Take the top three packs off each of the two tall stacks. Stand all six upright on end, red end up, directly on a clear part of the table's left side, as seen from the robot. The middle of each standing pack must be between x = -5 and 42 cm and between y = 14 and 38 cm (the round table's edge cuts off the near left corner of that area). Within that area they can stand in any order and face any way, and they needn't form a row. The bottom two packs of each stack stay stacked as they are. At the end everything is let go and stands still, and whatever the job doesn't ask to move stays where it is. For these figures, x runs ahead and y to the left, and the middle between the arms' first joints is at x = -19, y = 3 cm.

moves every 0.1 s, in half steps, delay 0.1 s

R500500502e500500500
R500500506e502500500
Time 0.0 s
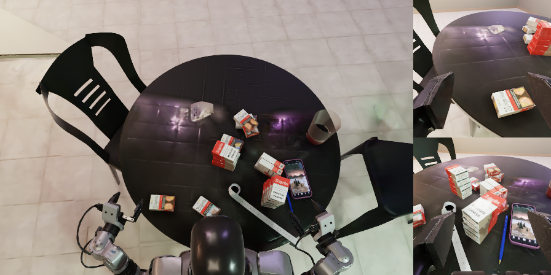C564 R573737303457524587590506542080e563744236 L435740311531527591595494469080e449749243

R500502512500502496500e502500502
R500502518502502494500e504498502
R500500526504504490500e506498502
R498500532504504488500e510496502
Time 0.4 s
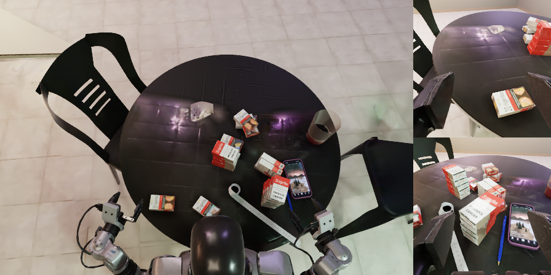C564 R574738305460525588591505541080e563744236 L435740311531527591595494469080e449749243

R494498536506504488500e510496504
R490498540508502486500e512496504
R490496542508504486500e512494504
R488494546510506486500e514494504
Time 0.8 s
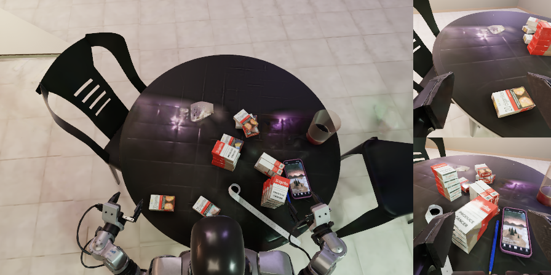C564 R574739311465525590593497537080e564743237 L435740311531527591595494469080e449749243

R484492546510508488500e514494504
R480492548512506490500e512494506
R478490546514508490500e514494506
R476490546516510492500e514494504
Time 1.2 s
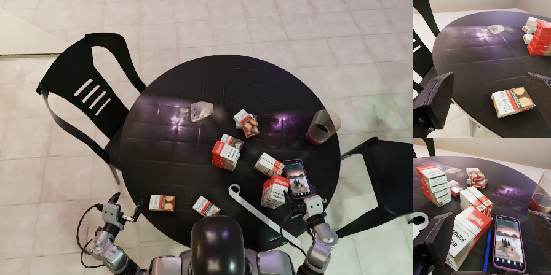C564 R572738320472523593594489531080e567742238 L435740311531527591595494469080e449749243

R474488542516510494500e514492504
R470486538516510496500e514492506
R470486534516512498500e514492506
R468486530516514500500e514492506
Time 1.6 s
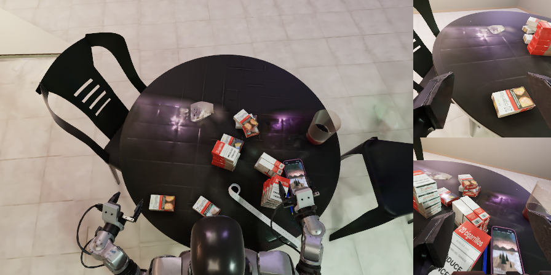C564 R569738327481517597596483522080e569741239 L435740311531527591595494469080e449749243

R468486524516514502500e514492506
R468490518514514506500e512492506
R472492512512516508500e512492506
R474496506510518510500e512492506
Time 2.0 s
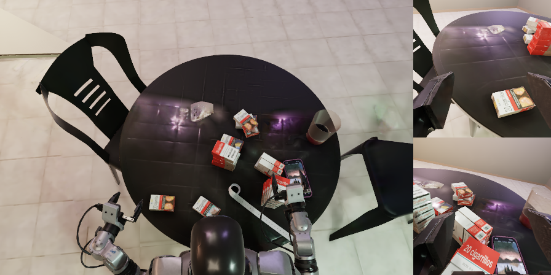C564 R565737331490510599598482511080e571740240 L435740311531527591595494469080e449749243

R478498500508518512500e512492504
R482502496508520514500e510492504
R484506490504520514500e510492504
R488510486502520514500e510492504
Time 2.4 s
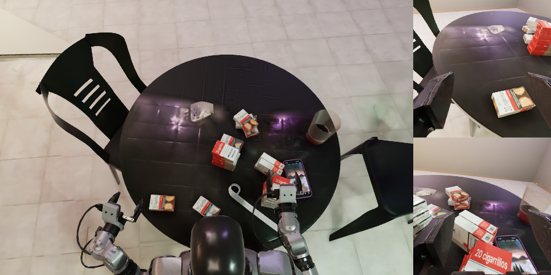C564 R562738332503506600599488498080e573738241 L435740311531527591595494469080e449749243

R492512482500520514500e510492504
R494514480498522514500e508492504
R496516476496520512500e508494504
R498516476496518512500e508494502
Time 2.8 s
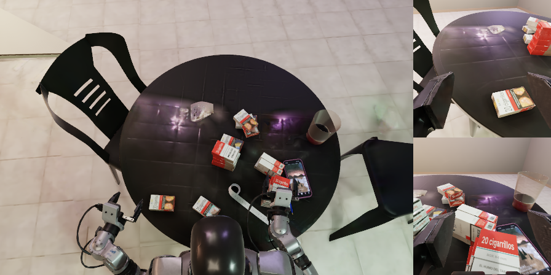C564 R562742328516509598599494484080e575737241 L435740311531527591595494469080e449749243

R500516476496518510500e508494502
R500516476494518510500e506494504
R500514476494516508500e506494502
R500510480496512508500e504496502
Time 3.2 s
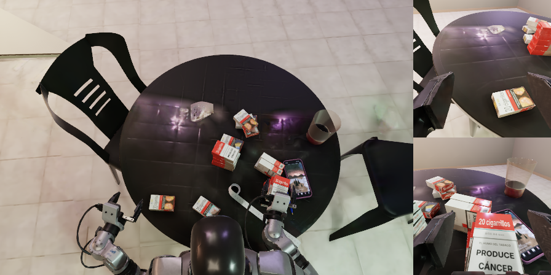C564 R562746324527515595596498473080e576736241 L434740311531527591595494469080e449749243

R500506482498510506500e504496500
R500502486498506504500e504496500
R498500492e502498500
R498496496e502498500
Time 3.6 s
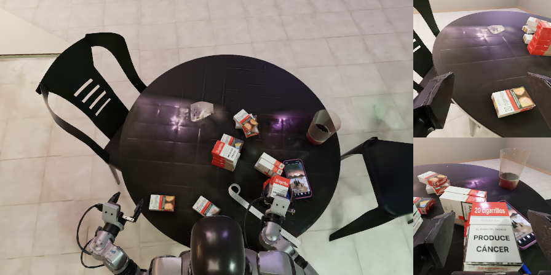C564 R563749321532519593595499467080e577735242 L434740311531527591595494469080e449749243

R498494498
R498492500
R498492500
R498492500
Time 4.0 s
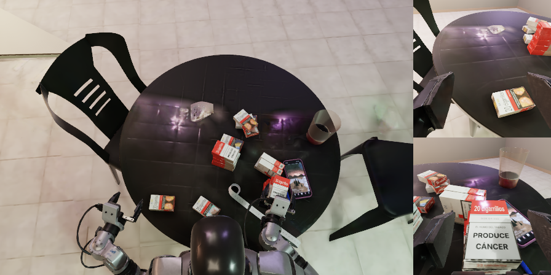C564 R563749321532519593594500467080e577735241 L434740311531527591595494469080e449749243

R498494500
R500496500
R500496500
hold
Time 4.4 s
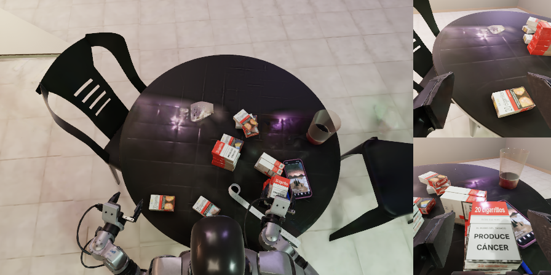C564 R562748321532519593595500467080e577735242 L434740311531527591595494469080e449749243

hold
hold
hold
R502512504500502500500 L510500504500502496494
R502524506 L520498508498504494494
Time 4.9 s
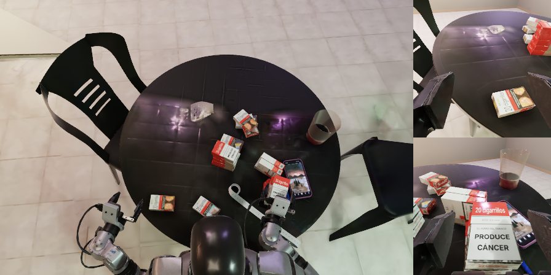C564 R562748321532518593595500467080e577735241 L435740311531527591595493469079e449749244

R502532506500502500494 L534498514498510488494
R502532506500502500494 L544494518498514486500
R500528506500500500495 L548494520498516482500
R500524506 L552494520496518480500
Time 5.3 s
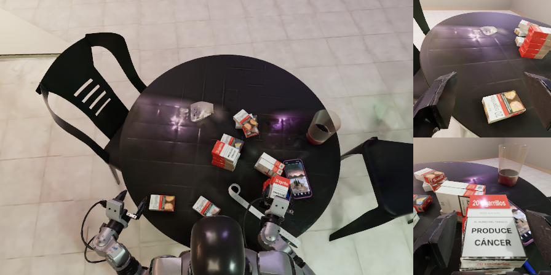C564 R563753321533519592594500466075e575737241 L440740313538526589593486465073e449750246

R498518504500500500490 L552496520496518478500
R498516504502500502494 L552496520496518478500
R498510504502500502487 L550496518496518476500
R498506502500500500487 L548496518496520476500
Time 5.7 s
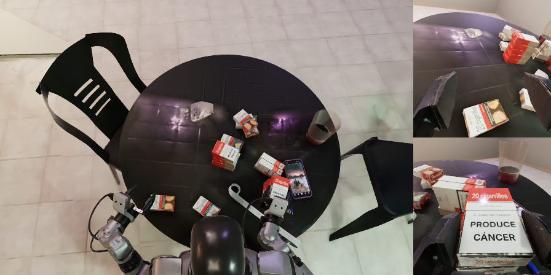C564 R563756322534518592594500466065e574738241 L448739317549523584586474457073e449750250

R496502502500500500487 L546496516496520474500
R496502500500500500487 L546496516496520474500
R496492500500500500487 L546496516496520474500e498498520
R496484498500500502488 L546496516496520474500e498498518
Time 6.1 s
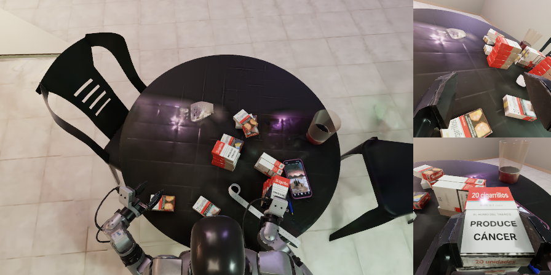C564 R563756322534518592594500466050e574738241 L455739320560517578577461449073e450750254

R490468498500496500490 L546494516496522474500
R488458498502494500494 L546492516496522476500
R470454500506484496494 L544494516496520476500
R454458502510476494494 L546494514496520476500
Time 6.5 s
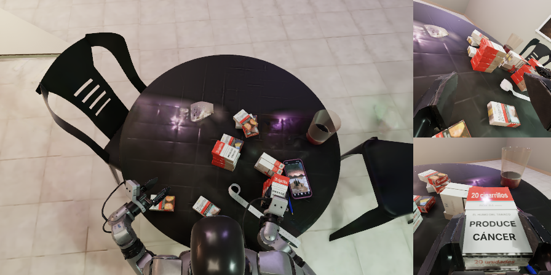C564 R561750322531517594595500469049e576737242 L462739323570510570564449443073e450750258

R438466508516468488504 L546494514496520474500
R430474510518462486500 L546492514498522474500
R428480512520460486500e510496522 L546490514498522474500
R432488510518460486500 L546490514498522476500
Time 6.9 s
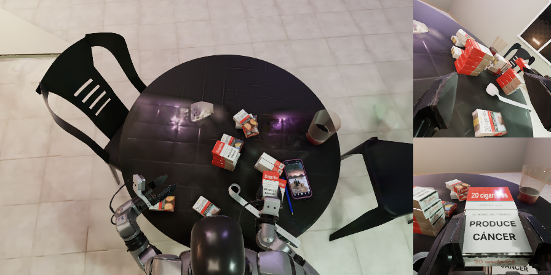C564 R551745323513507599599495487049e577736244 L468739325578501563550439439073e452751262

R434490510520460486500 L546488514498522476500
R436492508518462486500 L548488516498522474500
R438490508520460486500 L550488516500520474500
R438492508518460486500 L550488516500520474500
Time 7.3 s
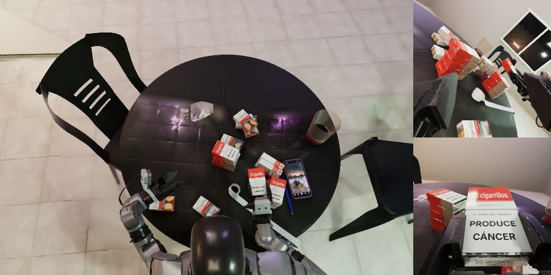C564 R540743326489495599599487510049e578735248 L475739328584492554534430437073e455751267

R440492508518460486500 L546486514500518478500
R440492508518462486500 L540484512500518482500
R442494508520462484500 L534484508502514486500e502494516
R442494508520462486500 L530484508502512488500e500494514
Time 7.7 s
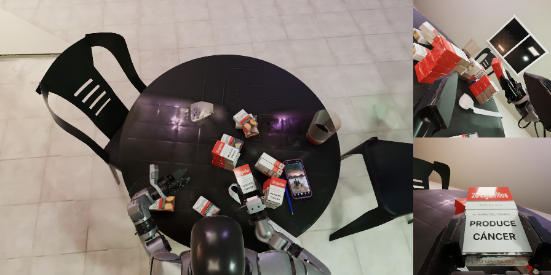C564 R529741328465486593592476531049e579736254 L481738331586483548520426436073e458751270

R440494506518460486500 L528482508504512488500
R440492506518460486500 L526482508504510488500
R444494506516464488500 L528482508504510490500
R450494508514468490500 L528480506504510490500
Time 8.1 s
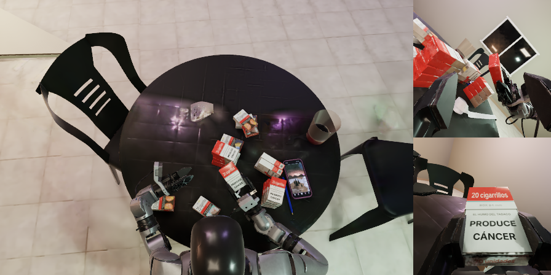C564 R519739329443481580580464549049e578736261 L485738332587478544513424437073e458750272

R458496508510476492500 L528480506504510490500
R466494508510480492500 L526480506504510490500
R468494506508482494500 L526478508504510490500
R470494506508484496500 L528476508504510490500
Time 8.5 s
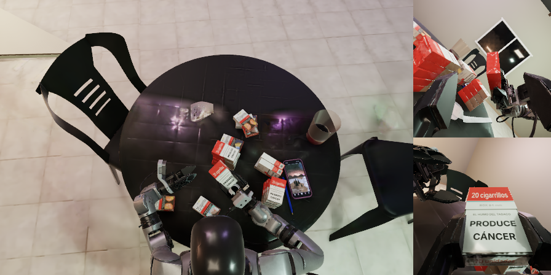C564 R511739330430480568569456558049e576737267 L488737334587475541508423437073e460750274

R468492508508484496500 L528478506504508490500
R468492508508484496500 L528478506504508492500
R480492508506490498500 L520480504504506494500
R484494506504492500500 L518480504506506496494
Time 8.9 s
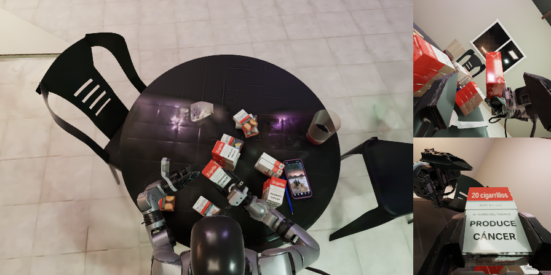C564 R506738331423479560561451562049e574737271 L491736335587471539502422437073e462749276

R484490508506494500500 L520480504506504498494
R480488508506492500500 L520480504506504498491
R488490506504496500500 L518480502506504498493
R490492506504496500500 L516480502506504500487
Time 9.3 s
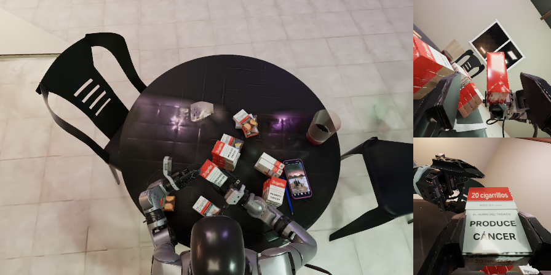C564 R503738331420479556558449564049e572738273 L493736336587471539502422438064e463749276

R490490508 L516480502506504500488
R488490508504496500500 L516480502506504498492
R488488508 L516480502506504498500
R488490508504496500500 L516480502506504498500
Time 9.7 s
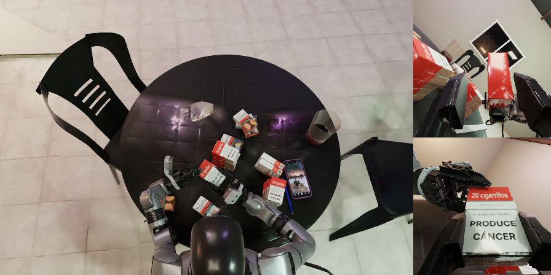C564 R501738331418479554556448564049e572738275 L494736336587471539502422438050e463749277

R490490508 L514480500506504500500
R496492508 L512482500506504500500
R498490506 L512482500506504500500
R498488506 L512482500506504498500
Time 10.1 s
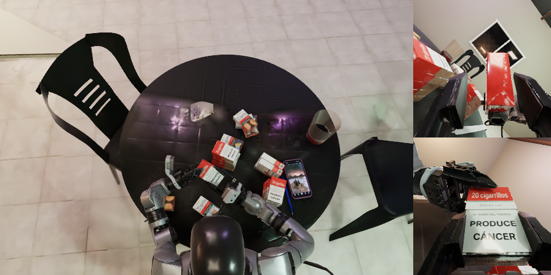C564 R500738331417480553554447565049e571738276 L494735336587471539502422438050e464749277

R498488506 L510482500506504498500
R498488506 L508486498506504498500
R500492506 L506490498
R500494504 L502494498
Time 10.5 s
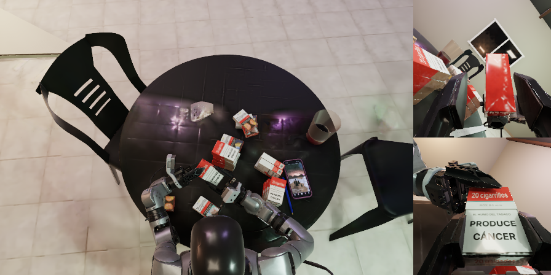C564 R499737332417479552554446565049e571738276 L496734337588470537501423436050e464749278

R502496504
R502496502
R502496502
hold
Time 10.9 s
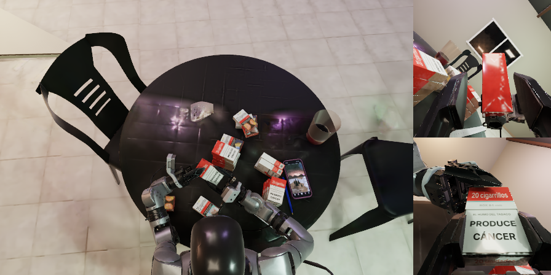C564 R499737332417479552554446564049e571738276 L496733336588469536500424435050e464749278

hold
hold
R500498500500500500490 L500498502500500502474
L502498502500500502474
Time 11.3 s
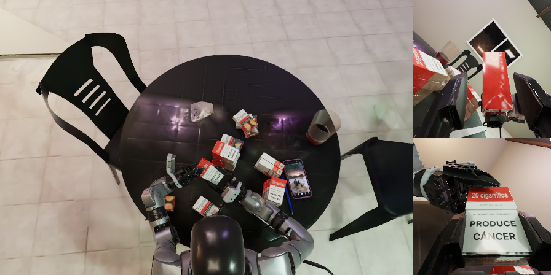C564 R499737332418479552555446564049e571738276 L496733336588469536500424435045e464748278

L502498502498500500471
L502500502498500500483
R500500498500498500532 L502500502498500500489
R500500498500498500532 L504500500498500500490
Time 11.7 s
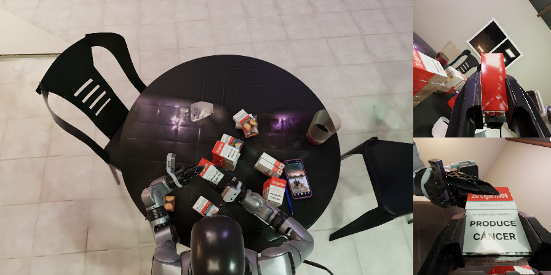C564 R500737332418479553555447564053e571738276 L496733337588469536500424435020e464748279

R508498488500500500522 L496506510500500500490
R516494480500500498505 L490510518
R530492470496506502500 L472520530500496506490
R540492468494510504500 L460524532498492512490
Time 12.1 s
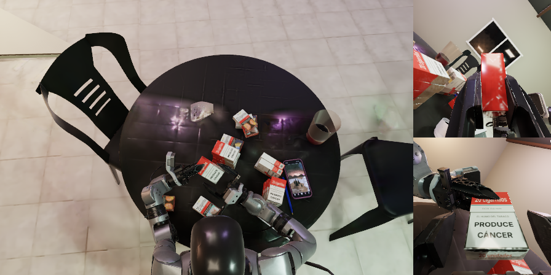C564 R501736330417479552554446564080e573737274 L495733339588469536500424435020e463747280

R554500476488522508500 L444524532498486520490
R562508486486530510500 L434522532500480526490
R562514494484534512500 L428520530500476532490
R560516498484534512500 L426518530500476536490
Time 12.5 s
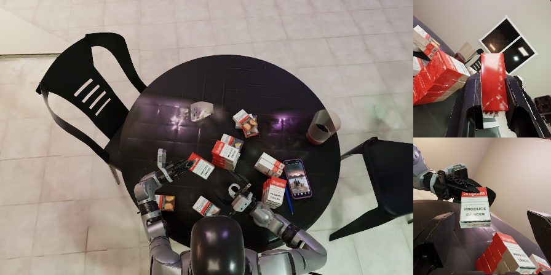C564 R511736325426479564565454560080e578735265 L486737344588481543515424437020e457744282

R556518498482536512500 L422516530500472538490
R556520498480536512500 L424514530500472538490
R552520498480536512500 L426514528500472538490
R552520498482534510500 L426512526500472538490
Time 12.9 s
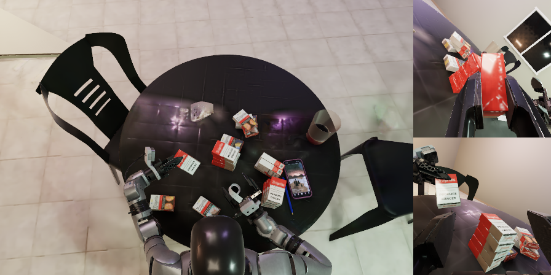C564 R521739325443481580580465549080e580734258 L474741348583500556540429441020e451741282

R550520498482536510500 L428510526502472540490
R548520496480536512500 L428510526502472540490
R548522496480536512500 L426508526502472540490
R548524496480534512500 L426508526502472540490
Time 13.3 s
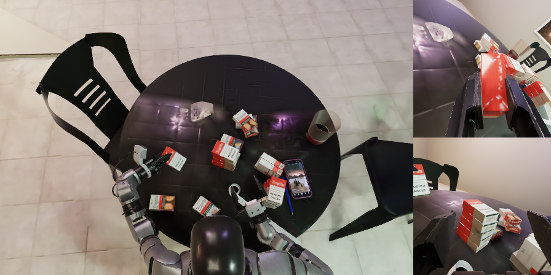C564 R530741325463486592591475533080e580734252 L462743352572518567563441449020e448738282

R548524494480534512500 L426508526502472542490
R548524494480534512500 L426510526502470542490
R548524492478536512500 L422510526502470542490
R548526492478536512500 L420510526502470542490
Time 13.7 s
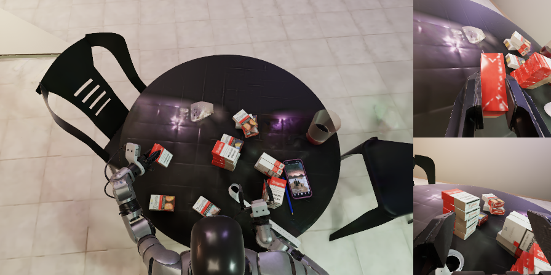C564 R538744324484494599598486515080e579735248 L451746356554533577582457461020e446736282

R548526490478534510500 L418514526500472542490
R550526490480534510500 L416522524500472540490
R542524490482528508500 L426524520500476534490
R536522492484524508500 L440522516500480528490
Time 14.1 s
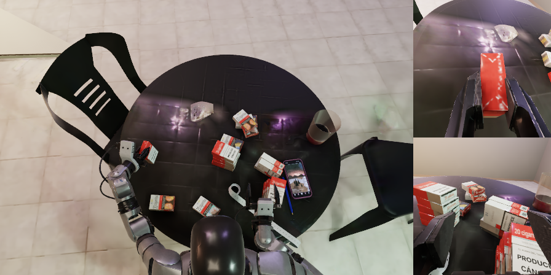C564 R547747324505504600600493495080e577736245 L440749361534544583594477474020e445735283

R530520492486518506500 L454520512502484524490
R530520490486518506500 L462520508502486520490
R528520490488516506500 L470522506502488518490
R528520490488516506500 L472526504500490516490
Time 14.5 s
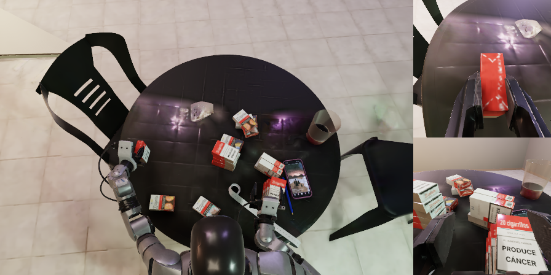C564 R552749323517511598599497484080e577736245 L434753363522546586598488481020e446735283

R528520490488516504500 L478528502500490516490
R528518490488516504500 L482530500500490514490
R518516490490510502500 L488520498500492510490
R516516490492508502500 L486512498500494510490
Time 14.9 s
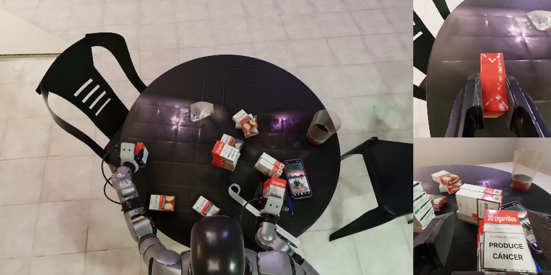C564 R557751323525516595597500475080e576737244 L433759363515548586599494486020e447737283

R516514490492508502500 L486512498500496508490
R518514492492508502500 L488512500502498508490
R512514492494506500500 L488512500502496506490
R510514492494504500500 L490510498
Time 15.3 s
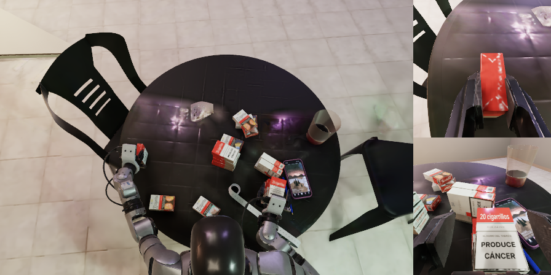C564 R560752323529519594596501471080e577736244 L432761363513548587599497487020e447737282

R512514490494504500500e506492500 L490514496
R514514490492506500500e508490500 L488518494
R514514490494506500500 L488520494
R508516492494504500500 L490524492494496502490
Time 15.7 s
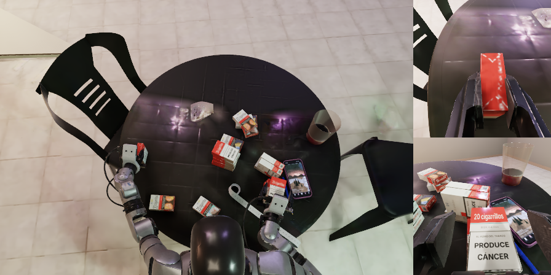C564 R562752322531520593595501468080e577736244 L432761364513546588599499486020e448738282

R506512494 L490524492494496500490
R504512494 L490522490492496500490
R504510494 L490524490492496500490
R504508494 L490524488492496500490
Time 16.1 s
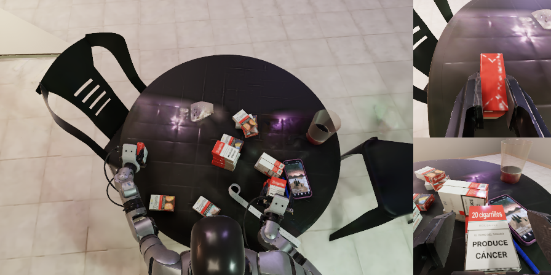C564 R562753322532522592594502467080e577736244 L432761365513545588599499486020e448737283

R502508494 L490522488492496502490
R502508494 L490522488492496502490
R502506494 L490522488492496502490
R500504496 L490522488492496500490
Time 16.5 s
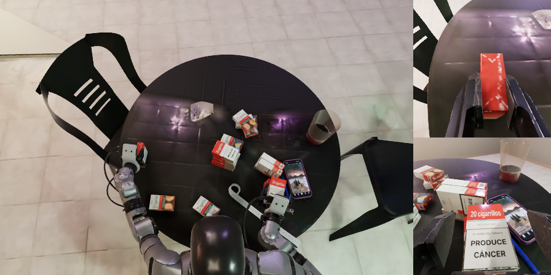C564 R563753322533522592594501466080e577735244 L432761365513545588599499486020e448737283

L490522488492496500490
L490522488492496500490
L490522488492496500490
L490522488492496500490
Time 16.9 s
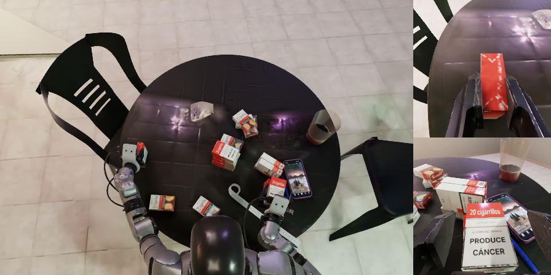C564 R563754322533522592594501466080e577735244 L432761365513545589599499486019e448737283

R496512500500498500500 L494516492494498500531
R492522502500494500500 L496510494496498500531
R492530502500494502494 L498496500502500502522
R494530504500494502494 L500474510510502504505
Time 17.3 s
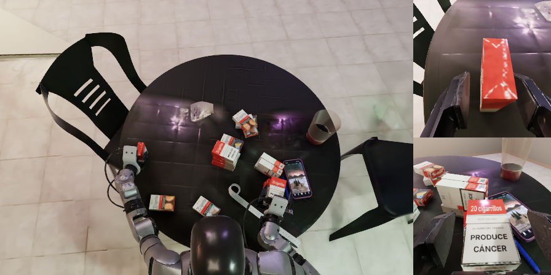C564 R562756322531522592595500468079e577736244 L432765363513548587599497487047e448738282

R496526504 L498460508508502504500
R498522504 L496450504506500502500
R498516504502498500494 L496430498504502498500
R498510504502500500494 L496416496504504494500
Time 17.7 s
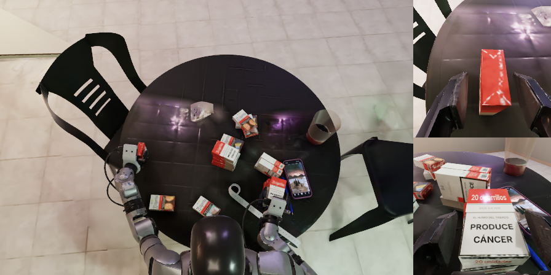C564 R562761322529523593595500470073e576737243 L433760364513547587599498486049e448738282

R498504504502500502487 L514418488504510486523
R498500502502500502487 L530426482504514478523
R498500502500500502487 L548444476504516472513
R498500502500500502487 L552460472504516470500
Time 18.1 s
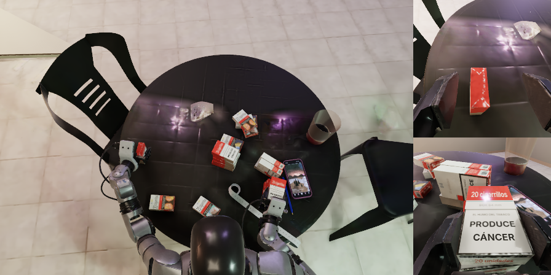C564 R562762322529523593595500470057e575738243 L437749361523545586597488480071e446736282

R496490500500500502487 L556470472504518468500
R496480500500500502487 L558474474504520468500
R490464500502496500487 L554478476504520468500
R488452500504492500488 L554480476504520468500
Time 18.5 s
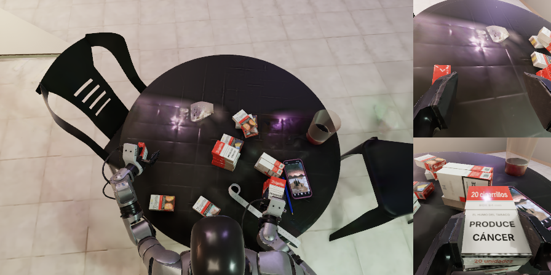C564 R561760322529523593596500471051e576737243 L447746356541540582590469469072e446738280

R470450504508482496494 L552480476502518466500
R452452510512472494494 L550480476502518466500
R438462516518464490494 L550480476504520466500
R428470520520458488504 L550480476504520466500
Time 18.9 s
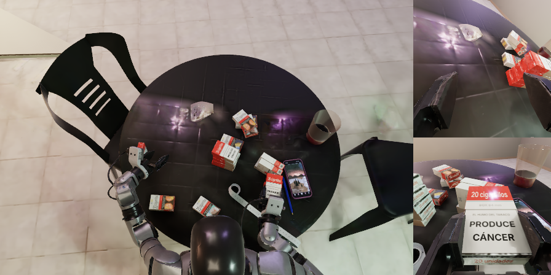C564 R556752323518517597598498482051e578735245 L457745352558530576578451460072e448740279

R430478520520458488500 L550482476504520466500
R434484518520458486500 L548482474502518468500
R438486516520458486500 L548482474502518468500
R440486516520458488500 L550482474502520466500
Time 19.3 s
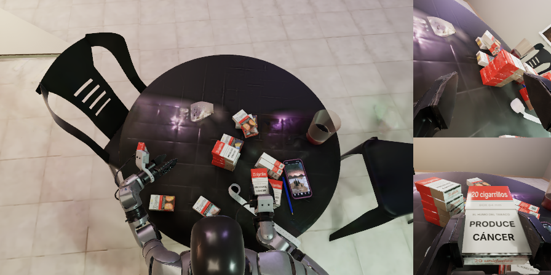C564 R543748327493505600599492507051e579735249 L466744348572517568561437452072e451743278

R442488518520458488500 L550482476504520466500
R442488516520458488500 L552484474504520466500
R444488516520458486500 L554484474502518466500
R444488516518458486500 L556484474502520466500
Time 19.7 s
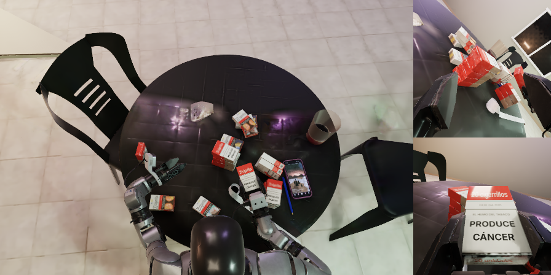C564 R533746330468495595594483531051e579735254 L476743343581501558540426446072e454746277

R444488516518460488500 L550482480502516470500
R442488516518460488500 L544484484502514476500
R444488516518462488500 L538488488502512482500
R446488516518462490500 L532490492502510486500
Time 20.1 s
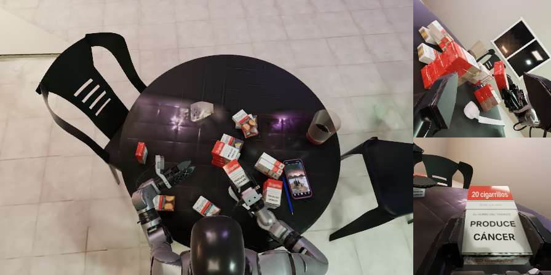C564 R522744333444489582581471551051e578736262 L485741340585487550522420443072e459748277

R456490514514470492500 L528490496502508488500
R466490512512476494500 L526490500502506488500
R470490510510480496500 L526486504504506488500
R470488512510482496500 L526486506504506490500
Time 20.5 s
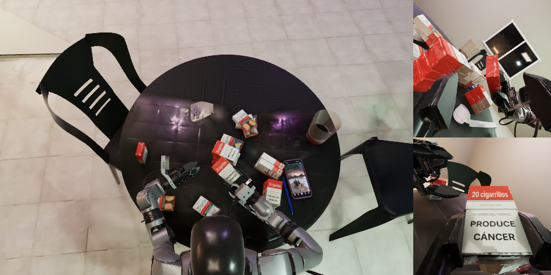C564 R514743335429487570568463563051e575737269 L490740339586481547513419443072e462748277

R470488514510484496500 L526484508504508490500
R472486514510484496500 L526484510504506490500
R484488512506490500500 L518488508502504494500
R486488510506492500500 L516490506502502496494
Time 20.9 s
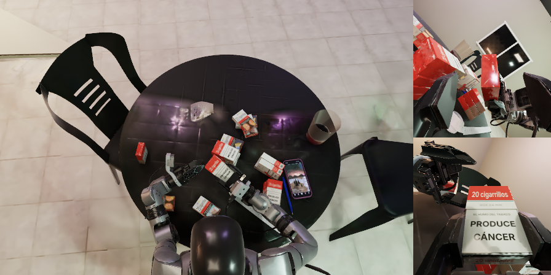C564 R508743337422486561560457568051e573737273 L494739341587476544506418443072e464748279

R484486510506492500500 L514490508502502498494
R482484512506492500500 L516490508504502498491
R490486510504494502500 L510492506504502498494
R492486510504496502500 L508494506504500500487
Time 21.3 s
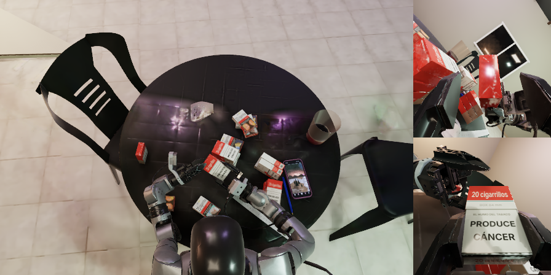C564 R505743337418487556556455570051e571738276 L496738342587474543504418443063e465747280

R492484510504498502500 L510492506502500500488
R490484512506498502500 L510490506504500502493
R490486512504496502500 L510492506
R490486512504496502500 L510492504
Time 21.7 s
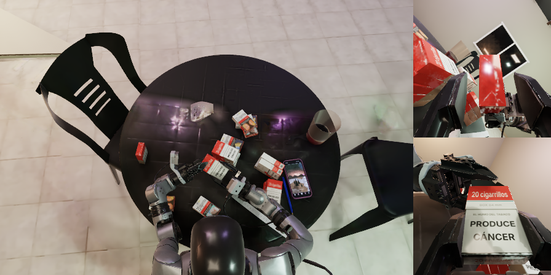C564 R504742338417487554554454571051e570738277 L498738343587474543504418443051e466747281

R492484508 L508492504
R496484508 L506492504
R500484508 L504492502
R500484508 L504494502
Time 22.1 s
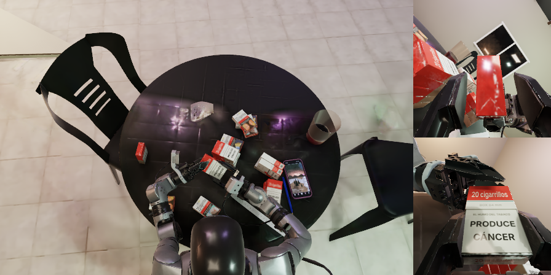C564 R502742338416487552552454572051e569738278 L499737343587474543504418443051e467747281

R500484508 L504494502
R500484508 L504494502
R502486508 L502496500
R502490506
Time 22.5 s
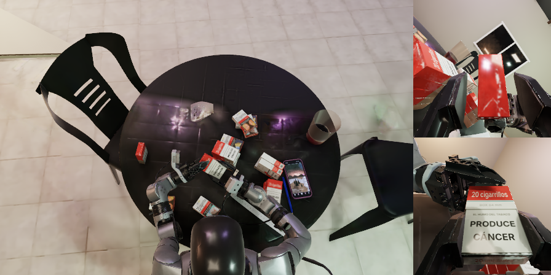C564 R502741338416486552552453571051e569738279 L499737343587474543504419442051e467747281

R502492506
R502496504
hold
hold
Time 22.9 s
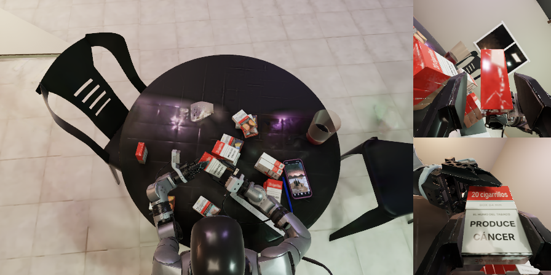C564 R502740339416485552553453571051e569738279 L499737343587474543505419442051e467747281

hold
hold
R500500500502500500490 L500498502500500498473
L502498502500500498473
L502498502500500498470
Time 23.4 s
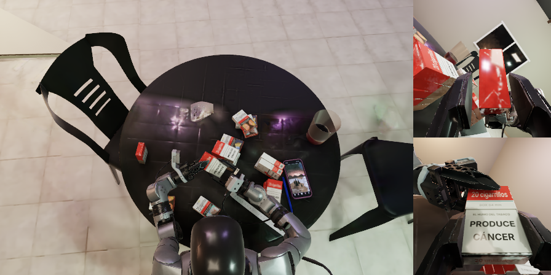C564 R502741339416485553553453571051e569738279 L499737343587474543505419441033e467747282

L502500502498500500483
R500502498500498498530 L502498502498500500488
R500502498500498498530 L502498502498500498489
R508498488500498498521 L496506510500502498489
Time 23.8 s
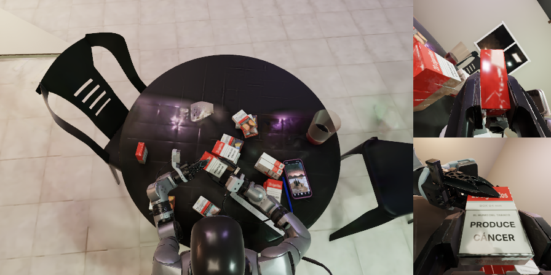C564 R502740339416484552553453571068e569737279 L500737344587474543505419442021e467746282

R518492478 L486512520
R534488468496506502500 L466522522500496508490
R544490466492514506500 L452526518500492514490
R556500472486526508500 L434522510500486524490
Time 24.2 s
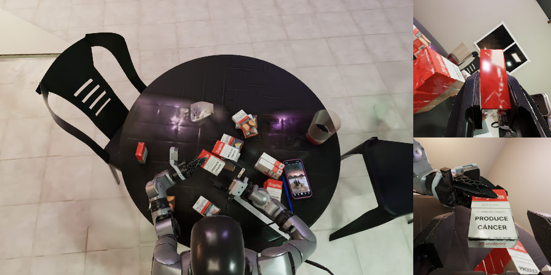C564 R506740335417486554553453570080e573736275 L496738346587475543506419442021e464744284

R560506478484532512500 L426516506502484530490
R558512486482536512500 L420512500502482536490
R556516490482536512500 L418514498502478538490
R554518492480538510500 L418512498502476540490
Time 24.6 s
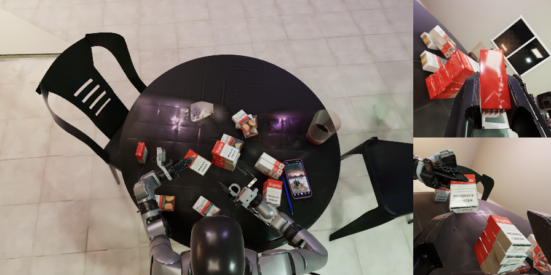C564 R517741331430487570569463562080e579734265 L484741347586491550526423442022e457743282

R554520492480538510500 L418510498502476540490
R550520490480538510500 L418508500502476542490
R550522490480536510500 L420510498502474542490
R548524490478536510500 L420510498504474542490
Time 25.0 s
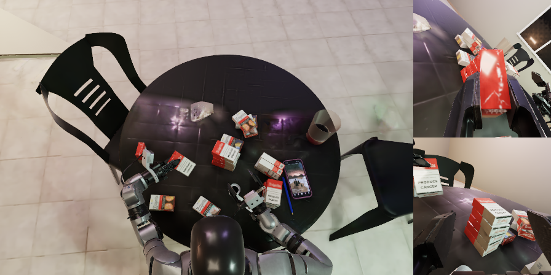C564 R526744330449491585584474548080e580734258 L471743346579510561550433446022e451743279

R548524490478536510500 L420510498504474542490
R546524488478538510500 L416508500504474544490
R546524486478538510500 L416508500504474544490
R546526486478538510500 L412508498504472544490
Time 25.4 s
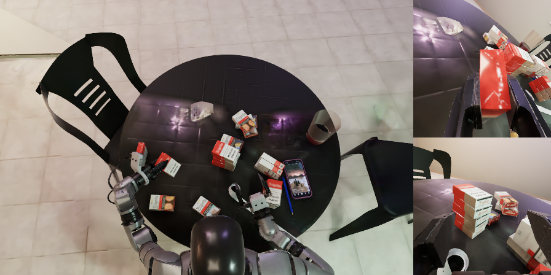C564 R535748329470499595594484530080e580734253 L459745346566527570572449453022e446742275

R546528484478536510500 L412508498504472544490
R546528484478536510500 L408510498504472544490
R548528482476536510500 L404514498504472544490
R542526484478532510500 L414518496504476538490
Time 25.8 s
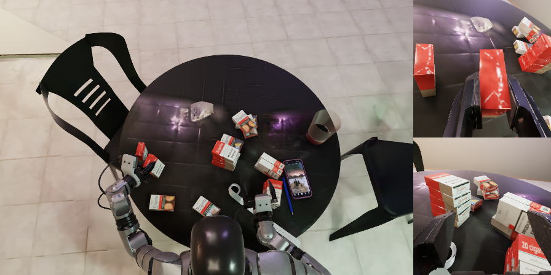C564 R543751327492508599599492509080e579735249 L446747345548540578588469463022e443741272

R538526484482528508500 L424518496504480532490
R532524484484522506500 L440518498504484526490
R530522484486520506500 L446522498504484522490
R528520486486518506500 L456524496502486520490
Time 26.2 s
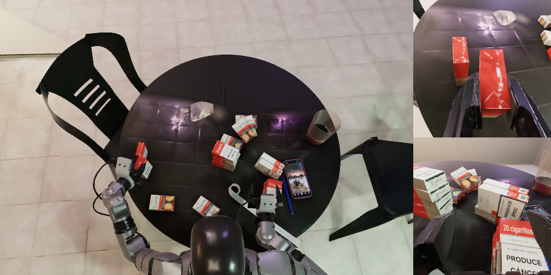C564 R550754325508517598600496492080e578735248 L438751345534545582594485469022e442741269

R526520486486518506500 L464528496502486516490
R526522484486516506500 L470528496502486516490
R526522484486516506500 L476532496500488516490
R518518486490510504500 L478518496500490512490
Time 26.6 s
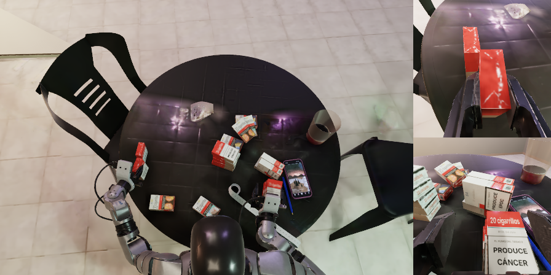C564 R555756324518523596598499481080e578736247 L435756345526547584596492474022e443743267

R514514488492508502500 L480514498500494510490
R514516488492508502500 L480516496500494508490
R514516488492508502500 L480520496500494508490
R510516488492506502500 L482516494500494506490
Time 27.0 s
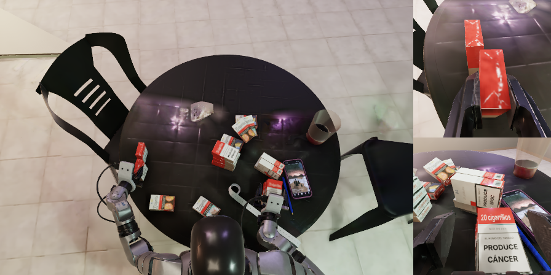C564 R558757324523526594597501476080e578736246 L434759345524547585597496475022e444745266

R510516488492506500500 L482512494500494506490
R510516488492504500500 L482512494500494504490
R510516486492504502500 L482514494500494504490
R512516486492504502500 L482514494498494504490
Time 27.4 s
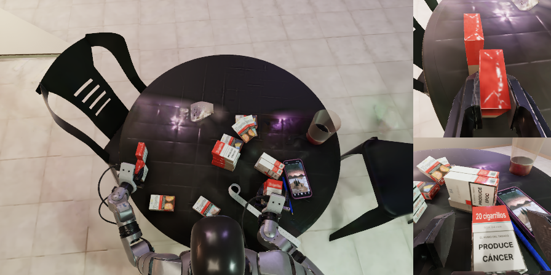C564 R559758323526528592596501473080e578736246 L435761345523547585597497476022e445745266

R512514488494504500500 L482512494498494504490
R508512490 L482508494498496504490
R504512492 L482506496500496504490
R502510492 L482506494498496504490
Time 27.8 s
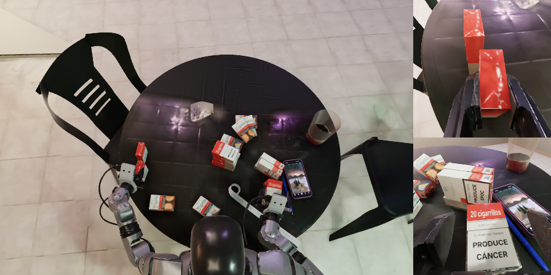C564 R561759323528529592596501471080e578735245 L434762345523547585597497476022e445746266

R500508492 L482506494498494504490
R500508492 L482506494498494504490
R500508492 L482506494498494504490
R498506492 L484506494498494504490
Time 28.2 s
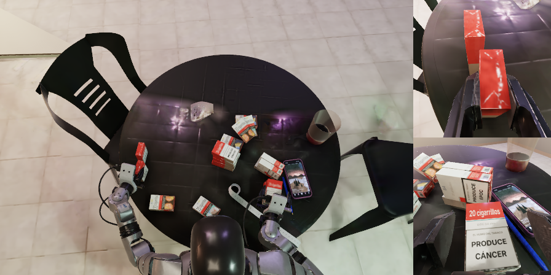C564 R561759322528530591595501470080e578735245 L434762345522547586597498476022e445746266

R498504496 L486504494
R498502496 L490504494
L494504496
L496504496
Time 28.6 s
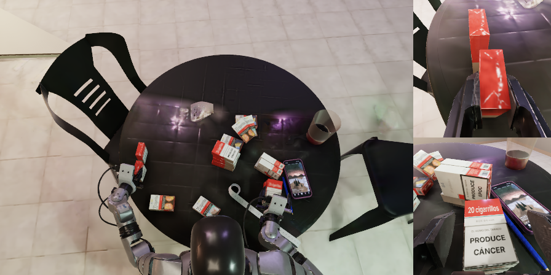C564 R561760321528531591595500470080e578735245 L433762345521547586597499477022e445746265

L496504496
L496504496
L498504498
L498504498
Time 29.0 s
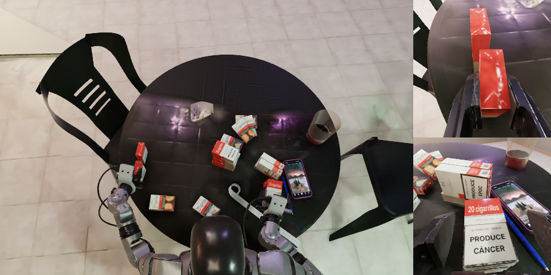C564 R561760321528531591596500470080e578735244 L432762345520547586597499478022e445746265

L498504498
L500504498
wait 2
R494512500500494500500 L500502500498500500529
R490522502500486500500 L500500500500500500529
R492530502498486500494 L506492504504504500520
R496532502498488500494 L510478512510506500500
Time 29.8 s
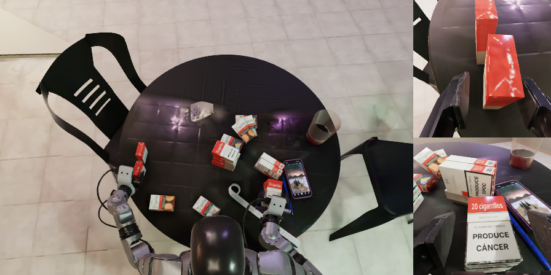C564 R560762322524531592597501475079e578735244 L431765343518551584598499480047e445746265

R500528504500494500500 L508470510508504500500
R502526502 L506464506
R500520502500500500494 L502452500
R500514504500500500494 L500444496
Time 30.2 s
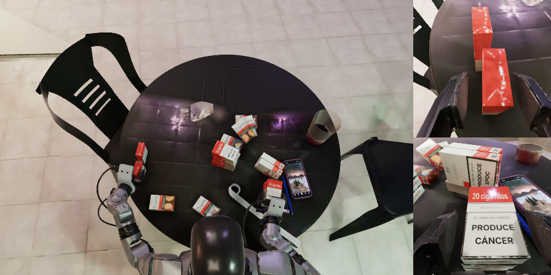C564 R560766322520531593598501479073e577735244 L432761344519548585598500478049e444745265

R500508504500500500487 L508436494502506488523
R500506502500500500487 L516434492502510476523
R500502502500500500487 L530444490502512470513
R500502502500500502487 L540458488502514470500
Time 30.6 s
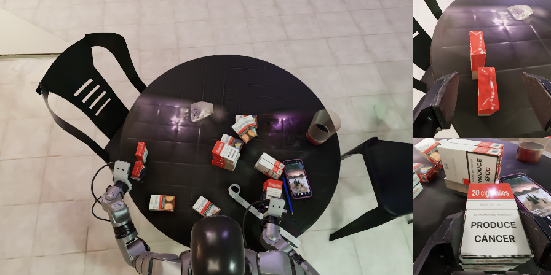C564 R560768322520531593598500479057e577736244 L433751343526546585596493475071e442743266

R498494502500500502487 L548472488502514470500
R498484500500500502487 L550476490502514468500
R498468498500500500487 L550480492502514468500
R498456498502498500488 L548484492502516468500
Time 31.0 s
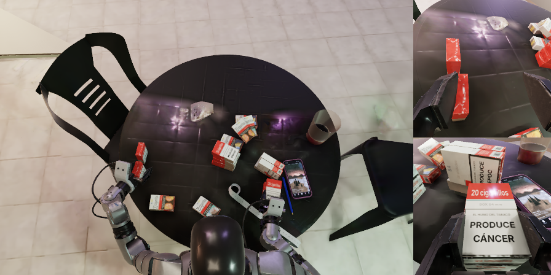C564 R559766322519531593598500480051e578735244 L441747341540540582591476467071e442742267

R492444498506490498494 L546486492502516470500
R486436500510482496494 L546488492502514470500
R466442506514474494494 L546490492502514468500
R446452512516468494504 L546488492502514468500
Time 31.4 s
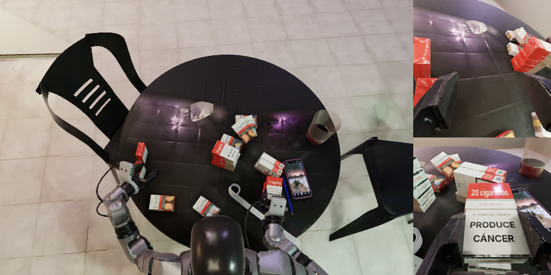C564 R558757322512527596599498488051e581731244 L449745340553532578583461460071e444744268

R432464516520464492500 L544486492504516468500
R426474516520462490500 L544488492502516468500
R426484516520462490500 L544488492502516468500
R430490516520462490500 L544488492502514468500
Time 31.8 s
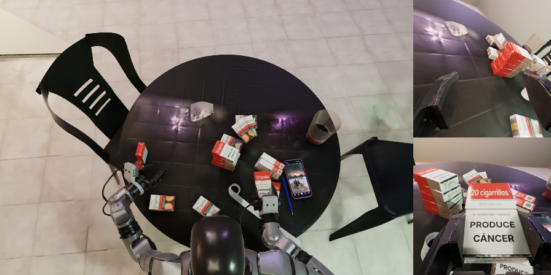C564 R546750325492515599599494509051e582730247 L456744338565520574571447453071e447746268

R432492516518462490500 L544488492502514468500
R434492516520462490500 L546488492502516468500
R434492514520462490500 L546486492502516468500
R436492514520462492500 L548486492502516468500
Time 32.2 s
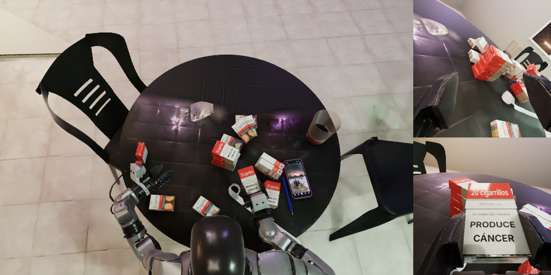C564 R534748328469504595594486531051e581733253 L463743337573508568556436447071e450748269

R436492514518462490500 L550486492502516468500
R436492514520462490500 L550486494502518468500
R434492514520462490500 L546486496502516472500
R434490516520462492500 L542488498502514478500
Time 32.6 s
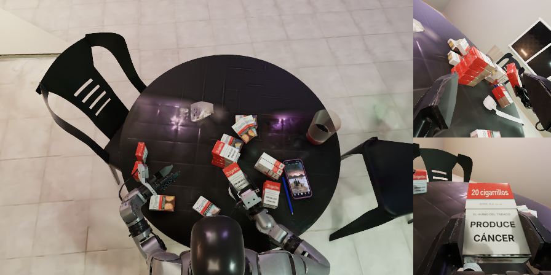C564 R522746331447496585583476551051e579736260 L471742336578494562540428443071e454749270

R434490516518462492500 L536488500502512482500
R432490516518462492500 L534488500502510484500
R442494516516468492500 L532490502502510486500
R450494514514474494500 L530490502502510486500
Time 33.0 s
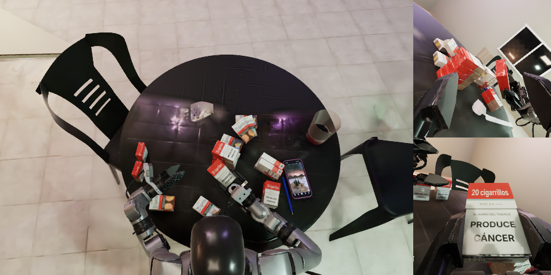C564 R509744333428490569567465565052e575738268 L476741336580486559530425441071e457750271

R462494514512480496500 L530490504502510486500
R468490512510484496500 L530488506502510486500
R472490512508486498500 L530488508502508488500
R470490512508488498500 L530488508502508488500
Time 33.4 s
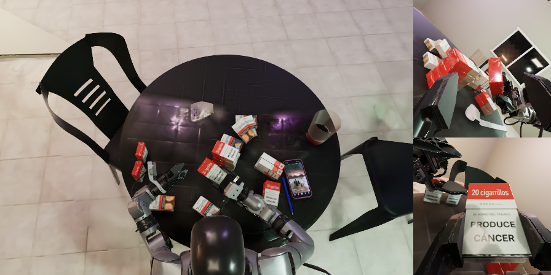C564 R502744335419489558557458571052e571739274 L479740337580480556523423440071e459750272

R470488514508488500500 L530488510502508488500
R472488514508490498500 L530488510502508488500
R482490512504494500500 L522492506500508492500
R482488510504494500500 L522492506500506496494
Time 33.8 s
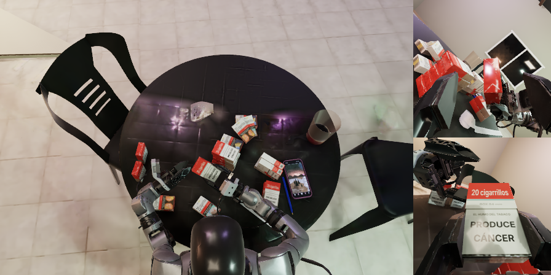C564 R497744336415489551550455574052e567739278 L482738339580476554517422440071e461750274

R482486510504494502500 L522492506502504498494
R482484512506494502500 L522490506502504498492
R488486510504496502500 L520492502502504498495
R490486510 L518492504502504498487
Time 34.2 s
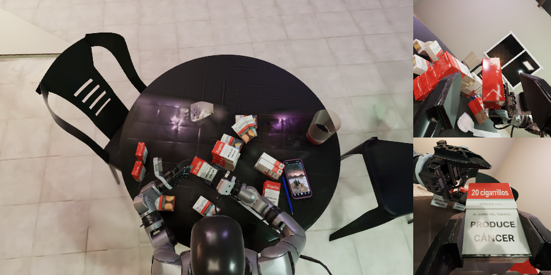C564 R494743336413489548547453575052e565739281 L484738340580475554516422440063e462750275

R488486510504498502500 L518492502502504498488
R488486512 L518492504502504498492
R488486512504496502500 L518494504
R488484510504496502500 L520492504
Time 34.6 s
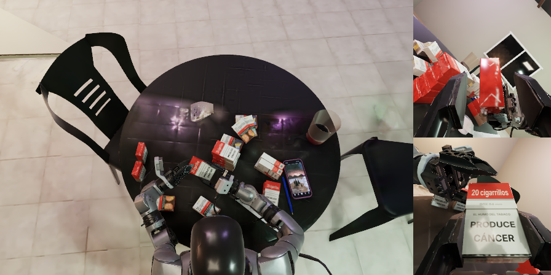C564 R492743337412489546545452575052e564739282 L485738341580475554516422440051e463749276

R490484510 L518494502
R494486508 L516494500
R496486508 L514494500
R498486508 L514494500
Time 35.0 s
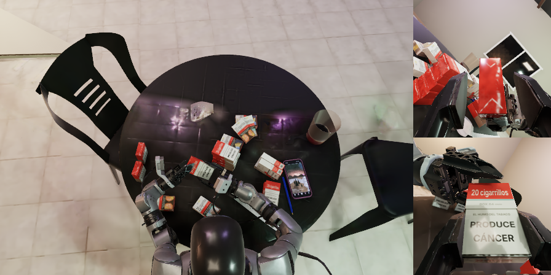C564 R491743337411489544544451576052e563739283 L486737341580475554516422440050e463749276

R498484508 L510496500
R496484508 L506498498
R498488506
R500492506
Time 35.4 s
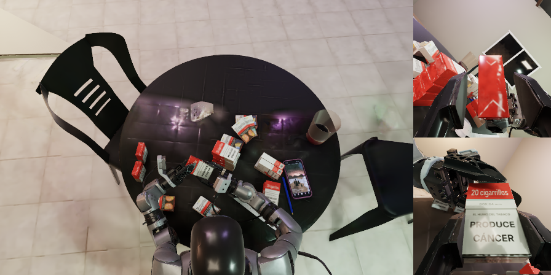C564 R491742337411488544543450575052e563739283 L487737341581474553515422439050e464749277

R502496506
R502496504
R502496502
hold
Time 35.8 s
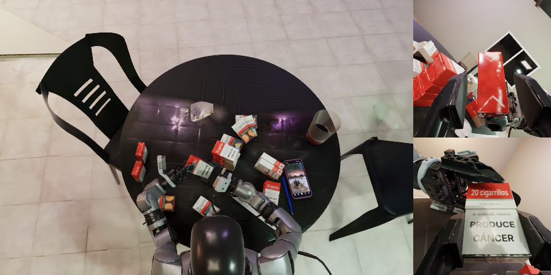C564 R491742338411488544544451575052e563739284 L487737341581474553515422439050e464749277

hold
hold
hold
hold
R500502500500500500490 L500500502500500500474
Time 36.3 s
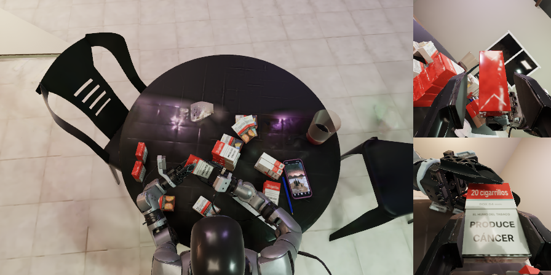C564 R491741338411487544544451575052e563739284 L487737341581474553515422439050e464749277

R500502500 L500500502500500500474
L502500504500500500471
L502498504500500500483
R502500500500500500529 L500498504500500500488
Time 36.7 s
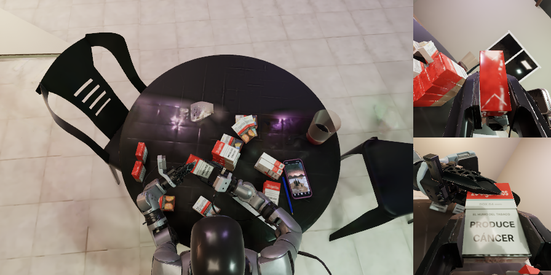C564 R491741338411487544544451575052e563739283 L487737341581474553515422439022e464749277

R502502500500500500529 L500496502500502500488
R508498492500500500520 L494504510500502500489
R516494484 L484510518
R530490480496500498500 L466518516500496508490
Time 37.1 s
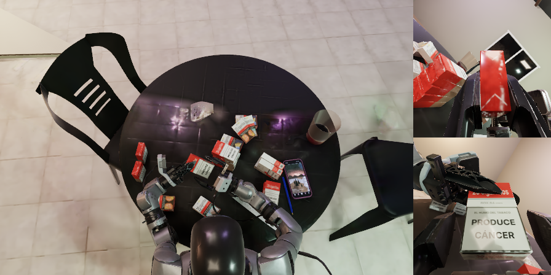C564 R492741337411487544544450575079e564738283 L487737342581474552514422439022e463749277

R540488486492500498500 L450522508500492514490
R544496508480502494500 L434518494502488526490
R542506526472502492500 L428518484500486532490
R538514540464504490500 L426516476500484540490
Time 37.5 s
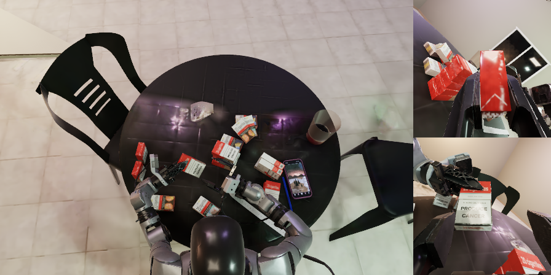C564 R499740336411493545543454578079e570735281 L478740343581483556525424440022e457747277

R532514542464504490500 L428510474502482540490
R532516544462504486500 L428508476502480542490
R532518542462506486500 L428508478502480542490
R532518538464506486500 L428508480502480544490
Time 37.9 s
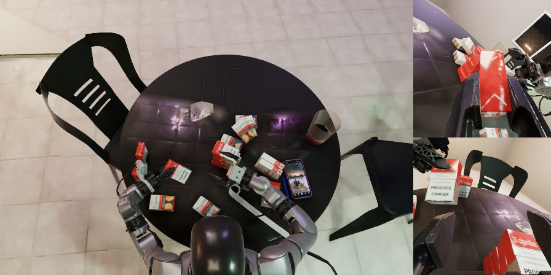C564 R504743343412509546542468585079e572731283 L467743338578502563548433443022e450747271

R530518534466506488500 L428508480502478544490
R528514532472504490500 L428506480502478544490
R526512528476504492500 L426506480502478544490
R524510526480506492500 L424508480502478544490
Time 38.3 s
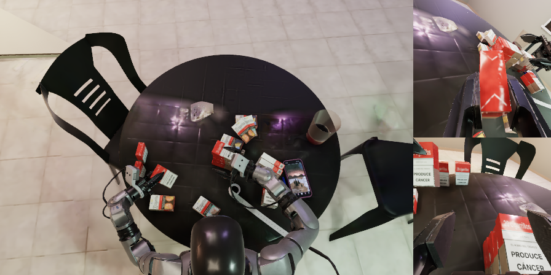C564 R508745347413523545541482589079e573726287 L456745334568521570568448449022e445746265

R524508526480506492500 L422508480504476546490
R524508528482504492500 L420510478504476546490
R526510528482504492500 L418512478506476546490
R524510526482504492500 L424516482504478542490
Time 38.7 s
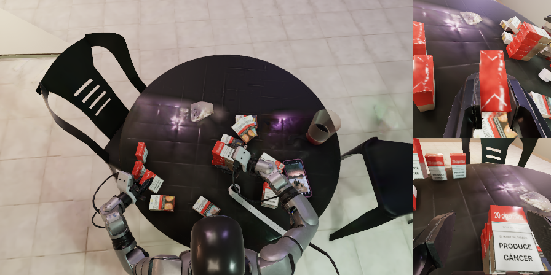C564 R511747351415531543542490590079e572724290 L446748330553536576584468457022e442745259

R520510522482504494500 L432516486504482536490
R520512522482504494500 L444516488504484530490
R522512522484504494500 L450516490504486524490
R520510522486504494500 L458520492502486522490
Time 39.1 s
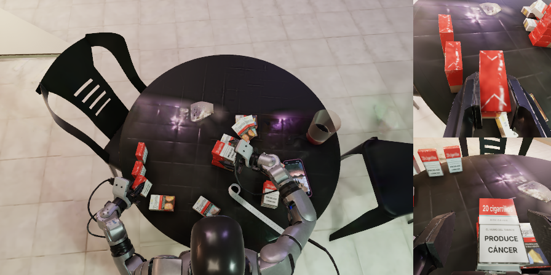C564 R514748355417538541543497590079e570722292 L439752328541543580591484462022e441745254

R522512522486504494500 L464522492502488520490
R516508516490502496500 L470530492500488518490
R512506510496502496500 L476530494500490518490
R506504504 L478520496500492514490
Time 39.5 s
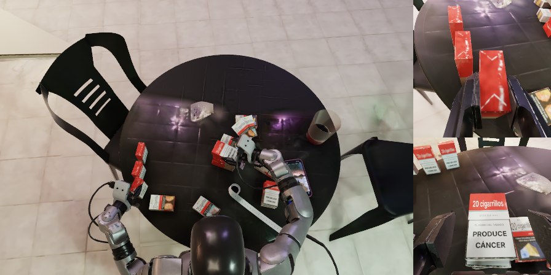C564 R516749358418542539544503590079e567720295 L436756327534546582594492466022e443746251

R504500502 L480518496500492510490
R504500502 L480518496500492508490
L482520494498494508490
R504500504 L480516494498494508490
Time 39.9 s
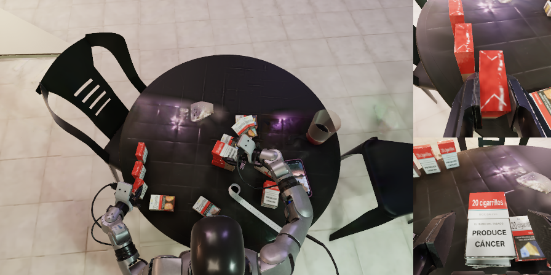C564 R517749358418542539544503590079e567720295 L436759327531546583594496468022e445747251

R504498504 L482514494498494506490
R504498502 L482514494498494504490
R502500500 L482514492498496504490
L480516492498496504490
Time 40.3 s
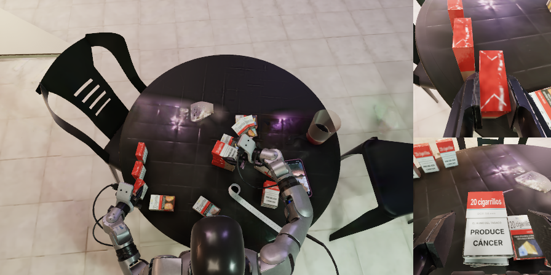C564 R517749358419543539545502589079e567720295 L436761327530547583595497468022e445748250

L482514492498496504490
L482510494498494504490
L482508492498494504490
L482508492496494504490
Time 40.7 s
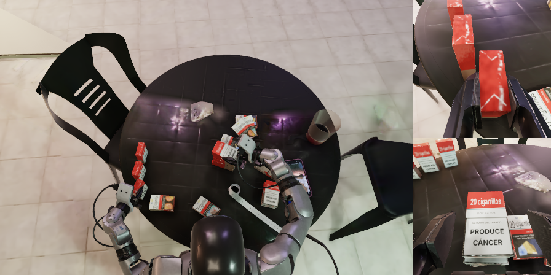C564 R517749358419543539545502589079e567720295 L436762327530546584594498467022e446748250

L482508492496494504490
L482508492496494504490
L482508492496494502490
L484506492496494502490
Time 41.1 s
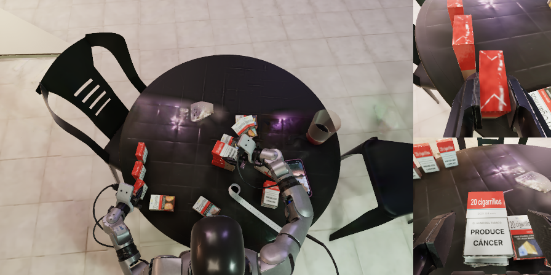C564 R517749358419543539544502590079e567720295 L435762327530546584595498467022e446748250

L488506494
L490506494
L494506496
L494506496
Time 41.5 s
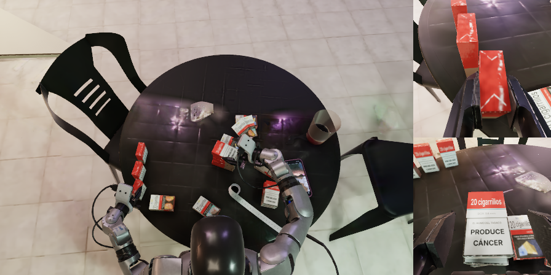C564 R517749358419543539544502590079e567720295 L434762327528546584595499469022e446748250

L496506496
L496506496
R500512496 L498504498498498500529
R500524494 L498502498500500500529
R496530494500498500494 L506492504504504500520
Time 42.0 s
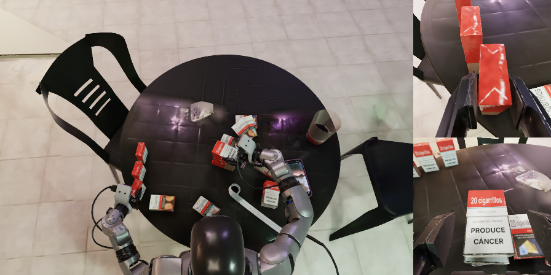C564 R517750357419543539545502589079e567720295 L433764326526549583596498471038e446748250

R492530494500498502494 L512484510508506500500
R496530498 L510466506506506498500
R496526500 L508448504506506498500
R496520502500498500494 L512422504506508492523
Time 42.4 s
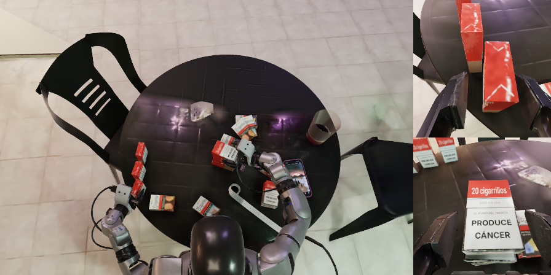C564 R517755357419542539545502589074e566723294 L433763326527549583596498471049e445747250

R498518500500500498494 L516408506506508484523
R498512498498500498493 L518422506506508484513
R496508498500500500487 L536438516504510476500
R494506498498498500487 L552446528504514470500
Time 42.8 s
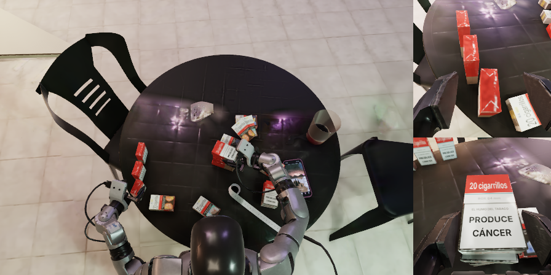C564 R517757357419543540545502589064e565724294 L434751327532546582594491468071e441745253

R494504498500498500487 L566450540504518464500
R496504498498498500487 L574466540500520460500
R496492498500498500487 L574474540498520456500
R496482498500500500490 L574476540500520454500
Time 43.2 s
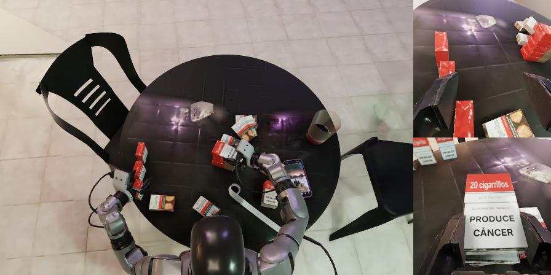C564 R517757357419543539544502590049e565724294 L443744333547537580588472462072e441744262

R494466498502500500491 L574476538500522454500
R492452500506500504494 L574476538500522454500
R474444502516498512504 L572472540502522456500
R456440500528496518500 L572470540502522456500
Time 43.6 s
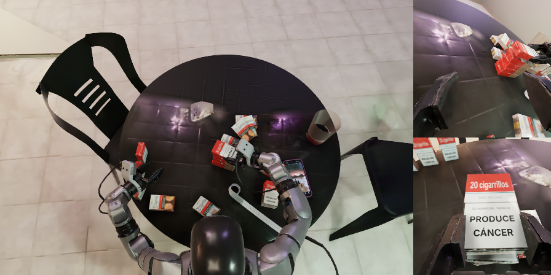C564 R516754356419543539544500590049e567723294 L454742340562524574573449455072e445743271

R444448500538496522500 L574468540502522456500
R440458496542494522500 L576468542502522456500
R446466498540496520500 L570468538504518462500
R454470500538498518500 L562470534506516468500
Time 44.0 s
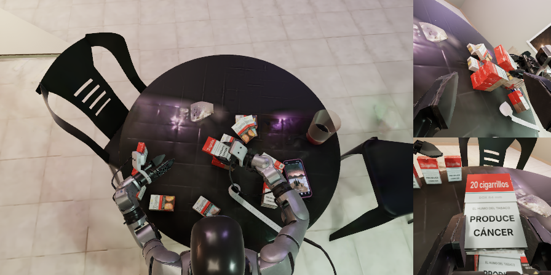C564 R506747356414525544542487590049e565726293 L465739347573507568553431450072e450743279

R464478502532500516500 L550470526508514476500
R468484500528498514500 L542472524508512482500
R474486500524500512500 L540470520508510484500
R474486500522498512500 L540470520508510486500
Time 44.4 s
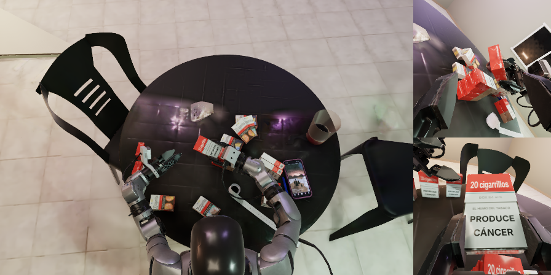C564 R499744356411510545542475587049e560730293 L472739352577497564540424449072e454741283

R472486498522498510500 L540470522508510486500
R472488498520498510500 L538470522508508488500
R480486500516500508500 L530472516508508492500
R482486500512500506500 L528472514510506494494
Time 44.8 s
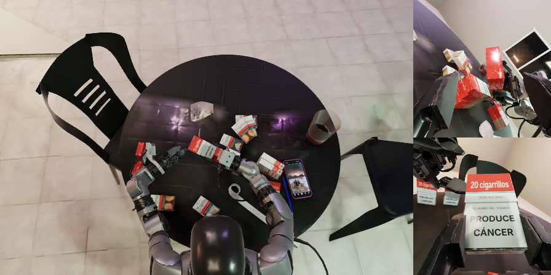C564 R494743356411500545543467584049e555733294 L476738355578492562533421449072e457740286

R482486500512500506500 L526472514510506496494
R478486498512498506500 L528470514510506496491
R486490498508498504500 L524472512510506498494
R488490498506498504500 L524474510510504500487
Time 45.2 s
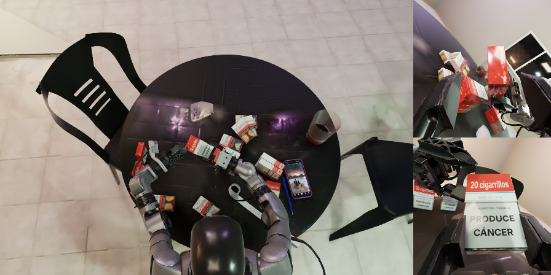C564 R492742356411495545543464582049e552733294 L478737356578490562530420448063e458739287

R486490498506498504500 L524474510510504500488
R484490498508498504500 L524470510510504500493
R484490498508498504500 L522468512510504500500
R484490498506498504500 L524470512510504500500
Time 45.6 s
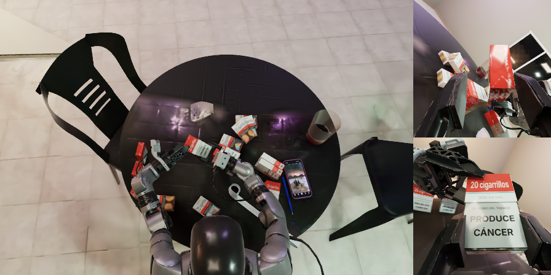C564 R490741356411492544544462581049e550733295 L480737357578489562530420449051e459739288

R488492498 L520472508510504500500
R492494498 L518472506510504500500
R492494498 L516472504510506500500
R492494498 L514472504510506500500
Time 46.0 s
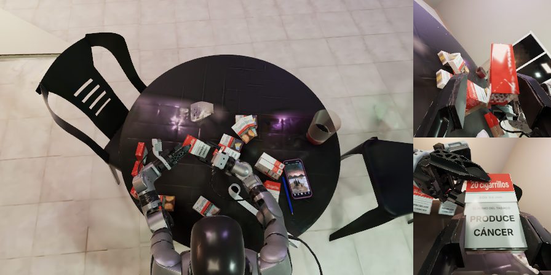C564 R489741356411491544544461581049e548733295 L481737358578490562530419449051e460738289

R492492496 L514470504510506500500
R494492496 L514470504512504502500
R494494496 L510478502508504500500
L506484500506502500500
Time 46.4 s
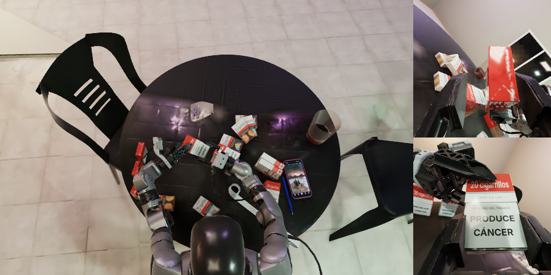C564 R488740356411490544544461581049e548733295 L482735359579488561530421446051e460738289

L504490500
L502496500
hold
hold
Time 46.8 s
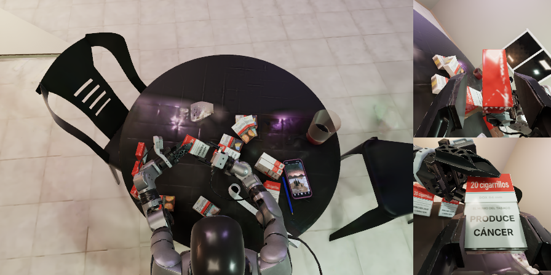C564 R488740356411490544544461581049e548733295 L483734359579487560529422445051e460737290

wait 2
R500500500502500500490 L500498502500500500474
L502498502500500500474
L502498502500500500470
L502502502498500500482
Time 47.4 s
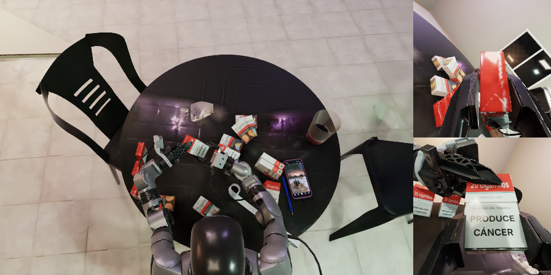C564 R488740356410490543544460581049e547733295 L483733359579487560529422444024e460737290

R502500500500500500532 L500502502498500500489
R502502500498500500532 L500502502498500500490
R510498494498500500522 L492506508500500500490
R520494488500500500505 L482512514
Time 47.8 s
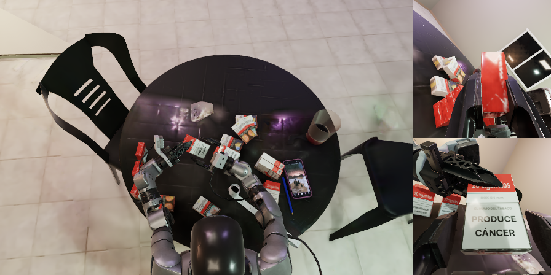C564 R488740356410490543543460581077e548733295 L483733359579487560529422444020e460736290

R532494480496502498500 L470522524500496510490
R536496476492502496500 L462532528498490520490
R540504486482502490500 L458534528498484530490
R532512494474502486500 L460534526498482536490
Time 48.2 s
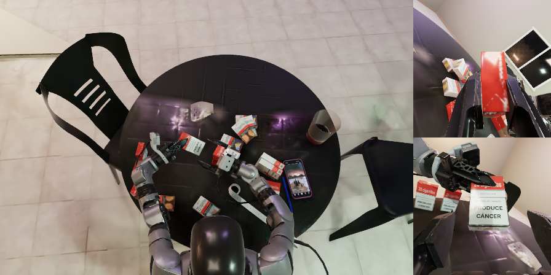C564 R494739353411494544543460581080e557733292 L478736363578492562536424445020e457732293

R530522502468504484500 L462530526498480542490
R532528506466506482500 L462526526498480544490
R528528506466506482500 L464522522500480544490
R528524508468506480500 L462520522500480544490
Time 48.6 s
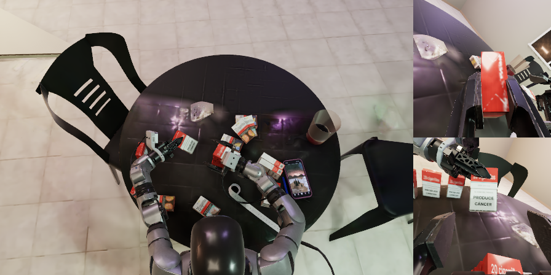C564 R500743353412511546541469586080e564730291 L473741367571511570558434452020e456731293

R526520508470506482500 L464520520502480544490
R528520510470508482500 L464528518498480544490
R526518510472506484500 L466528518500480544490
R526518510474506484500 L468528518500480544490
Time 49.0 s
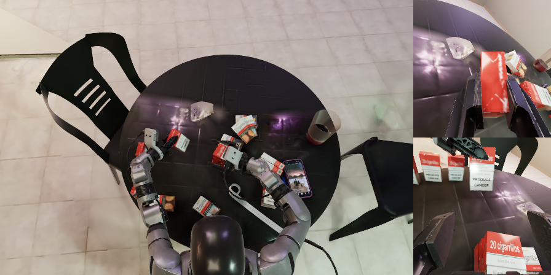C564 R504747354416530545540479589080e567725292 L468745371558528577578452459020e456732293

R526518510474506484500 L470530516500480542490
R528518512476508484500 L470530514500480542490
R530520512476508484500 L474530512500482538490
R532520512476508484500 L478530510500484534490
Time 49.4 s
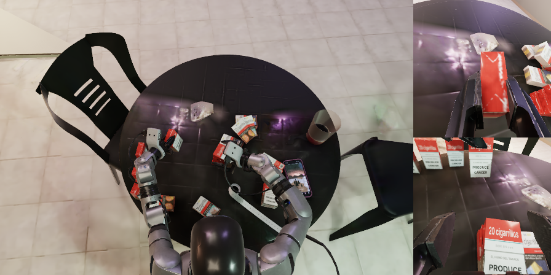C564 R507750354420544541540488591080e567721295 L464750373541540582591471469020e458733292

R532518512478508486500 L480530508500486532490
R532518512478510486500 L482530506502486530490
R532518512480508488500 L484530504502486528490
R528518510480508488500 L488528502502488526490
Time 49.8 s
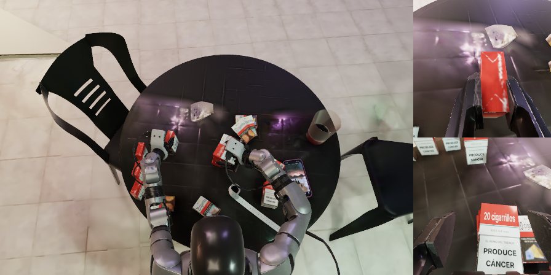C564 R512753355426557537541495591080e565718297 L462756374527546584596487476020e460735291

R520512508488506494500 L488516502502492520490
R518510508490506494500 L492514502502496514490
R518508508492504496500 L492516502500496510490
R516506508492504496500 L492520500500496508490
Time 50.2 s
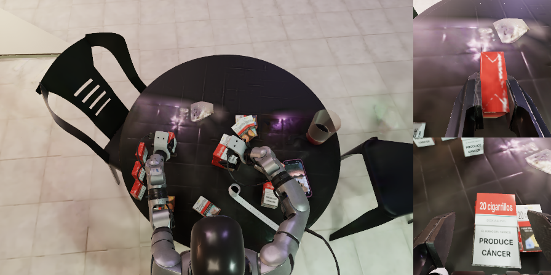C564 R514755356429563533543501590080e564716298 L462759375520548586598496480020e461737290

R514506508496504496500 L494520498498498506490
R510502506 L494514498
R508500506 L494514498
R506496506 L494514500
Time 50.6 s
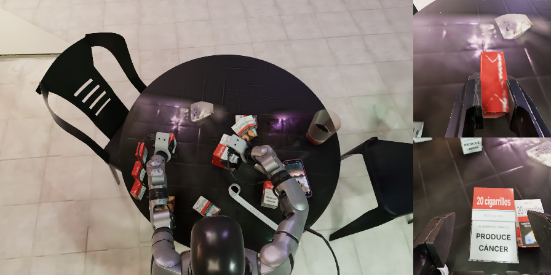C564 R516756356431565532543502590080e563716299 L462761375518548586598497481020e462737290

R506496506 L494516500
R506496506 L494514498
R506498506 L494512498
R504496504 L496512496
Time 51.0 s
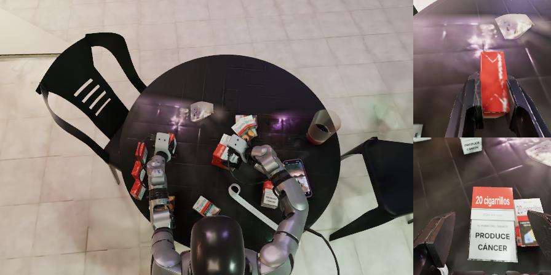C564 R516756356431565532544502590080e563716299 L462762375518547586598498480020e462738290

R502496504 L494512496
R500496502 L494512496
L494512496
L496512496
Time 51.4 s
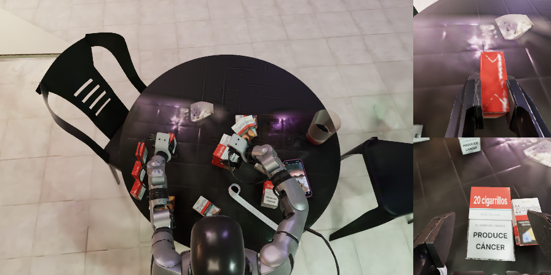C564 R516756357431565533544502590080e563716299 L462762375518547586598498480020e462737290

L496512496
L496512496
R504510498500504500500 L496508496498498500531
R508520494500506500500 L498506498498498500531
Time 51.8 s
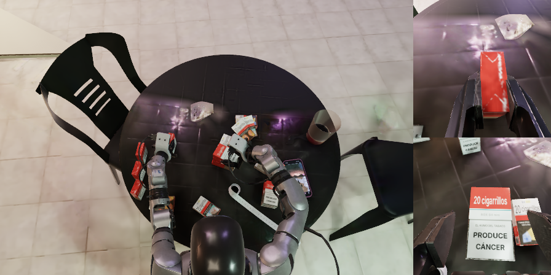C564 R516756357431565533545502589080e563716299 L462762375518548586598499480024e462737290

R506528492500506500494 L500498500500500500521
R504530494498506500494 L502488506504502500500
R498524498 L500470502
R494524498 L500452500
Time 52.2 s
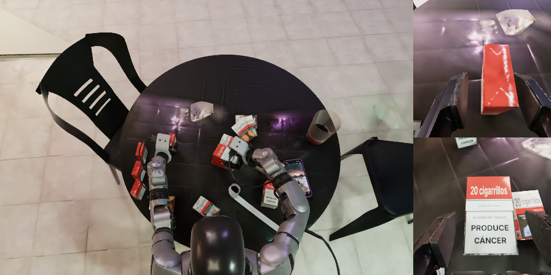C564 R518760356433566535548501588075e564718298 L462764375518549585598498481049e462738290

R496522498498500502494 L500426496504504492500
R500520498500500500494 L500418490502506484500
R500516496498500500487 L516422480502512472523
R498514494498500500487 L528432472502516464523
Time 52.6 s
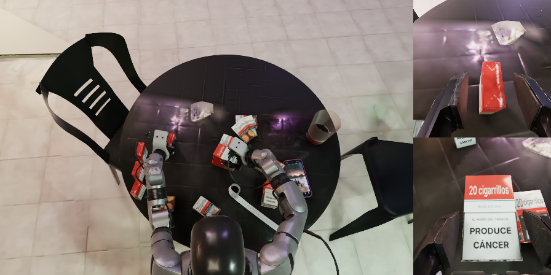C564 R517761357433564536548502588067e563719298 L462754373523548585597493478054e461737290

R498512494498500500487 L536452466500518458513
R498510494498498500487 L538466464500516456500
R498500494498498500487 L538476464500516456500
R498492496498498500487 L538476464500516458500
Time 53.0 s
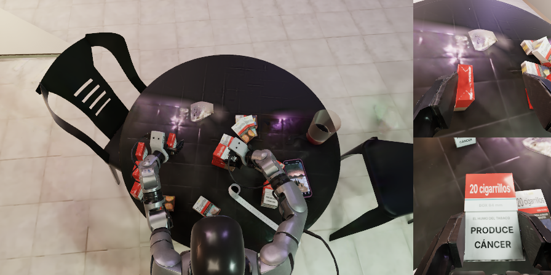C564 R517762357432564536548502587051e563719298 L468747368541541581590470469071e460738289

R498476496500500500490 L540478464500518458500
R496462498504500502491 L540480464500518456500
R482452500516498514494 L540480464502518456500
R466452502526494522504 L542480466502518456500
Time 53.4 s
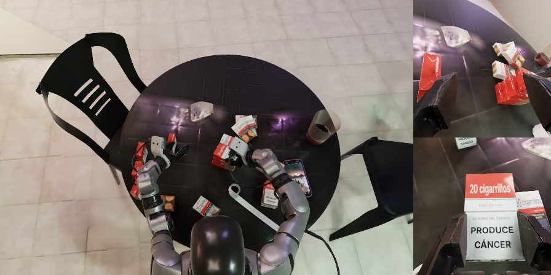C564 R517759356433564537548500588049e565718297 L475745362558530576577448462071e461740287

R462460502530492526500 L540480470502516460500
R462466502530494526500 L536482476500514466500
R464472504530494524500 L532484482500512472500
R464474502530494522500 L532486488502510474500
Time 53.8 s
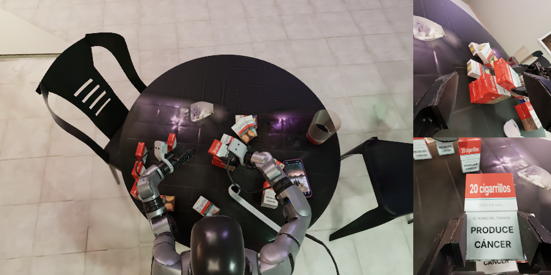C564 R512754357424548543546493589049e566722295 L482743357569517570560433456071e463743285

R468478504530494522500 L530490496502508476500
R470482504528496522500 L530492502500508478500
R472484504528496520500 L526494510500508482500
R474486504526496518500 L526490516502508482500
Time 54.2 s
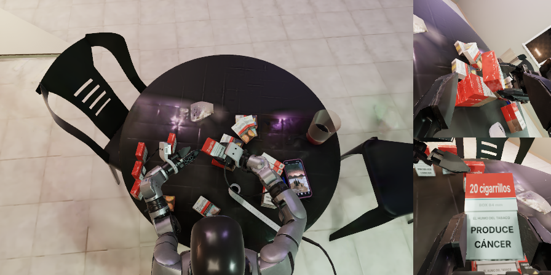C564 R505751358417531547544484588049e564726294 L487742356574508566549425455071e465743286

R482490502518496512500 L516492512502506488500
R486492502514498510500 L516494510502504490494
R484494500512498510500 L514492510502502492494
R482494498512498512500 L514490512504502492492
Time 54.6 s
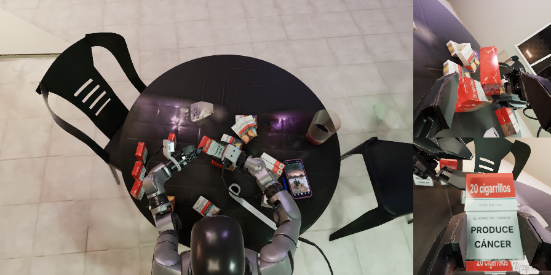C564 R502749359414519548543477587049e560729294 L490742358577504564543422454068e466742287

R488498498508498508500 L510490508504502494495
R492498498506498506500 L510492508504500496487
R490500496506498504500 L510492508502500498487
R486496498506498506500 L510492508502500498492
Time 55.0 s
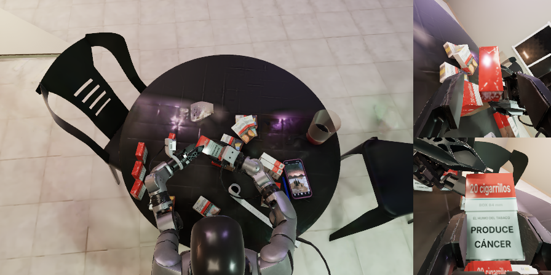C564 R500748359413513548544474586049e558731294 L492742360577502564541422453055e467741288

R484496498506498506500 L508494508
R484496498506498506500 L510494510
R490494498506498504500 L506492508
R492494498 L504494504
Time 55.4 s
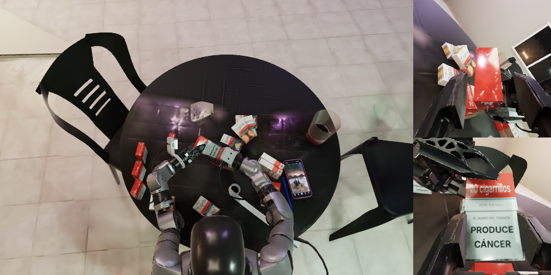C564 R498748359413510548544472585049e555732294 L493742361577502564540421453050e468740289

R494494498 L502494502
R492494496 L500494502
R492496496 L500494502
R494496496 L500494502
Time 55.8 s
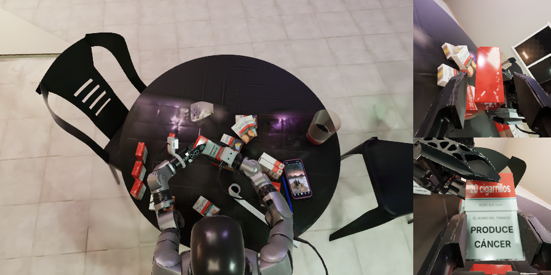C564 R498748359413509548544472585049e555732294 L494742361577502564540421453050e468740289

R496498496 L500494500
L500494500
L500494500
L500496500
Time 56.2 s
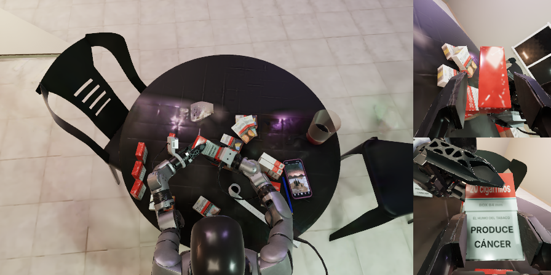C564 R497747358412508547544471585049e555732294 L494742361577501564540421453050e468740289

R502504502
hold
hold
hold
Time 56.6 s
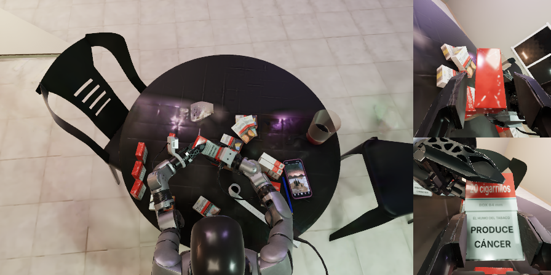C564 R497748359412508548544472585049e555732294 L494742361577501564540421453050e468740289

hold
R500498500500500500490 L500500500500500500474
R500498500 L500502502500500500474
L498502502500500500471
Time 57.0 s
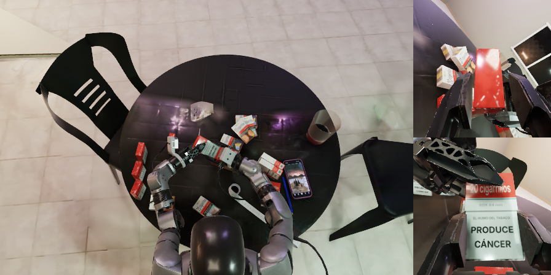C564 R497748359412508548544472585049e555732294 L493742361577501564540422453033e468740290

L500502502500502500483
R502502500498500500532 L504502500500502500488
R504504500498500500532 L502502500500502500490
R512500494498500500521 L494504506500500500490
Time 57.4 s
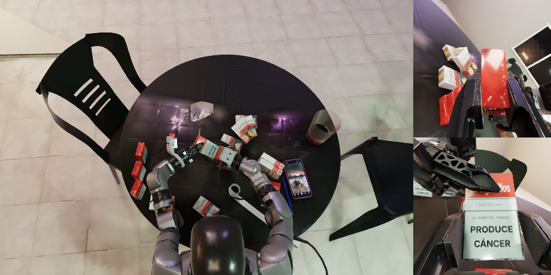C564 R497747359412508547544472585067e555732294 L493742362577500564540422453020e467739290

R520496488500500500505 L484512512500500500490
R528494480498500498500 L464520510500496512490
R534494478494502498500 L450526506500494522490
R532504486486504490500 L446522496502490534490
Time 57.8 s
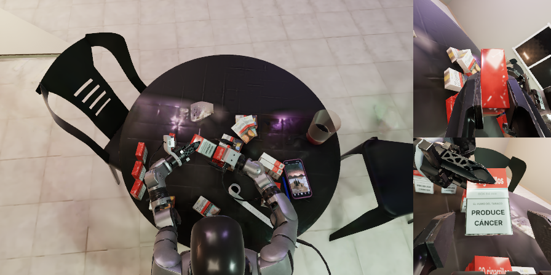C564 R501747357413510548544472585080e560731293 L489743364576502565543423452020e465738290

R522512490478502484500 L446522488502488540490
R518518496474504480500 L450518482502486544490
R520518500474506478500 L448512484504486546490
R516518502474506478500 L452514484504486546490
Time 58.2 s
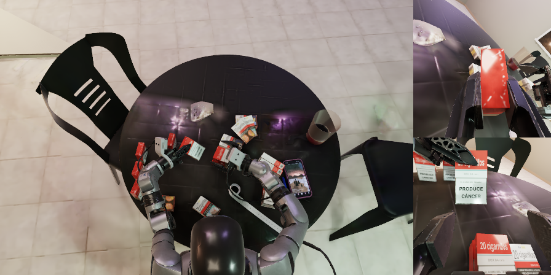C564 R507749355416525548543478587080e566728291 L480745362569517570562436454020e461740288

R518522504472506476500 L450516486504486546490
R518522504472506476500 L452520486502484546490
R518522502472506476500 L452522486502484548490
R518522502472506476500 L454526486502484544490
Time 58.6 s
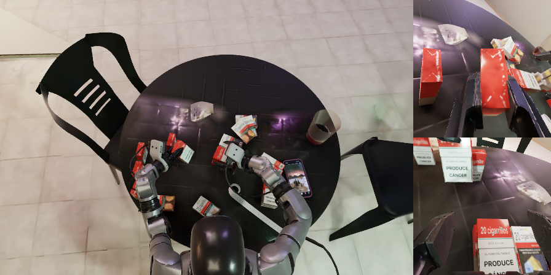C564 R509753355422544545543485589080e567723294 L472747359558532575579457458020e458742284

R520520504472508476500 L456528488502484542490
R522522506472508476500 L460528490504486536490
R524526506472508478500 L466528492504488534490
R522528504472508478500 L470530494504488530490
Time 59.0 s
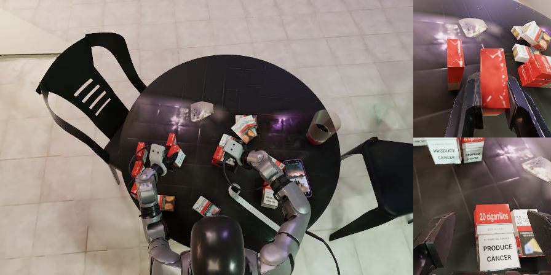C564 R512756356431562539544493589080e565718297 L468751357544542579590476462020e457745280

R524526506474508478500 L472532496502488530490
R524524506478508480500 L478534498502488526490
R526524508484508482500 L484534498502490524490
R520518506490506488500 L486524498502492516490
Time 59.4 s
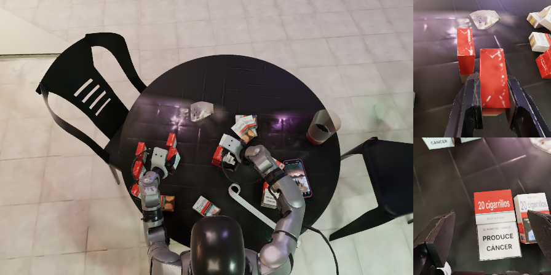C564 R515759356440574531547501588080e560715301 L465756356534547582594491466021e457747277

R514508506496504494500 L486520500502494512490
R506500506 L488522500500494508490
R504498506 L488526498500494508490
R504498506 L486524496498494506490
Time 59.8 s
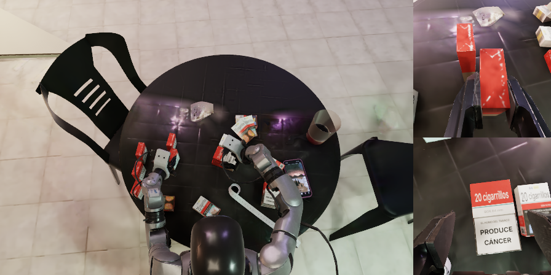C564 R516761356443577529548503587080e559714302 L465759356531547583594497467021e458748276

R502496506 L486522496498494504490
R502496504 L488520498498496504490
R500498504 L488522496498496504490
L486522496498496504490
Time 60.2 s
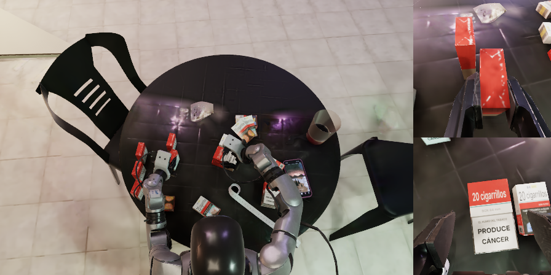C564 R517761356444577529549502587080e558714302 L465761356530547583595498467021e458749275

L486520496498494502490
L488516498
L488514496
L486512496498496504490
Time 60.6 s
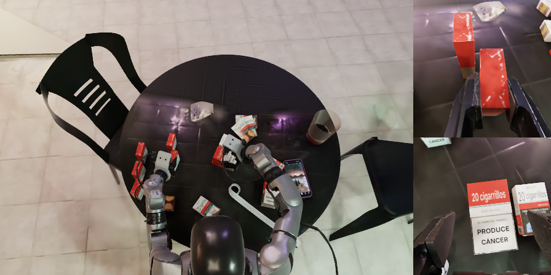C564 R517761356444577529549502587080e558714302 L466762356530547583595498467021e459749275

L486512496496496504490
L484512496496496502490
L484512496496496502490
L486512496496494502490
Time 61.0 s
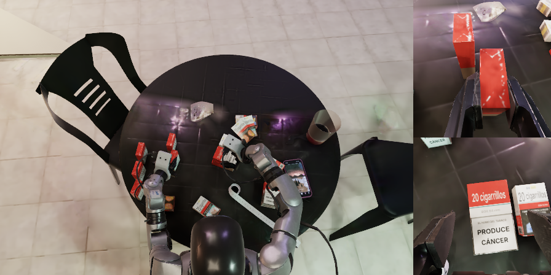C564 R517761356444577529549502587080e558714302 L466762357530547583594498467021e459749275

L486512496496494502490
L488510496496496502490
L492510496
L494510496
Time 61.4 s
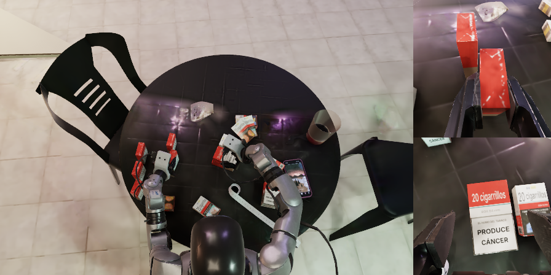C564 R517761356444577529549502587080e558714302 L465762357529547584595499468021e459749275

L496510496
L496510496
R500510500500490500500 L496506496498498500530
R500522502500482500500 L498504498498500500530
R504530504500482498494 L506492502504504498520
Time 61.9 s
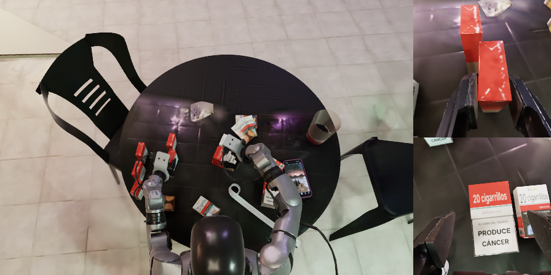C564 R516762356442576528546503589080e557715302 L463765356526550583596499471038e459749274

R504534502500486496494 L516472512510506498500
R508528502500494496500 L516460510510506498500
R506524502 L516452508508506498500
R506520500500500498494 L516436506510508496500
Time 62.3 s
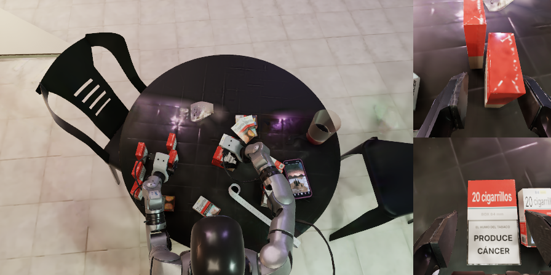C564 R516766357440576523539503592074e553716303 L462765355525551582596499471049e458749274

R504522498500500498494 L516426504510508496500
R506518496500500498487 L518422500508510486500
R506516496498500496487 L522422496508514474500
R506510496498500496487 L526430492508516468523
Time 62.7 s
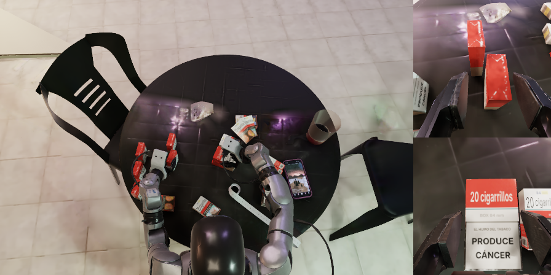C564 R515767357439576524539502592062e552717303 L462756355528549582595496470049e457747276

R508510496498500496487 L532438488508516466523
R504498496498500498487 L536444486510516466513
R504488496498500498487 L538448486510516466500
R504472498500500500490 L542454484510518466500
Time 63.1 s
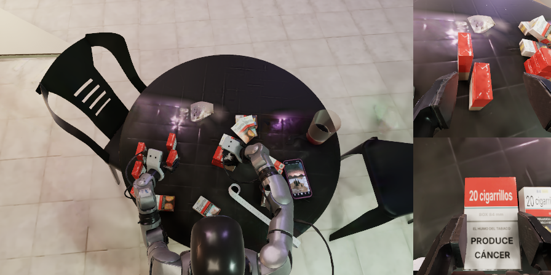C564 R516767357440577524539502592049e553717303 L465750352541543581591478465071e456746277

R504458500504500504491 L544458482508518466500
R492444498514498516494 L544460480510518466500
R482434496522498526494 L544464480508516466500
R472444492526498534494 L542466484510516468500
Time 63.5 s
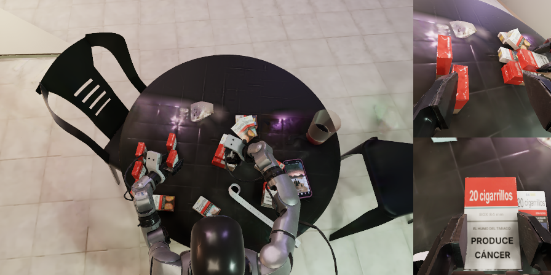C564 R517760358438573528538498592049e558715302 L469746349553533578583462460071e457747277

R454448488530496536504 L540466488510514472500
R444458488532494538500 L538468492510514476500
R444460490534496538500 L538470492508512478500
R450468490532498536500 L538472496508512480500
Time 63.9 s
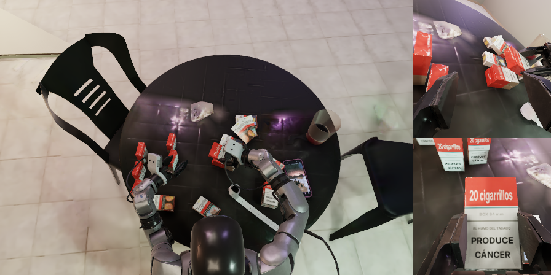C564 R510755356425555537537489592049e564720297 L474744347560524576575450457071e460748276

R450470488530496536500 L538472500510512480500
R456474492528496530500 L536472506510514482500
R462478494524498526500 L536472512510512482500
R472482496522500522500 L534474514512512482500
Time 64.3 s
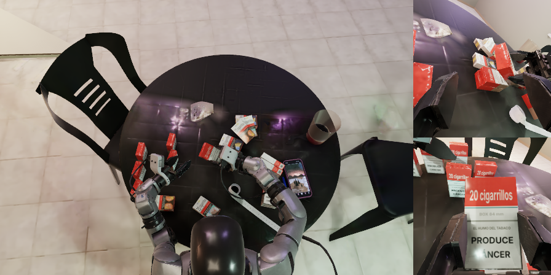C564 R501751354416534542538482591049e564726294 L477744347565519574568443455071e462749277

R474486494520500522500 L534476516512512482500
R472486492520500520500 L532476516512512484500
R474488492518500520500 L532474518510510486500
R486490496512500512500 L526474510510508490500
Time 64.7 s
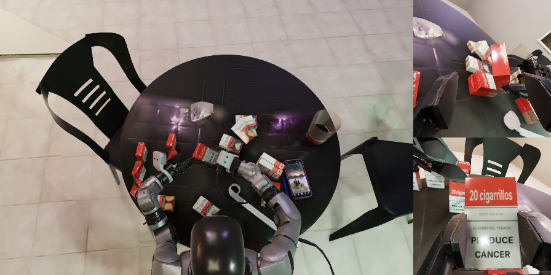C564 R495749353412518544539475589050e561731293 L480744350568513572562437453071e464748278

R486494496508500512500 L526474510510508492494
R486494496508502510500 L524474510512506496494
R484496496508502512500 L526474512512506496492
R492498496506500508500 L522474508512506498495
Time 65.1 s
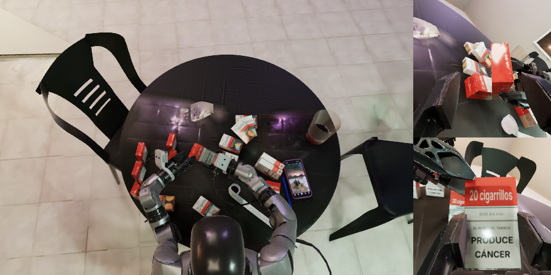C564 R492748352411510545541472587050e558733292 L482744351569511572560436453066e465748280

R494498496504500506500 L520474508510506498487
R494498496502500506500 L522476506510506498488
R490498494502500506500 L524476508510506498492
R490500494502500506500 L524476508510506498500
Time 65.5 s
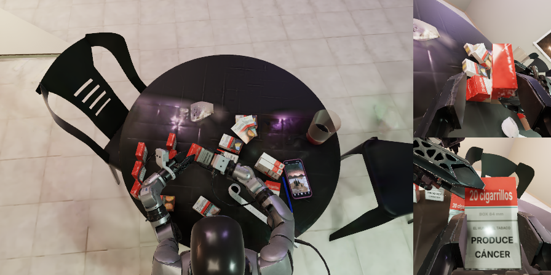C564 R490747352411506545541471586050e556734292 L483744352568511572560435453052e466748280

R490498494504502506500 L524474508510506498500
R492500494502500506500 L522474506510506498500
R496500496 L520474504510506498500
R500502496 L518474502512508498500
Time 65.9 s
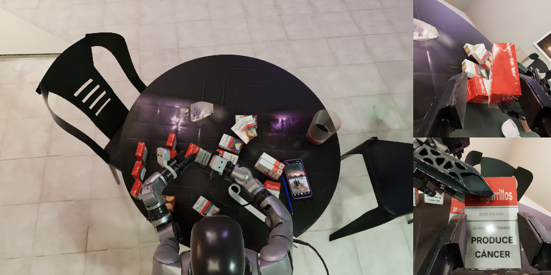C564 R489747352411503545542470585050e555735292 L483744353568511572560435453050e467747281

L518474502512508498500
R498500496 L520474502512508498500
R498500496 L518472500510506498500
L514478500508506498500
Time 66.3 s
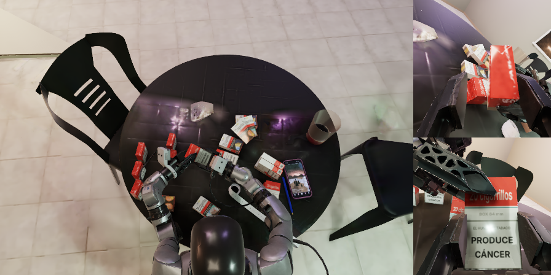C564 R489747351411503545542470586050e555735292 L484743353569509572559436451050e467747281

L510484500506504500500
L506492500
hold
hold
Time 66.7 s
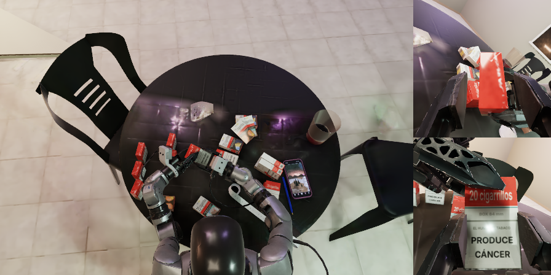C564 R489747351411503545542470586050e555735292 L486741353571507570558437448050e467747281

hold
R500500500500500500490 L500498500500500500474
L500498502500500500474
L502498504500500500471
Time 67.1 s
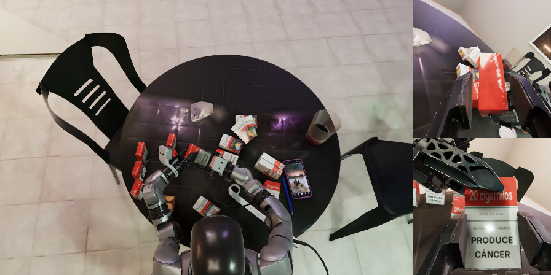C564 R488747351411503545542470586050e555735292 L486741353571507570558437448033e467747281

L502500504500500500483
R500502500500502500531 L502502502500500498488
R502504500500502500531 L502502502500500498489
R508504496500500500521 L492504506498500500490
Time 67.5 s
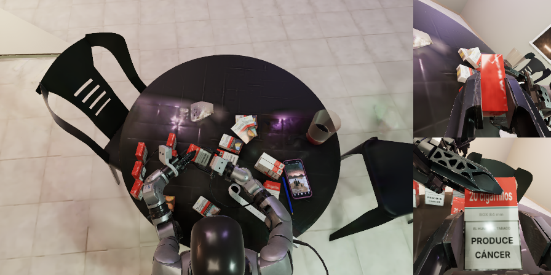C564 R489747351411502545543470585067e555735292 L486741354570507571558438448020e467746282

R516502490 L480506512498500500490
R524500488 L464510502500498508490
R526496488 L452516490500496516490
R524494490 L450518472500492528490
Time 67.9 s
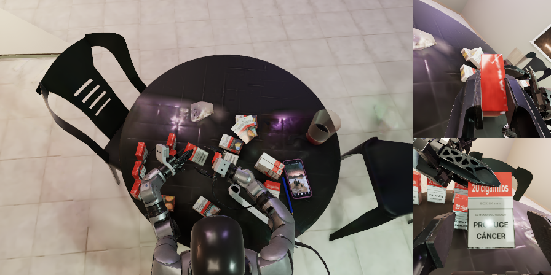C564 R491748350411502545542470585080e557735290 L482741355570509571560439448020e464746282

R524492494 L454518460500490538490
R524490498 L462516456502490544490
R524490500 L462514458502490546490
R524488502 L464518460502490544490
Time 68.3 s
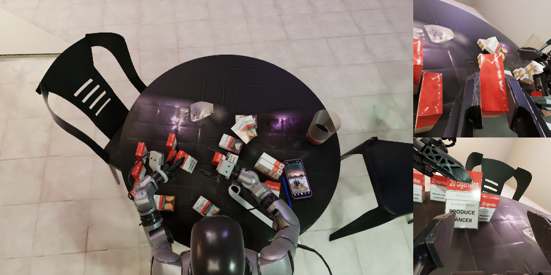C564 R495747348410502544542470586080e561735289 L475744348564523574574454451021e459748276

R524488504 L464522462500488544490
R524486504 L466526468500488540490
R526488504 L468526474502488536490
R526488506 L472528480502490530490
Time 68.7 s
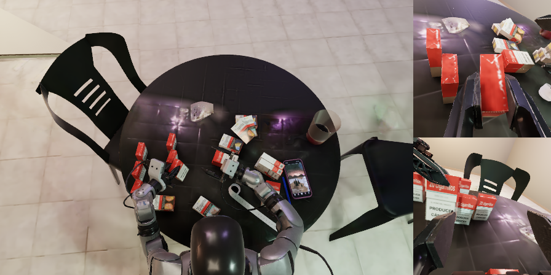C564 R498745348410502544542470586080e564734288 L471748341553537576585474454021e455750270

R526486506 L474528486502490528490
R524484508 L478528492502490526490
R524486508 L478532494500490524490
R524486508 L480532496502490522490
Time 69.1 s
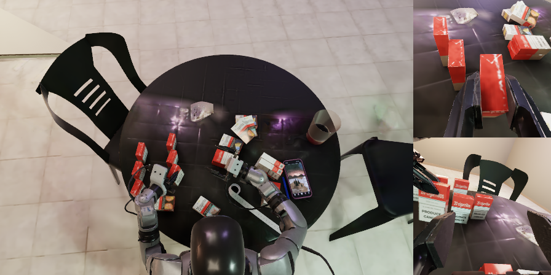C564 R501743348410502544542470586080e566733288 L469753339545544578589487456021e454751265

R524486508 L484532498502492520490
R520490506 L484522498502492514490
R512494504 L486520500500494510490
R510496504 L484522500498494506490
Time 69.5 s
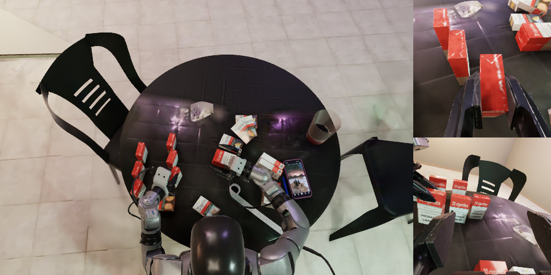C564 R504741349410502544542470586080e567732287 L469757338540546579590496457021e455752262

R508498506 L484524500498494506490
R510498506 L484522498498494504490
R510498506 L484520498498494504490
R508500504 L484520498498494502490
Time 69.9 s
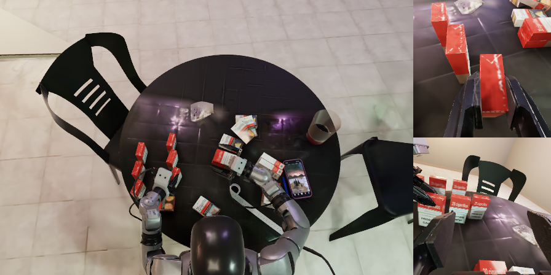C564 R504741349410502544542470586080e567732287 L469759338539547579590498457021e455752261

R504500504 L484520498498494502490
L484520498498494502490
L484516498500494504490
L484514496498494502490
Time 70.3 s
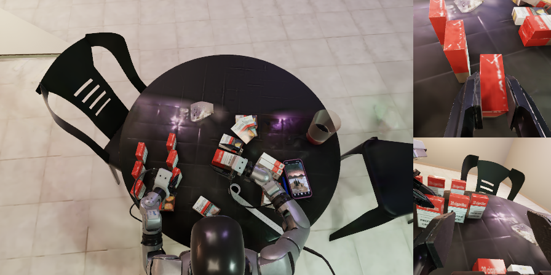C564 R505741349411502545543471586080e568732287 L469761339539546580590498457021e456752260

L484514496496494502490
L484514494496492502490
L484516494496492502490
L484516494496494502490
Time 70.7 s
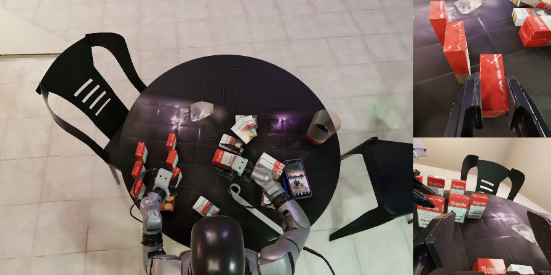C564 R505741349411502545543471586080e568732287 L469761339539546580590499457021e456753260

L484514496494494502490
L484514496494494502490
L484516494494494502490
L484514494494494502490
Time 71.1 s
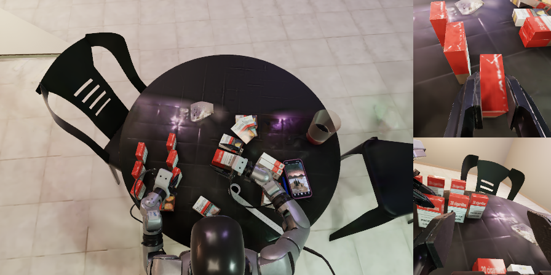C564 R505741349411502545543471586080e568732287 L469761339539545580590499457021e456753260

L484514494494494502490
L484514496494494502490
L486512496494494502490
L486514496494494502490
L490510498496496502530
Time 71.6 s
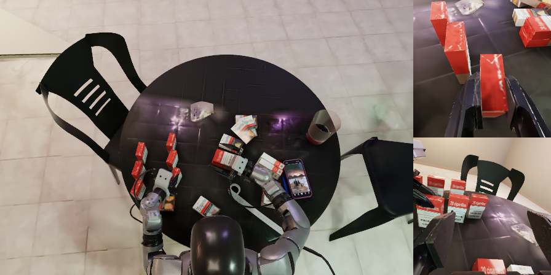C564 R505741349411502545543470585080e568732287 L469761339538545580590499457020e456753260

L496506498498498500530
L506494502502502500521
L514480506508506498500
L510464504508506498500
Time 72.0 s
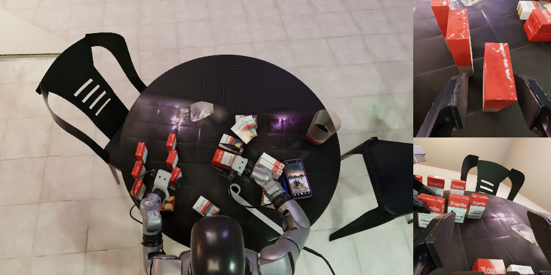C564 R505741349411502545543470585080e568732287 L467763338536549580591498459049e456753260

L508450502508504500500
L504430498514502496500
L500420496518502492500
L500420496528502486500
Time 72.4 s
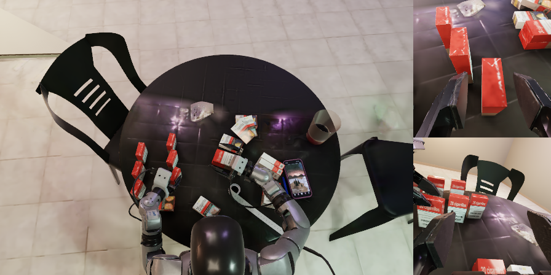C564 R505741349411502545543470585080e568732287 L468756338538545581591499458049e455752261

L500426496536502484500
L500438496536502486500
L498440498532502490500
L502458500522502496500
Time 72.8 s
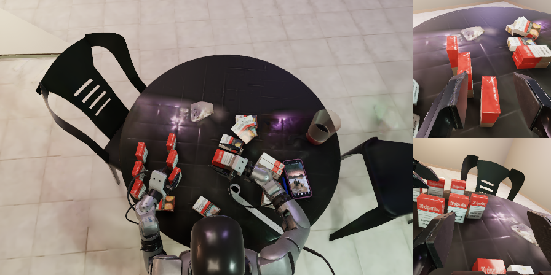C564 R505741349411502545543470585080e568732287 L467746337541528587591497458049e457753259

L502474500512502498500
L504486498506502500500
L504488498
L504488500
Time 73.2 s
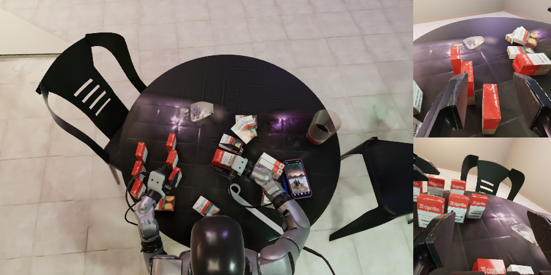C564 R505741349411502545543470585080e568732287 L467744337541523588591498458049e458754259

L504490500
L504492500
L502492500
L502494500
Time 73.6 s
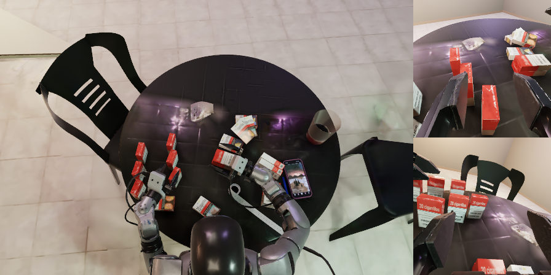C564 R505741349411502545543470585080e568732287 L467743337541522588591499458049e458754259

L502496500
hold
hold
hold
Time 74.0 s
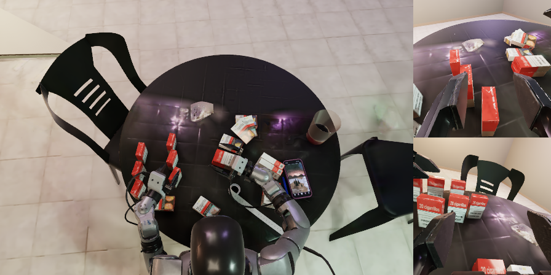C564 R505741349411502545543470585080e568732287 L467742337542521588591499458049e458754259

hold
hold
hold
hold
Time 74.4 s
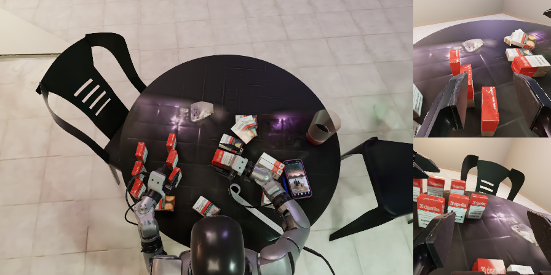C564 R505741349411502545543470585080e568732287 L467742337542521588591499458049e458754259

hold
hold
hold
hold
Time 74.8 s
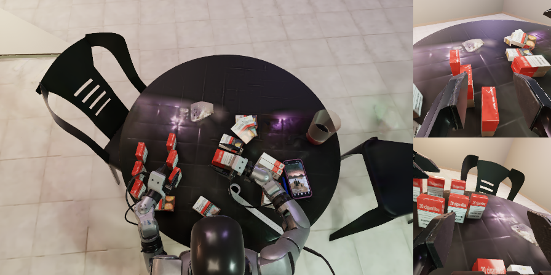C564 R505741349411502545543470585080e568732287 L467742337542521588591499458049e458754259

hold
hold
hold
hold
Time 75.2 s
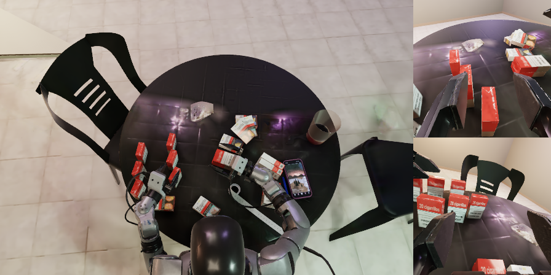C564 R505741349411502545543470585080e568732287 L468742337542521588590499457049e458754259

done
